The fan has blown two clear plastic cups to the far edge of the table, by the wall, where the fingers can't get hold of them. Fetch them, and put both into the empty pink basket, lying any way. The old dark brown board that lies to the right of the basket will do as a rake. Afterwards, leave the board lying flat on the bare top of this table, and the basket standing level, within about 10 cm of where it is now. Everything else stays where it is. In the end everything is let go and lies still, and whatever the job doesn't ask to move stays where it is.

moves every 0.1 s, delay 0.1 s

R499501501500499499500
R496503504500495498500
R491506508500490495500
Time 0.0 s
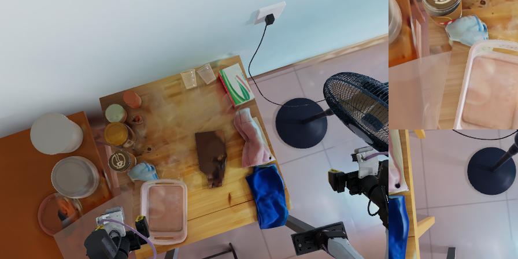C584 R613739249491589545597498523094 L446741210491589545597497525095

R484510513500483491500
R476515519499476488500
R470519524500470485500
R465522526501465482500
R458524526503460480500
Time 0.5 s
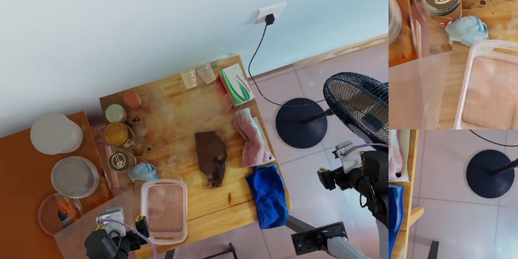C584 R607744252491591540590490543094 L446741210491589545597497525095

R452527524504456478500
R446531522505452476500
R440535519505449475500
R435538514505446474500
R432541508506444473500
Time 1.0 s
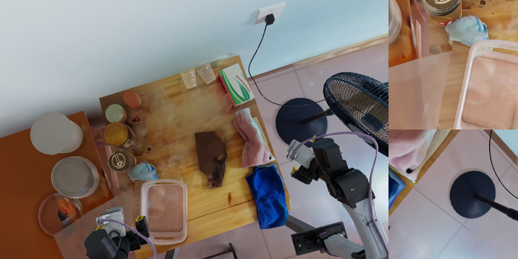C584 R583757259493593536540470587094 L446741210491589545597497525095

R430543501507442472500
R429544493508441472500
R429545486508441473500
R431546480508442473500
R435546474508444474500
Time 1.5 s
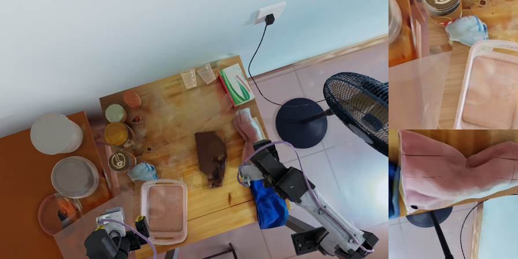C584 R557772255496593537467464587094 L446741210491589545597497525095

R439546469509446474500
R446544465509448475500
R452542464509451476500
R459539464509455477500
R467536466508460479500
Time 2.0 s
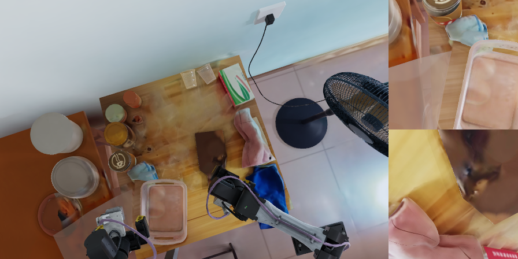C584 R530790239495590542409479534094 L446741210491589545597497525095

R474533469508465481500
R481528474507471484500
R488524480506477486500
R494518488504485489500
R500513495503491491500
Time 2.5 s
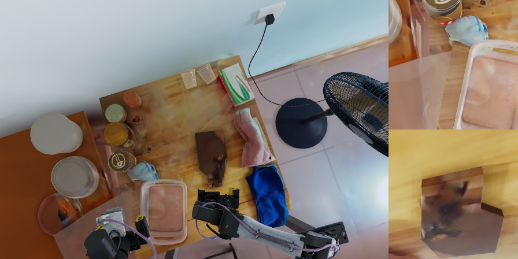C584 R519799228492588547400494495094 L446741210491589545597497525095

R503510498502495493500
R504508499502497495500
R504508499501498495500
R504508498501498495500
R505508498501498495500
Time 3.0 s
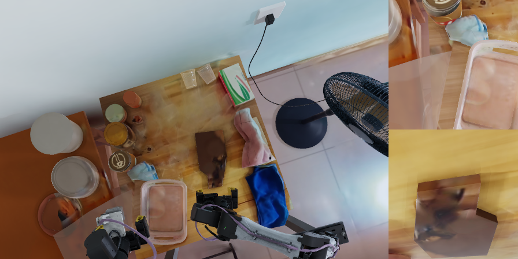C584 R519800227492587548401496491094 L446741210491589545597497525095

R505509498501498495500
R504509498501498495500
R505509498500498495500
R505509497500498495500
R505509497500498495500
R505509497500498495500
R505509497500498495500
R505509497500498495500
R505509497500499495500
R505508498500499496500
R504505499500500497500
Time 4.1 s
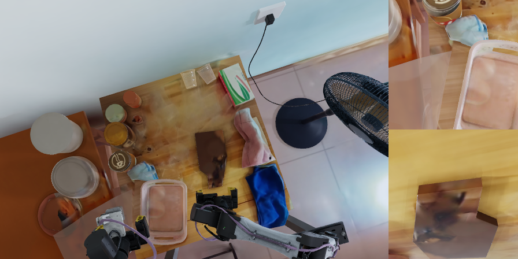C584 R519801227493587548401498489094 L446741210491589545597497525095

R504502500
R503501500
R503501500
R502501500
R502501500
R502501500
R502501500
R502501500
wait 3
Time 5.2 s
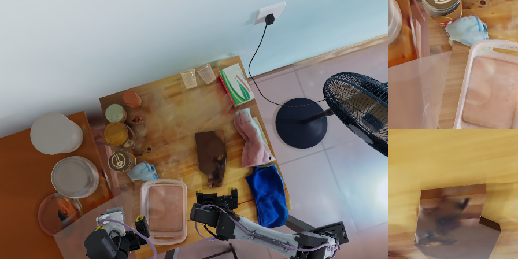C584 R519802227494587548401499489094 L446741210491589545597497525095

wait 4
R499500501
R499502503
R499505504
R499506506
R500505506
R500506508
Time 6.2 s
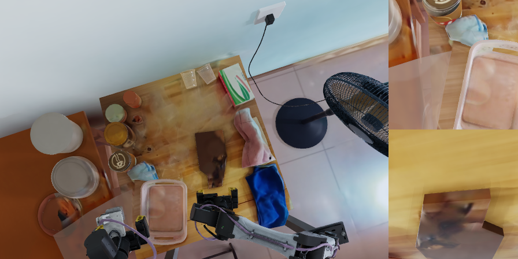C584 R520803227495588548401501489094 L446741210491589545597497525095

R500507508500499501500
R501508508
R502510510
R501509510
R500509509
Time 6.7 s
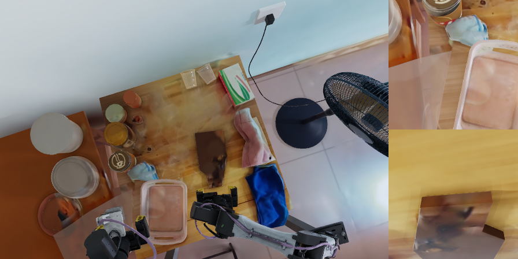C584 R519805228495587548401501488094 L446741210491589545597497525095

R501509509
R501509509
R501509509
R501509509
R501510509500499501500
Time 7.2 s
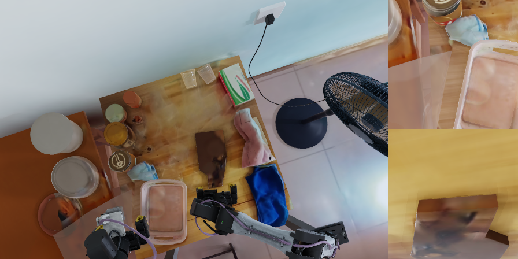C584 R519807230495587549401501488094 L446741210491589544597497525095

R501509508
R500509507
R500510508
R500509507
R501510507
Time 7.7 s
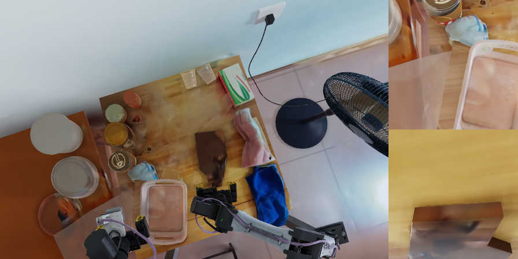C584 R519810232494587549401501487094 L446741210491589544597497525095

R501511506
R501510505
R501511505
R500511506
R500509506
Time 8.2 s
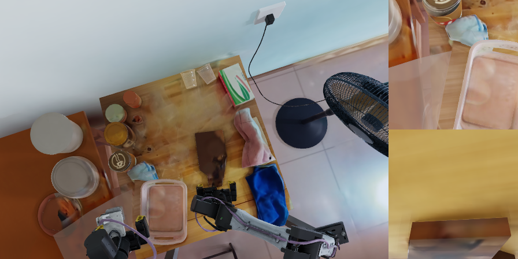C584 R519813232494587549401501487094 L446741210491589544597497525095

R501509505
R501508504
R501509504
R501510504
R502510504
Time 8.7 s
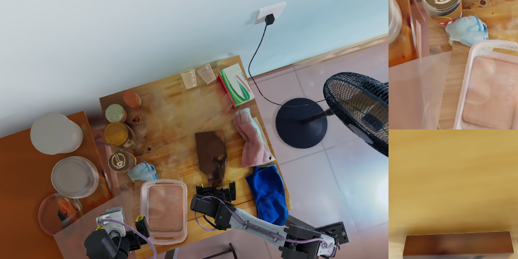C584 R519815233494587549401500487094 L446741210491589544597497525095

R502510504
R503511503
R504512503
R500500500500500500500
hold
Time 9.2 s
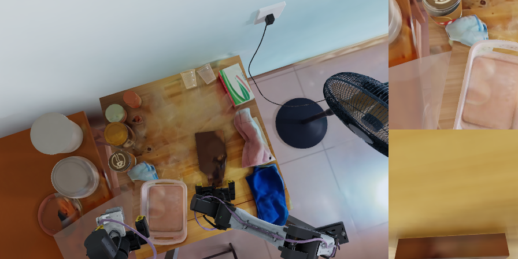C584 R518815233493586550401499487094 L446741210491589544597497525095

hold
R501500502
R501500502500501500460
R501500502500501500460
R500500502500500500460
R500500502500500500460
R500500502500500501460
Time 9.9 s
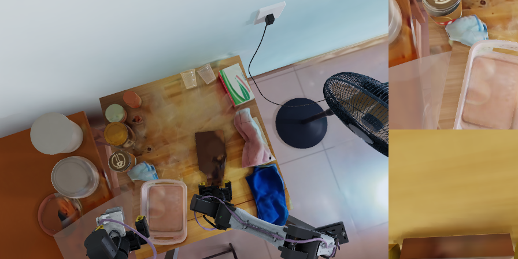C584 R518815233493586550401499487070 L446741210491589544597497525095

R500500501500500501460
R500490501
R501479501
R500464502500501501490
R497450503500502503490
R492446508502505509490
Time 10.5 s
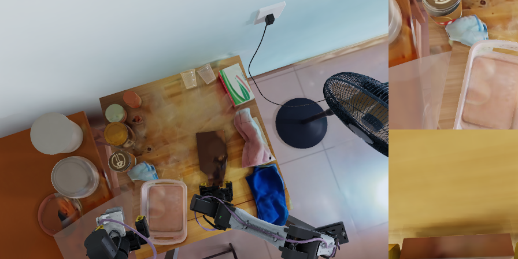C584 R519814233495587549401502487070 L446741210491589544597497525095

R488446512503508515490
R486451517504512520490
R483455522504516524490
R480457526505518527490
R476455527505518529490
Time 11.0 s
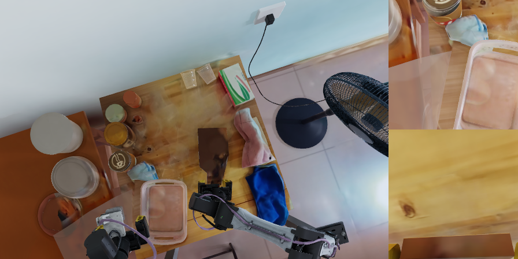C584 R517805236493586550400493497070 L446741210491589544597497525095

R473452528506518531490
R472448529507518533490
R473446529507518534490
R474444530507518534490
R475442530507518535490
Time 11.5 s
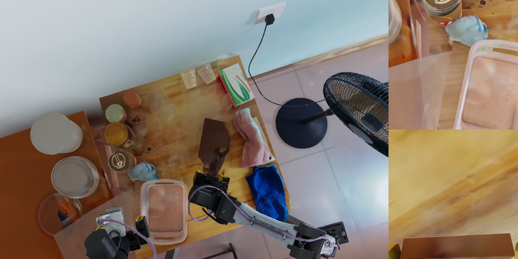C584 R512801243484582555406471516070 L446741210491589544597497525095

R475439531507517535490
R476436531507517536490
R476433532507517536490
R477429531507517537490
R481435525507512531490
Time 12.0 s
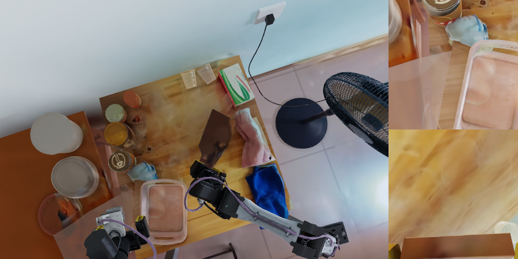C584 R507795251476575561421448533070 L446741210491589544597497525095

R483433524507512532490
R484430525508512533490
R484425528508514536490
R486431523507511531490
R488428524507511532490
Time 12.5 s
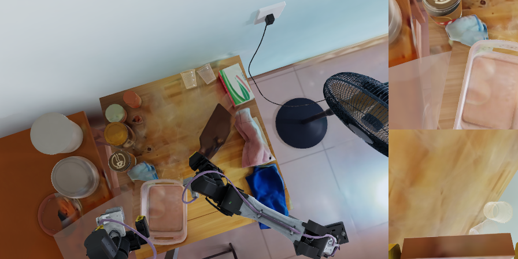C584 R504787257469568566440432542070 L446741210491589544597497525095

R488425525508512533490
R489428521508509530490
R489422523509510532490
R491428518508508528490
R491423521509509531490
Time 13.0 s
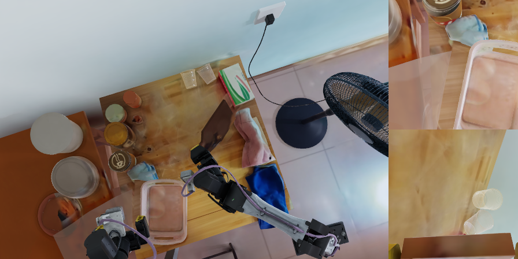C584 R502781262465562570457423547070 L446741210491589544597497525095

R493428518509507527490
R494423521509509531490
R495427518509507527490
R495421521509509531490
R495425517509507528490
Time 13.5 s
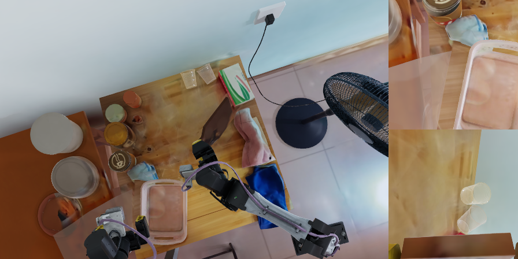C584 R501776266462557573473418549070 L446741210491589544597497525095

R496429515509506525490
R497425517509507528490
R498428515509506526490
R498430514509505524490
R499423517510507528490
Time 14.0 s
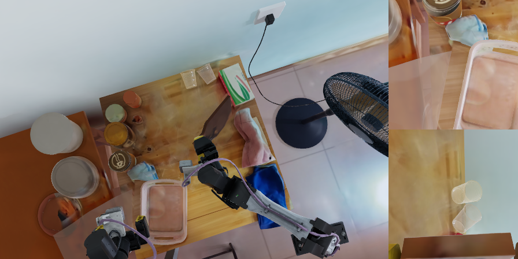C584 R501772269461552576485415551070 L446741210491589544597497525095

R498426515510506526490
R498428513510505524490
R500422517510507528490
R500425515510506526490
R500427513510505524490
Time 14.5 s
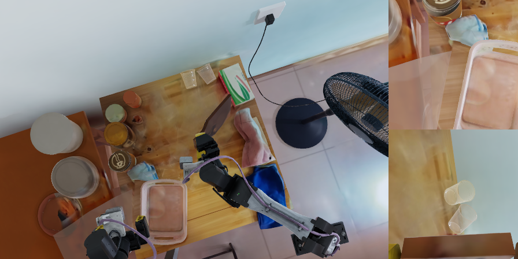C584 R500769271460549577494414551070 L446741210491589544597497525095

R502422516510507528490
R501425514510506527490
R501427513510505525490
R503422516510506529490
R503425514510506527490
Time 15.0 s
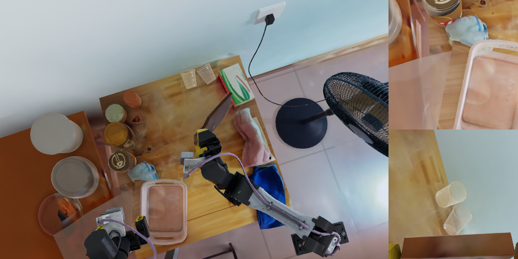C584 R500766274459544580506414551070 L446741210491589544597497525095

R502426512510505524490
R503422515510506528490
R502424512510505527490
R503429511510504524490
R505427514510506528490
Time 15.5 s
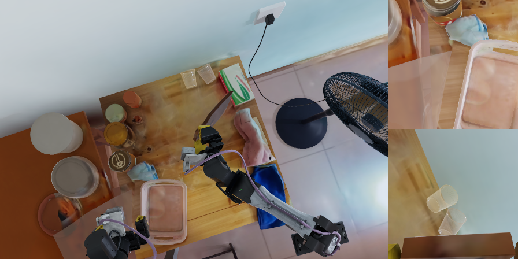C584 R500762277458539582519416550070 L446741210491589544597497525095

R504429512510505526490
R506424517510507532490
R506428514510506528490
R507425518509507532490
R506429514509505528490
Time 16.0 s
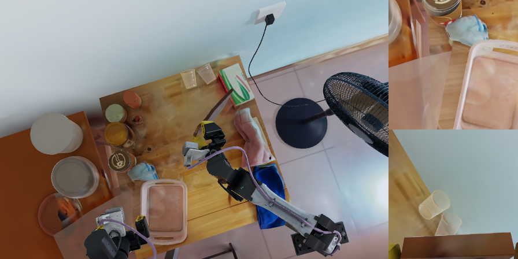C584 R501758281458534584533419549070 L446741210491589544597497525095

R506426517510506532490
R507426519510507536490
R509426522509508539490
R510428525509508542490
R511432526509508542490
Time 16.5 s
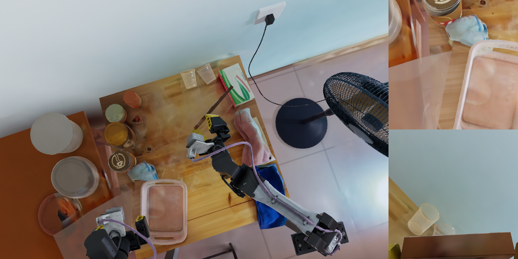C584 R502750286459525588553429545070 L446741210491589544597497525095

R510440526508507542490
R510447526508506541490
R510452525507506541490
R511452525508505541490
R512453525508505542490
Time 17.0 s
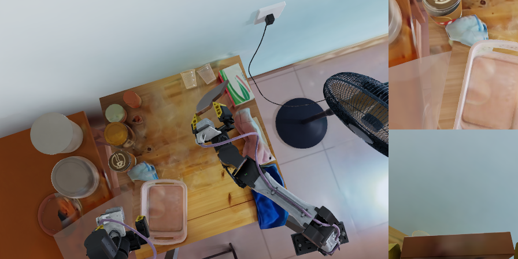C584 R505746296462513592578451539070 L446741210491589544597497525095

R513454525509504542490
R512453517509503535490
R511455515510502532490
R510455512510502530490
R510456512510502530490
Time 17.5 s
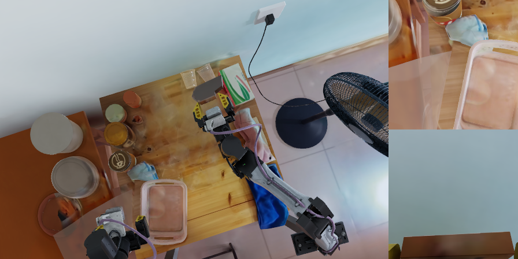C584 R507747304466506594590472534070 L446741210491589544597497525095

R510459511510502527490
R510458508510501523490
R509457506510501522490
R509456506511501522490
R509457507511501522490
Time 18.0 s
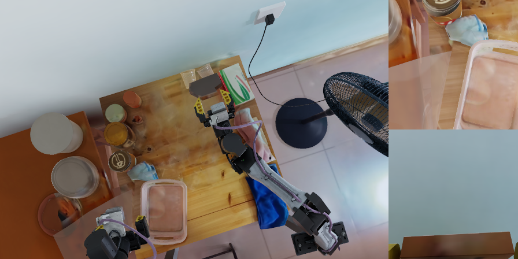C584 R509748308468501595594487532070 L446741210491589544597497525095

R510460508510501521490
R510461507510501520490
R509459504510500518490
R508456502511500516490
R507454500511500515490
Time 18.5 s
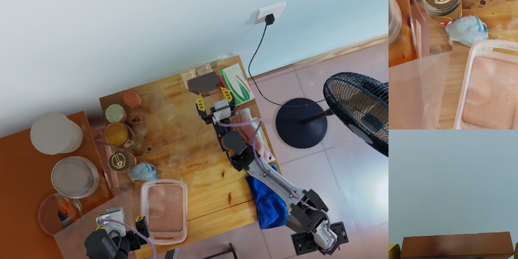C584 R510749310470499595595494530070 L446741210491589544597497525095

R506455500511500514490
R506456500511500514490
R506456499511500514490
R506457499511500513490
R506458500510500513490
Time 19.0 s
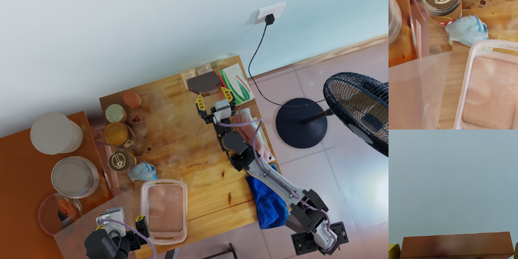C584 R510749310470498595595496530070 L446741210491589544597497525095

R506458500510500513490
R506458499510500513490
R506458499510500513490
R506459499510500513490
R506459499510499513490
R506459500510499513490
R506458499510499512490
R506459499510499512490
R506459499510500512490
R506459499510500512490
R506459499510499512490
R506459499510499512490
R506459499510499512490
R506459499510499512490
R506459499510500512490
R506460499510500512490
R505463499509500511490
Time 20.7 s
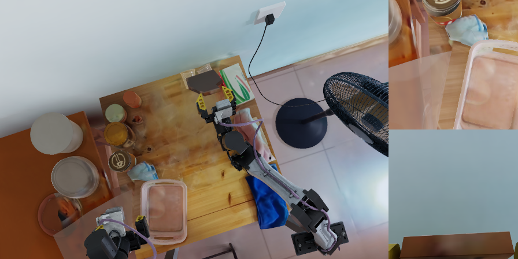C584 R510747311470496595596498530070 L446741210491589544597497525095

R504468498508499509490
R504471498507499508490
R504472498507500508490
R503472498507500508490
R503472497507499508490
R503472497507499508490
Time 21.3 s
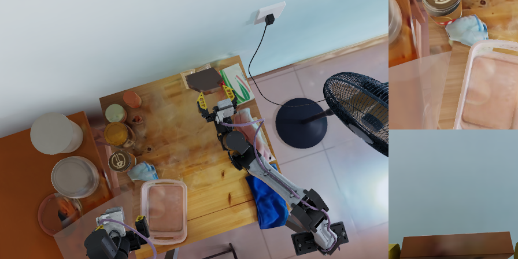C584 R511745311471494595596499529070 L446741210491589544597497525095

R503473497507499507490
R503474497506499507490
R503474497506499507490
R503474497506499507490
R502479505507499507490
R501483512508499508490
R500493522509499508490
R498509528508498506490
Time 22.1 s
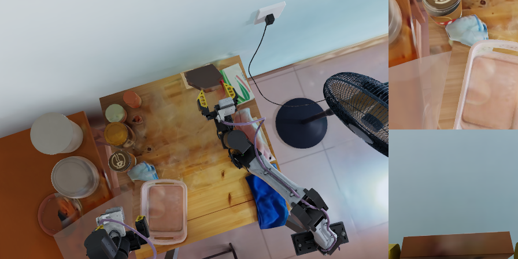C584 R511742313471489595596502529070 L446741210491589544597497525095

R497523525506498504490
R496529519505498503490
R495525508506497503490
R495518501507497504490
R496510495507498505490
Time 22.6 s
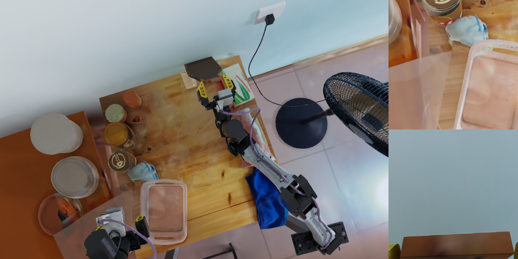C584 R511756323471488595596502529070 L446741210491589544597497525095

R499508492506499505490
R499507486504500504490
R500506483502501503490
R500499476499504502490
R499487467498505502490
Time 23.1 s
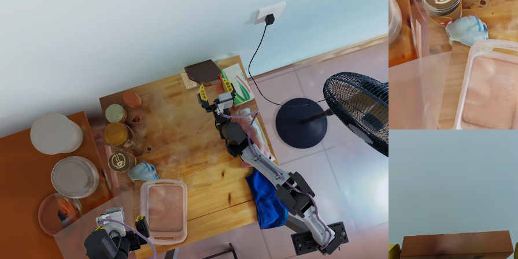C584 R512761322472485595596503529070 L446741210491589544597497525095

R498473457498507503490
R500458451498508505490
R503453450498510507490
R506461450496511506490
R507475452494512505490
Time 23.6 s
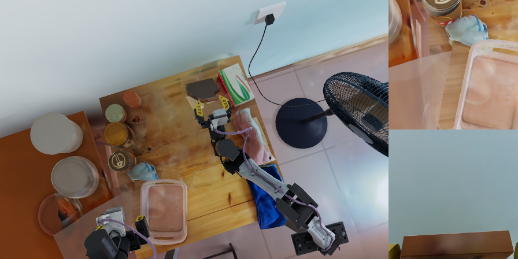C584 R509762306479495598598502521070 L446741210491589544597497525095

R507488453492512503490
R508494453491510502490
R509494452491509501490
R512490454494507502490
R513486456496506503490
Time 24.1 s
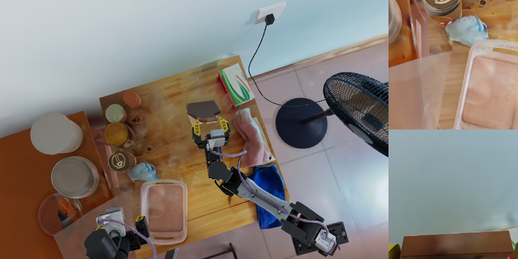C584 R508761288489505599599504511070 L446741210491589544597497525095

R513484461498504503490
R512483466499504503490
R510473474501503503490
R510464480502503502490
R510449485503501502490
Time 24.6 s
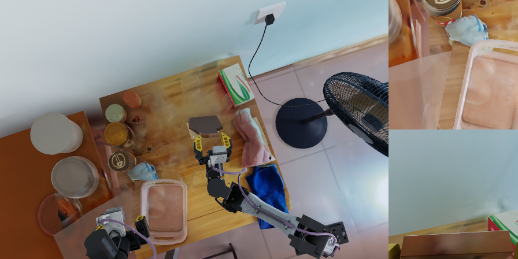C584 R510758276491507599600505508070 L446741210491589544597497525095

R511436488503501502490
R513428483504497502490
R514424476505494502490
R519438466505490501490
R519455459504488499490
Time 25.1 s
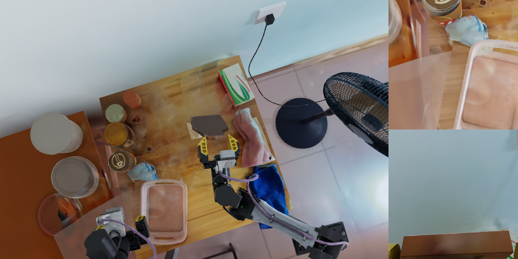C584 R514741273491504600599508509070 L446741210491589544597497525095

R518475458502487497490
R515487458502485496490
R514491460501485497490
R514491463501486497490
R512488467502488499490
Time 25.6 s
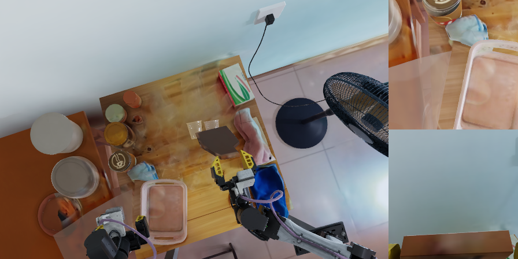C584 R522729257476502597597508524069 L446741210491589544597497525095

R508490476502491499490
R506494479502492499490
R505497482501493498490
R505498482501493498490
R506494483501494499490
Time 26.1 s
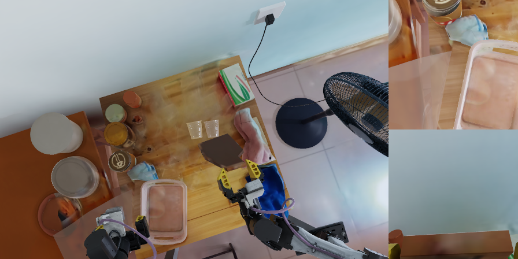C584 R526727250467501594594508533069 L446741210491589544597497525095

R506493484501494500490
R506494484501495499490
R505496484501495499490
R505497485501495499490
R504498488501496499490
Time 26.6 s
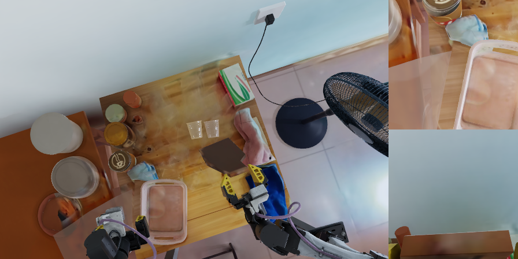C584 R527725247463501593593508536069 L446741210491589544597497525095

R503498491501497499490
R502498492501497499490
R502498492501497499490
R502498492501497499490
R502498492
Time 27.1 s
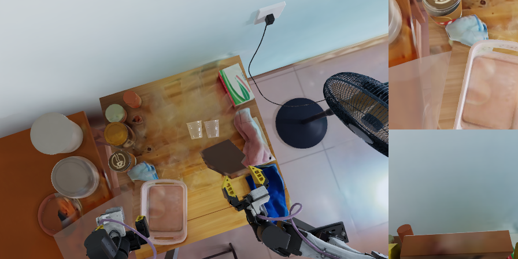C584 R528725246462501592592508538069 L446741210491589544597497525095

R502498493
R502498493
R502498493
R503498493
R503498493
R502497494
R501497495
R501498495
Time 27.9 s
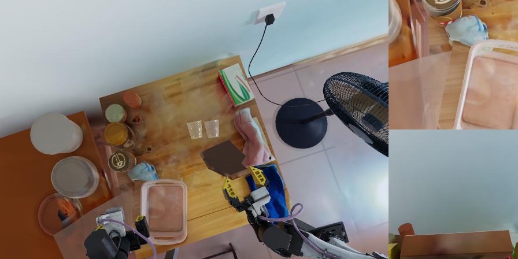C584 R528725245461501592592507539069 L446741210491589544597497525095

R501498495
R501498495
R501498495
R501498495
R501497496
R501498498
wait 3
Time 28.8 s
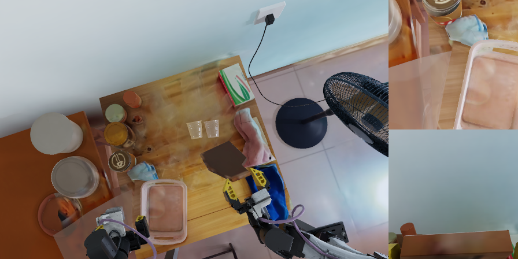C584 R528725244460501591591507540069 L446741210491589544597497525095

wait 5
R498500499502500496490
R496501497503499491490
R494502495504497484490
R492504494505496478490
R491504494506495474490
R490501493507494473490
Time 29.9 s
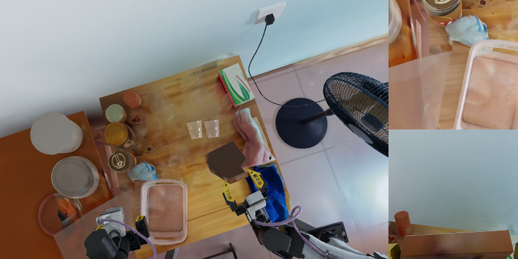C584 R527727242457504590590491543069 L446741210491589544597497525095

R490500493507494473490
R489502493507494473490
R489507494507494472490
R488512494507494471490
R487517495506493471490
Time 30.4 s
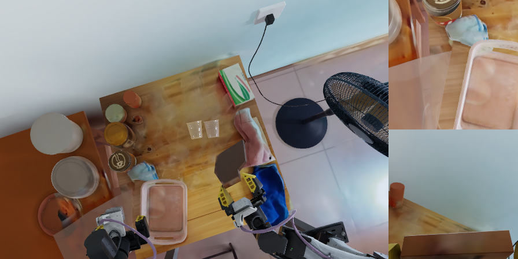C584 R524729239452511587579463548069 L446741210491589544597497525095

R485520495506493470490
R484523496506493470490
R484525495506492469490
R486526495506492469490
R487526495506492470490
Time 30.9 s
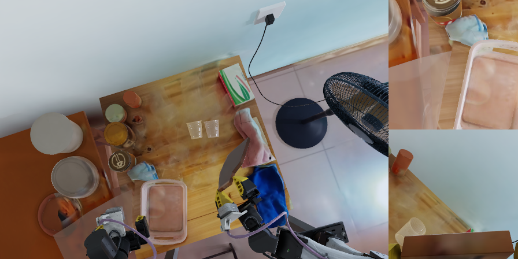C584 R520737236449522583555434551069 L446741210491589544597497525095

R487526495505491470490
R488528496505491470490
R488530496505491470490
R489532495505491470490
R490533494505490470490
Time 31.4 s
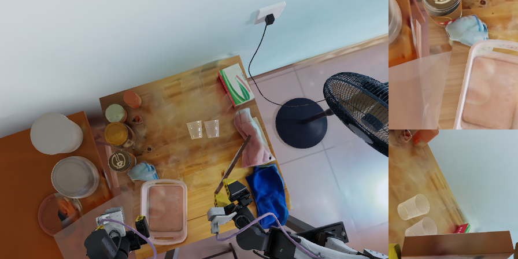C584 R516746234449534579523417551069 L446741210491589544597497525095

R491534494505490470490
R492534495505489470490
R493535495504489470490
R494537495504489470490
R496538494504489470490
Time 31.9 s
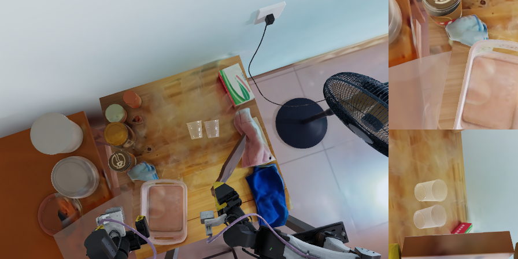C584 R514757231451546574492413549069 L446741210491589544597497525095

R497538494503488470490
R498539494503488470490
R500538494503488470490 L507506509500500500494
R501539493503487470490 L515512518499501499494
R503536494502488471490 L521518527
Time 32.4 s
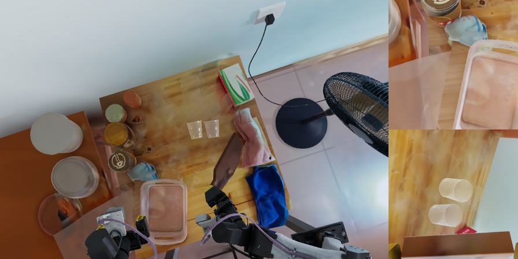C584 R513771228457560568455421541069 L448742211492589544597497524091

R504533494502488473490 L521520532
R505528496502490476490 L516519531500497499500
R506525496502491478490 L516518532501496499500
R507524496502491479490 L516517533502495500500
R507524496502491479490 L519519535502496500500
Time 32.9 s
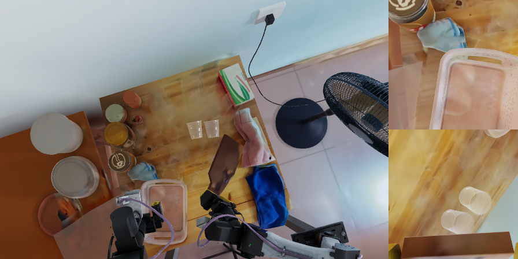C584 R513779225463569563433434533069 L457749220496591542598495520089

R507520497501493482490 L513514528502496500500
R507519497501493482490 L512515529501496500500
R508519496501492481490 L515516530501496500500
R509521496501491479490 L521520534501498499500
R509519497501492482490 L516515527
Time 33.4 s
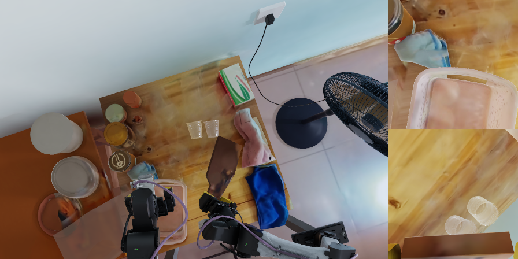C584 R514784223468574559420446525069 L466757231497591541598494521089

R510520497501492481490 L514514528502497500500
R511520496501492480490 L516515529501497500500
R512522495501491478490 L521519534
R511520496501492481490 L516514529
R513520496500492481490 L516509530503498500500
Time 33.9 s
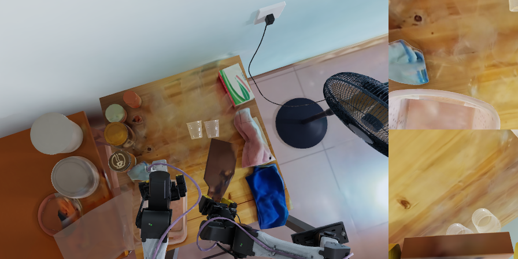C584 R516788221473578556411458515069 L475766241498593538598494520089

R514519496500491480490 L517506532505497500500
R514521496500490479490 L522509538504498499500
R513519496500492481490 L517509531503498499500
R514518496500492480490 L516511530502498499500
R515518496500491480490 L517510531503498500500
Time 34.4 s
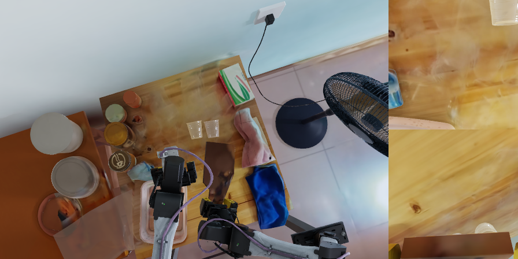C584 R517792219478582553405470507069 L482772251500593538598492519089

R516518495500490478490 L523511536503499500500
R516517496500491480490 L519510530
R516520496500492481490 L517513528
R516523497500492482490 L516515529502498499500
R516526497500492481490 L520517535
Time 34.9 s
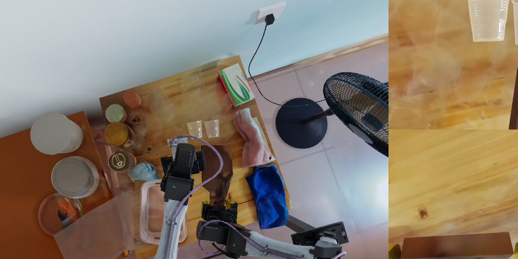C584 R519795217483585550402483496069 L490779261501593537598491519089

R516524498500494483490 L516514528
R516531498500496484490 L514516524
R516533499500497486490 L511514522
R516537500501498487490 L510513524502499500500
R516537500501498488490 L510514522
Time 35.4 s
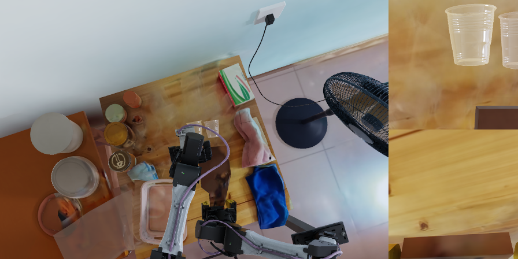C584 R520801216486587548401490490069 L496786270502593538598490519089

R514529500501499489490 L506510515
R512524501501499491490 L505508512
R511522501501500491490 L504507511
R513523501501500491490 L504507512
R514524501501500490490 L504509511
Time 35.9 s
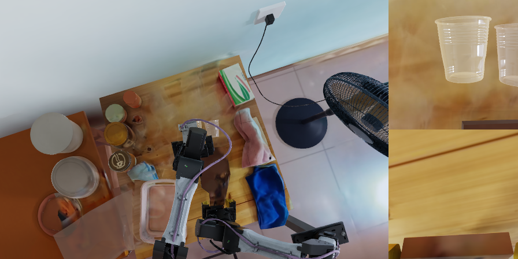C584 R520806216487587548401491489069 L498790274502593537598490519089

R515525501501500490490 L503509511
R515524501501500490490 L503508511
R515524501501500490490 L503508511
R515522501501500490490 L503506510
R515519501501500490490 L503504508
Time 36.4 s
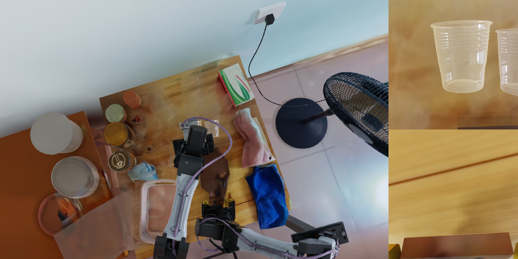C584 R520810216487587548401491489069 L499793276502593537598490519089

R516517501501500490490 L502502507
R516516501501500489490 L502500506
R517516501501500489490 L502500506
R516516501501500489490 L502501506
R516515501501500489490 L502501506
R516515501501500489490 L502501506
R516515501501500489490 L502501505
R516515501501500489490 L502501505
R516515501501500489490 L502502505
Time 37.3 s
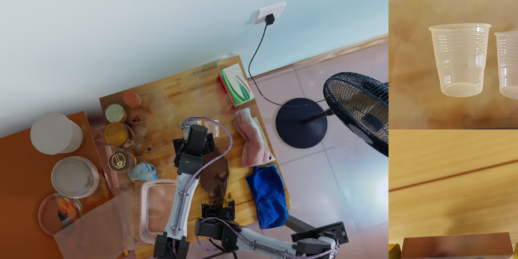C584 R520811216487587547401491489069 L499794277503593538598489519089

R515512501501500490490 L502502505
R512505502502500493490 L501502505
R507500501501500497490 L501502505
R504499501 L501502505
R502499501 L501502505
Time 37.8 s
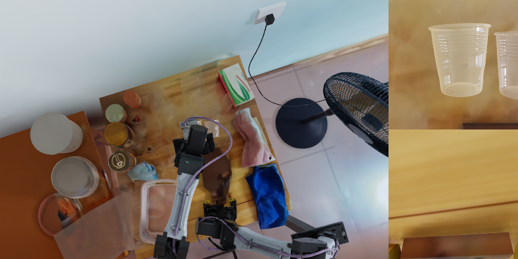C584 R523815216493588548401499488069 L499794277503593538598489519089

R502499501 L501502505
R502499501 L501502505
R502499501 L501501503
R502499501
R502499501
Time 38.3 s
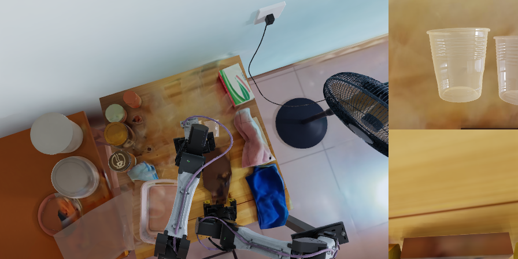C584 R523815216493588548401499488069 L500794278502592538598490519089

R502499501
R502499501
R502499501
hold
hold
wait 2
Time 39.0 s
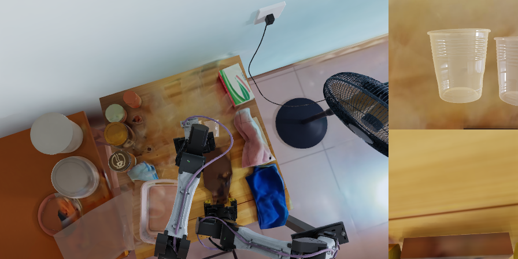C584 R523815216494587548401500488069 L499794278502592539598490520089

R500499500500500500507 L499507504500499500495
L498515508500498500495
L497525513500497500494
L496531515499497500494
L495532516500498500494
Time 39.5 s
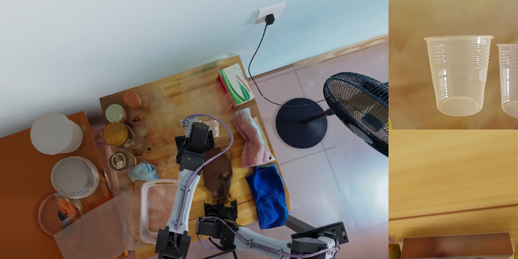C584 R523815216494587549401500488070 L500799280501592539597490521082

L496528516501498499494
L497523515501499499494
L496519515
L495515513
L494513509
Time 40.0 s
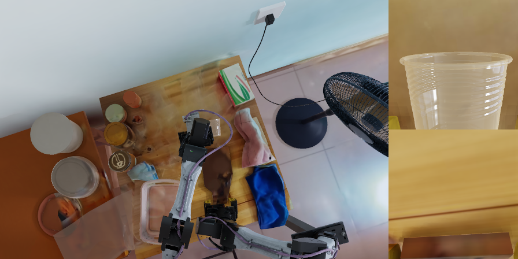C584 R524815216494587549401500488070 L501811285501592538597490521073

L494507505
L494503504
R499499500500500500521 L494501502500499500495
R499499500500500500521 L494501502500499500495
R499499500499500501513 L494503501500499500494
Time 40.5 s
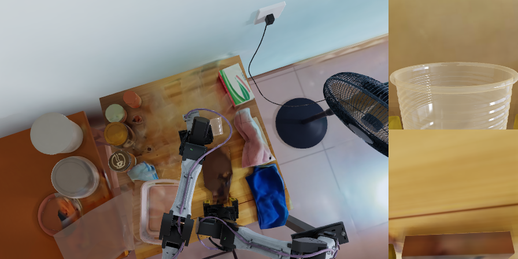C584 R524815216494587549401500488083 L501812287501592539597490522070

R498499499 L494503500499499500494
R498499499 L494503500499499500494
R498499499 L493503500499499500494
R497499499 L493503499499499500494
R497499499 L493504499499499500494
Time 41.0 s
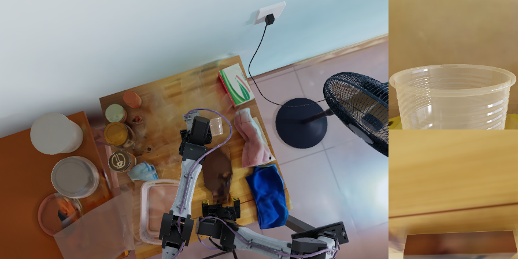C584 R524815217495587549401501488089 L501812287501592539597490521061

R498499499 L493504499499499500494
R498499499 L493504499499499500494
R498499499 L494504499499499500494
R498499499 L493504499499499500495
R498499499 L494504498499499500495
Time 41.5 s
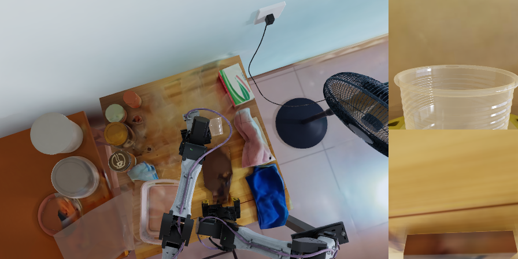C584 R524815217495587549401501488089 L501812287501592540597490522055

R498492497 L493492496498500500507
R498484495 L493479494
R499473494 L491462489
R499464492 L490447485498501501500
R506458491 L487435475498503501500
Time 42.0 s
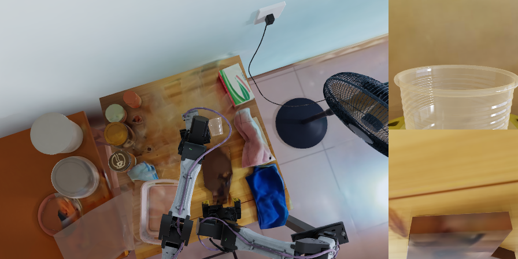C584 R524810216494587549401500488089 L500809287501592538597490522055

R515457490 L484422468499504502500
R516471492 L487434473501504501500
R525471494 L484440466500505501500
R533470495499501497500 L481451456497506502500
R538469495499501497500 L478464447494507503500
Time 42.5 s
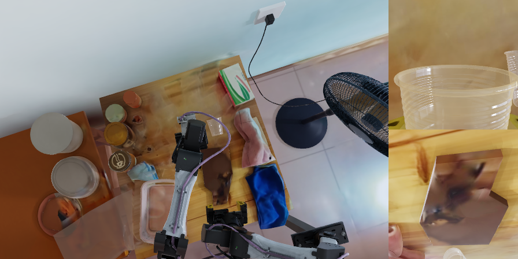C584 R527796215491587549401498487089 L497789281500591541598491520055

R540471496499501497500 L478468446495507503500
R538478498499502497500 L481472450497507502500
R534486498499501496500 L482479451498507501500
R530490499499501495500 L482485451498507501500
R526491500499501496500 L481488452498506501500
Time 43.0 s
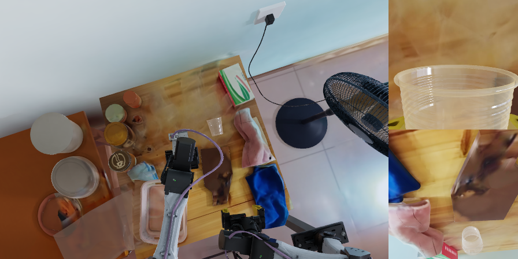C584 R539782213490586549401496487089 L489779264499593536599496515055

R519496501499501496500 L482489455500506501500
R513501501499501496500 L483491456501506500500
R508506501499501496500 L483494455501506500500
R505507501499501496500 L488494468502505500500
R504507501499501497500 L489496469502506500500
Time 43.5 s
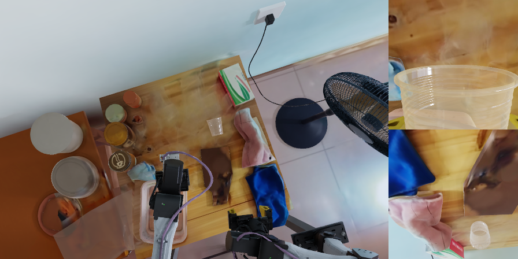C584 R544778213491586549401497487089 L481778245497595532599499511055

R504507501499501497500 L488500466502506500500
R504507501499501497500 L485503459500506500500
R504507501499501497500 L485509460501505500500
R504507501499501497500 L488515465502506499500
R503507501499501497500 L492517472501505499500
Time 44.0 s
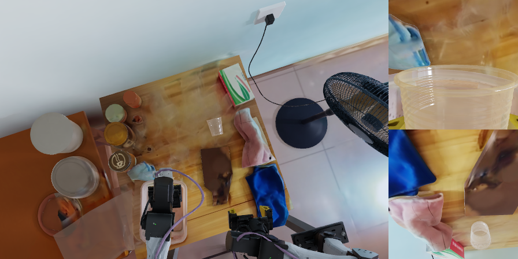C584 R545778213491587549401497487089 L474781231497595532600501508055

R503507501499501497500 L496524481501505499500
R503507501 L498529489503504499500
R503507500 L499531491503504499500
R502506500 L500531495503503498500
R502507500 L501525501505503498500
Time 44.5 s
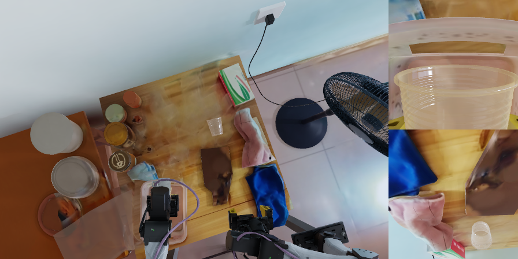C584 R545778213492587549401497488089 L472794222497596528600502505055

R502506500 L501524503505502498500
R502507500 L501523502504502498500
R502506500 L501516501502502498500
R502506500 L502513500502502499500
R502506500 L502512499
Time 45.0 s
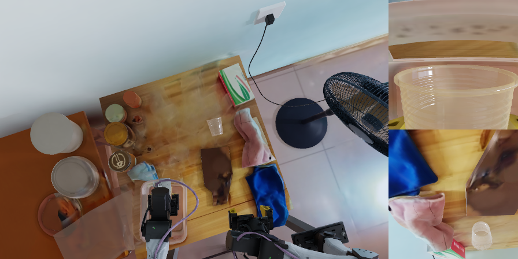C584 R545778213492587549401498488089 L471803223497595532600501505055

R502506500 L502514497
R502506500 L502515496
R502506500 L502513496
R501506500 L502513496
R501506500 L502512496
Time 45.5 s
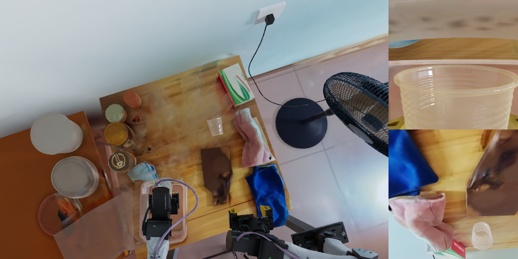C584 R545778213492587549401498488089 L471806224497594533600501505055

R501506500 L502511496
R501505500 L502508496
R500504500 L502505495
R500504500 L502504495
R500504500 L502504495
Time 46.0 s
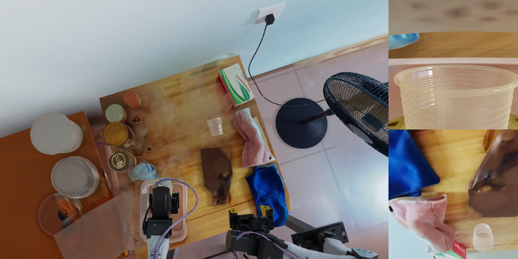C584 R546779213493587549401499488089 L471808224497594533600501505055

R500504500 L502504495
R500504500 L502504495
R500504500 L502504494
R499503500 L502504494
R499502500 L502503495
L502502496
L502502496
L502502495
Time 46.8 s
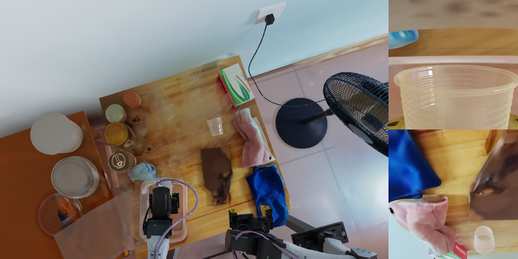C584 R546780213494587549401500488089 L471809224497594534600501505055

L502502495
L502502495
L502502495
L502502495
L502502495
L501501496
L500499498
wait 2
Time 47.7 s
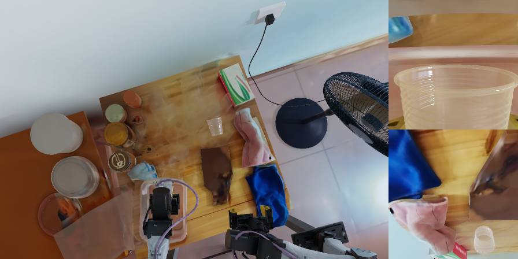C584 R546780213494587549401500488089 L472810223498594533600501503055

hold
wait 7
L500501498
hold
hold
hold
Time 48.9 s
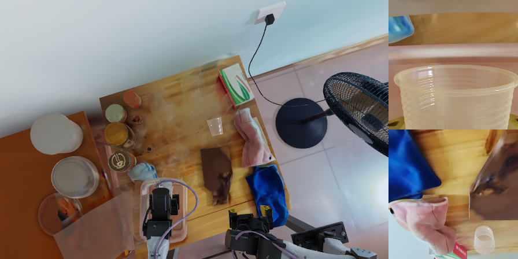C584 R546780213494587549401500488089 L472809223499594533600500503055

hold
L500500500500500500520
L500500500500500500520
L500500500500500500512
hold
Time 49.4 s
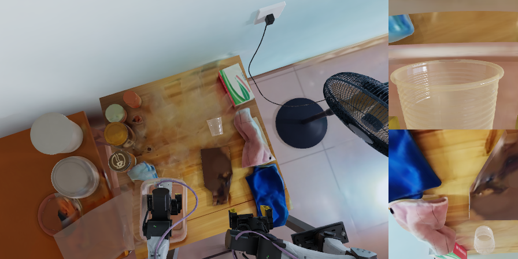C584 R546780213494587549401500488089 L472809223499594533600500503073

hold
hold
L500488500
L500476500
L501459502
L501447506
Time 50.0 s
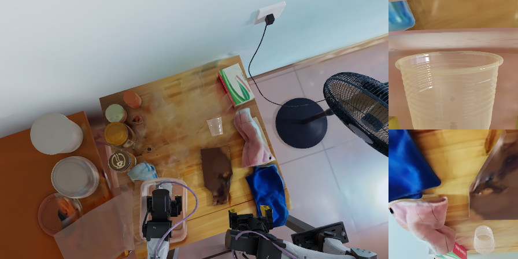C584 R545780213494587549401500488089 L472807221499595532600500503073

L506444510502499499500
L511448510
L520460514499497499515
L527470518500496499515
L523486515499495499508
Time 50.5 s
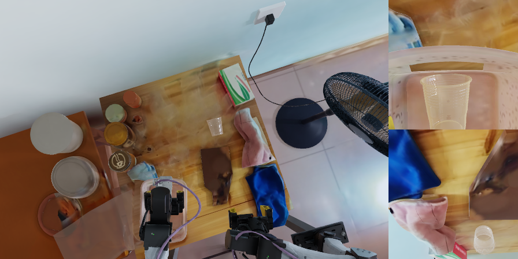C584 R545780213494587549401500488089 L475785228500592539600499503084

L522496519499493499500
L523498525501491499500
L529496533503491500500
L532495537505491499500
L531494540507490499500
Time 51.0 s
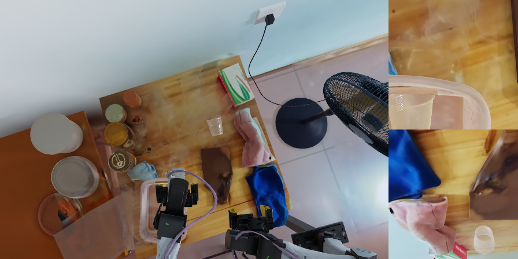C584 R545780213494587549401500488089 L485783234501593537600497506088

L530495541508490499500
L532496543508490499500
L533497544508491499500
L533499544509491499500
L533501543509491499500
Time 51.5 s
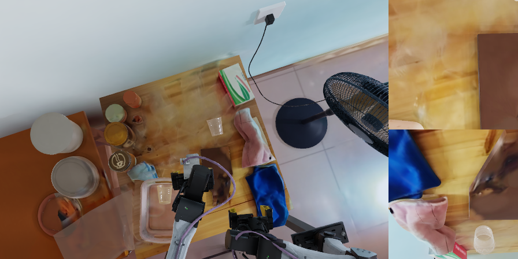C584 R545780213494587549401500488089 L499782248499591542599495513088

L533503542508491499500
L534504542508491499500
L533508543508491499500
L531511542508492499500
L528513539507492499500
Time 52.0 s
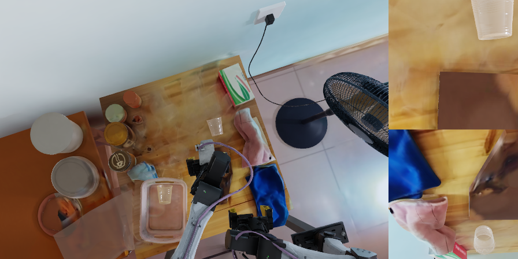C584 R545780213494587549401500488089 L512785261498588547598492519088

L524514536507493500500
L520513532506494500500
L517512529506495500500
L514511525505495500500
L511511521505496500500
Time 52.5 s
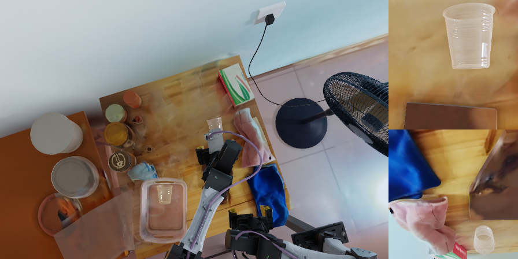C584 R545780213494587549401500488089 L519790272496587550597491524088

L509510518504497501500
L508510516504497501500
L508509517504498501500
L508510516504498501500
L507511515504498500500
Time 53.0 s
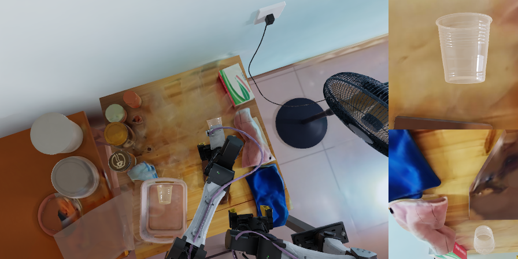C584 R545780213494587549401500488089 L520793275496586551596490525088

L507510515504498500500
L506508513504498501500
L506506512503498501500
L505505511503498501500
L505504510503498501500
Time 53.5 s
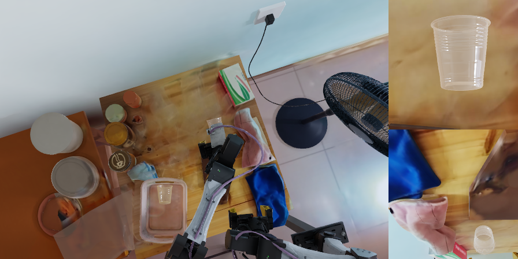C584 R545780213494587549401500488089 L521795277496586551596490525088

L504505508503498501500
L504506508503498501500
L503506508503498501500
L503506507502498501500
L503506507502498501500
L504506507502498501500
L504506507502498501500
L504506507502498501500
L503506507502498501500
L504506507502498501500
L503505506502498501500
L503503506502498501500
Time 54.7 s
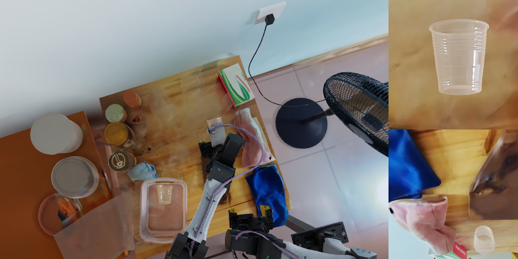C584 R545780213494587549401500488089 L521795278495585552596490525088

L504502506503498501500
L504502506
L504503505
L505503505
L505503505
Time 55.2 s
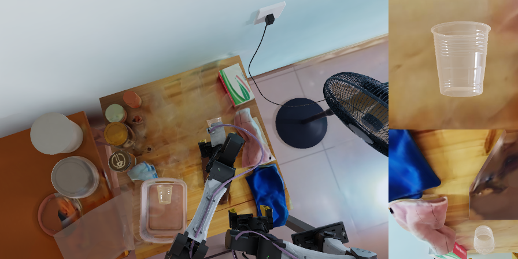C584 R545780213494587549401500488089 L521795278495585552596490526088

L505503505
L505504505
L505504505
L504503505
L504511510502499500495
L505518516502499500495
L504526523502500500494
L504531526501500500495
L503531526
L501528526
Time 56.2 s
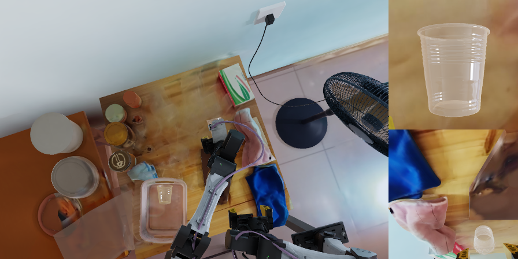C584 R545780213494587549401500488089 L522802283494585552596491526080

L499524524
L500522523
L501518519
L502515516
L502510511
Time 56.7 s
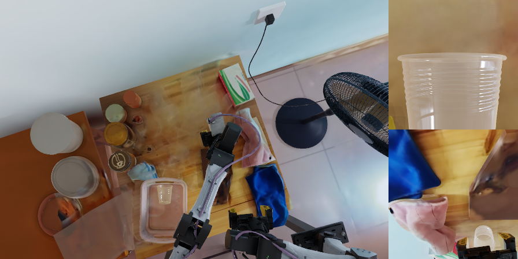C584 R545780213494587549401500488089 L521811289494585552596490527079

L502506509
L502504507502501500495
L501504507502501500495
L501504507502500500494
L501504507502500500494
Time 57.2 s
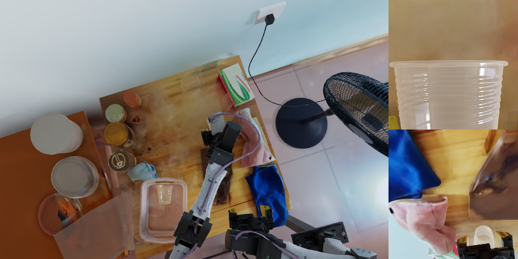C584 R545780213494587549401500488089 L522812290494585552596490526074

L501505506502500500494
L501505506502500500494
L501505506502500500494
L500505505501500500494
L500506505501500500494
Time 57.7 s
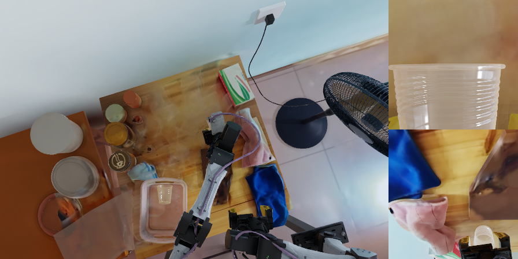C584 R545780213494587549401500488089 L522812290495585553596490526064

L500506504501500500494
L500505504501500500494
L500505504501500500494
L500505503500500500494
L500505503500500501494
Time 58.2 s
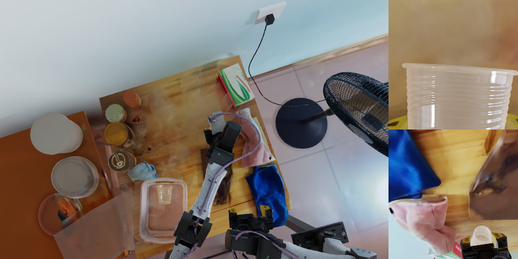C584 R545780213494587549401500488089 L522812291495584553596489526054

L500506503500500501495
L499505503500500501495
L498493500500501501507
L497481498
L494464493
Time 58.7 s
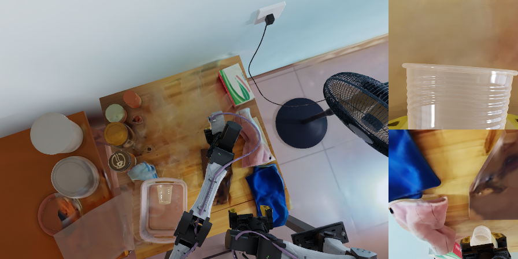C584 R545780213494587549401500488089 L522812291495584553596490526054

L492448489500502500500
L487433480499503500500
L484422474499504500500
L478426463498505501500
L474440451495505502500
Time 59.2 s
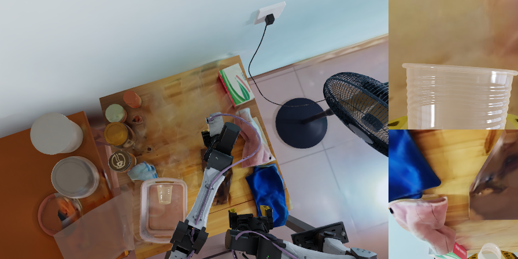C584 R545780213494587549401500488089 L519796286496585552597491524054

L473462448493506503500
L476474452493506502500
L478479456494506502500
L485485469495504501500
L485484469497504501500
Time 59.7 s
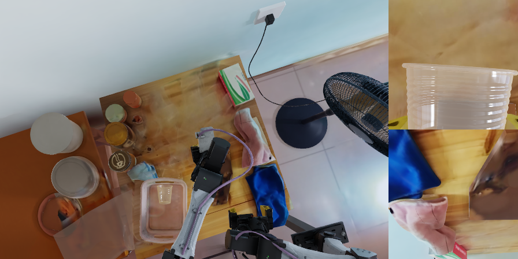C584 R545780213494587549401500488089 L510782270496588547598494519054

L484484466497504500500
L480484458496504501500
L478482457498504500500
L478484457499504500500
L478489455498505500500
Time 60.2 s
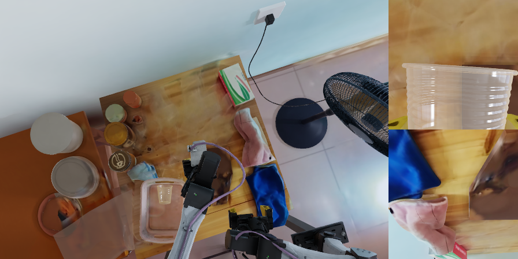C584 R545780213494587549401500488089 L502778255497590543599496516054

L486492471499504500500
L487495471499504500500
L486498468498504500500
L481501458497504500500
L485495470
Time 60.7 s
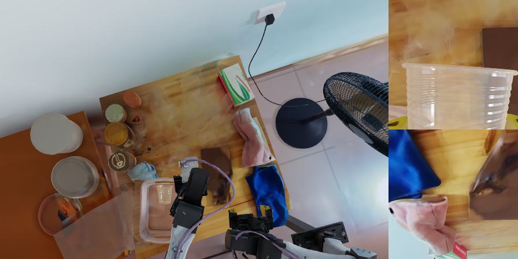C584 R545780213494587549401500488089 L495777242497592539599498512054

L486495469
L485498466499503500500
L481502458497504501500
L486499469499503501500
L486498468499504500500
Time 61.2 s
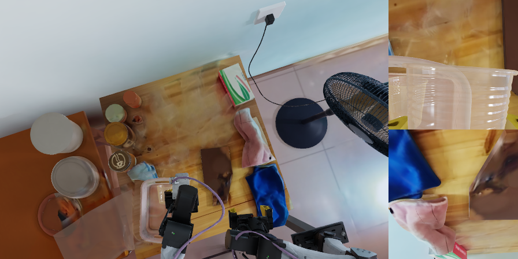C584 R545780213494587549401500488089 L489777230498592538599498511054

L485502464497504500500
L480504457496504500500
L486502466497503501500
L487503465496504501500
L486507463495504501500
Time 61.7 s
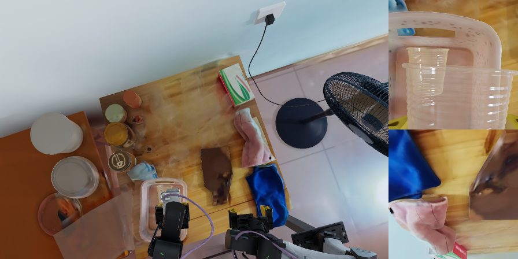C584 R545780213494587549401500488089 L481776217498592538600499508054

L482510458494504500500
L482517458492504500500
L485524461491505500500
L491524470491505500500
L496531477489505499500
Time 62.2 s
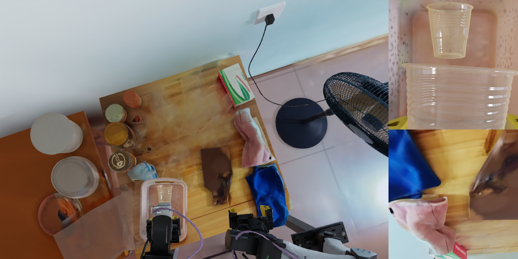C584 R545780213494587549401500488089 L473781204497595532600501507054

L498535485489504499500
L498537488490503499500
L499538494490503499500
L501533500492502499500
L502530503494502498500
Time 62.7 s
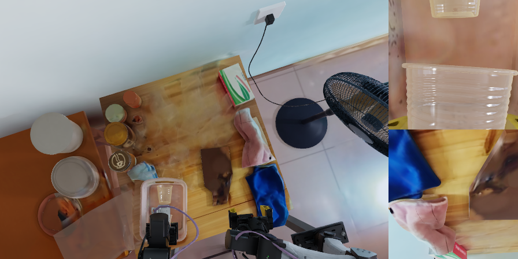C584 R545780213494587549401500488089 L472795197498599517600502504054

L502526503495501498500
L502516502
L501513501498501499500
L501513500498501499500
L501515497496500499500
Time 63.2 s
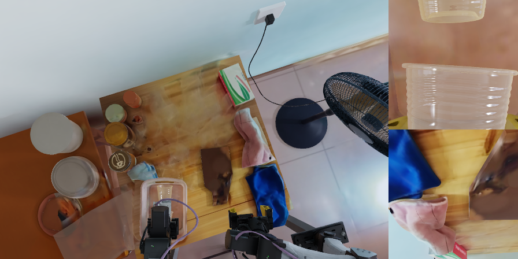C584 R545780213494587549401500488089 L472803199498599512600501503054

L501515496496500499500
L501513497496500499500
L501512497496500499500
L501512497496500499500
L501510496497500499500
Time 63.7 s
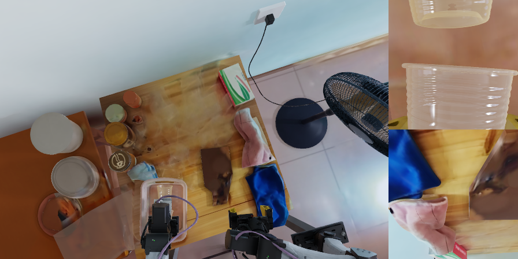C584 R545780213494587549401500488089 L472807199498600508600502503054

L501507495
L501505495
L501504494
L501504494
L501504494
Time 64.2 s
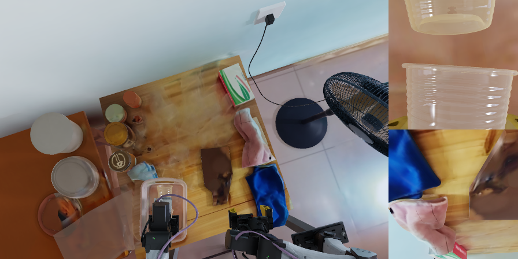C584 R545780213494587549401500488089 L472808200498600508600501503054

L501504493
L501504493
L501504493
L501504493
L501504493
L501504493
L501504494
L501504494497500499520
L501503494497500499520
L501502496498500499512
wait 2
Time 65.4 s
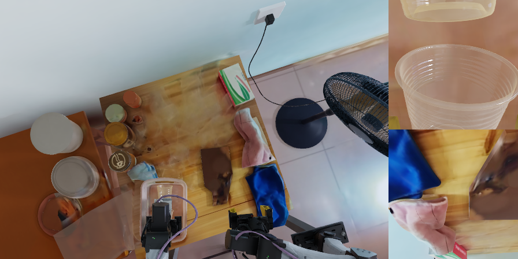C584 R545780213494587549401500488089 L472810198499600506600500503073

hold
L500484500503500500500
L500471501506500500500
L500449502511500500500
L500432506516500501500
L500424506517500501500
L500425502516500501500
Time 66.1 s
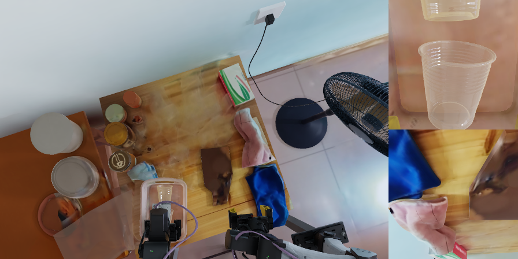C584 R545780213494587549401500488089 L472796199499598518600500503073

L500436498512500500500
L500446496509500500500
L500466496505500500500
L500481497
L500491498
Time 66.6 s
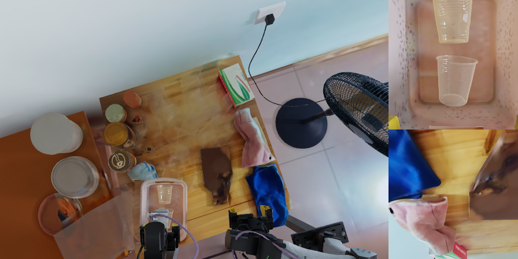C584 R545780213494587549401500488089 L472775200499595532600500503073

L500491500
L500490502503500500500
L500490503504500500500
L500490504504500501500
L500490504504500501500
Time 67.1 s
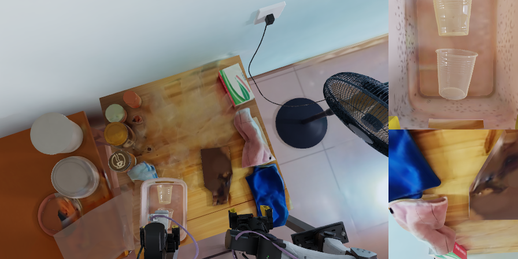C584 R545780213494587549401500488089 L472775198499596529600500503073

L500490504504500500500
L500490505504500500500
L500490505504500501500
L500490505504500501500
L500490505504500501500
L500490505504500501500
L500490505504500501500
L500490504504500500500
L500492503503500500500
L500496502
L500497501
L500497501
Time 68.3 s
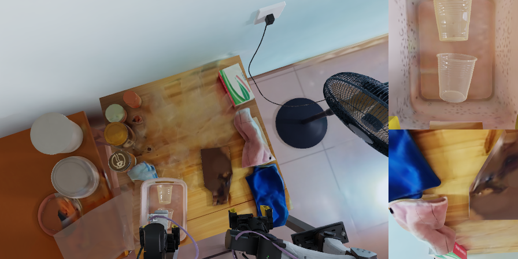C584 R545780213494587549401500488089 L472773199499595532600500503073

L500497501
L500498501
L500498501
L500498501
L500498501
L500498501
L500498501
L500498501
L500498501
L500498501
L500498501
L500498501
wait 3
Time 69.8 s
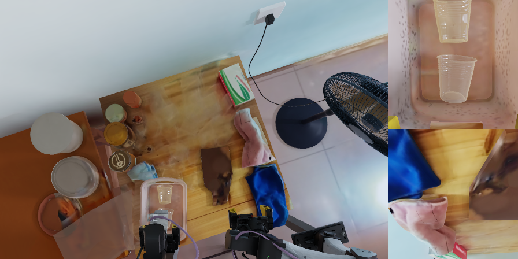C584 R545780213494587549401500488089 L472773200499595533600500503073

done
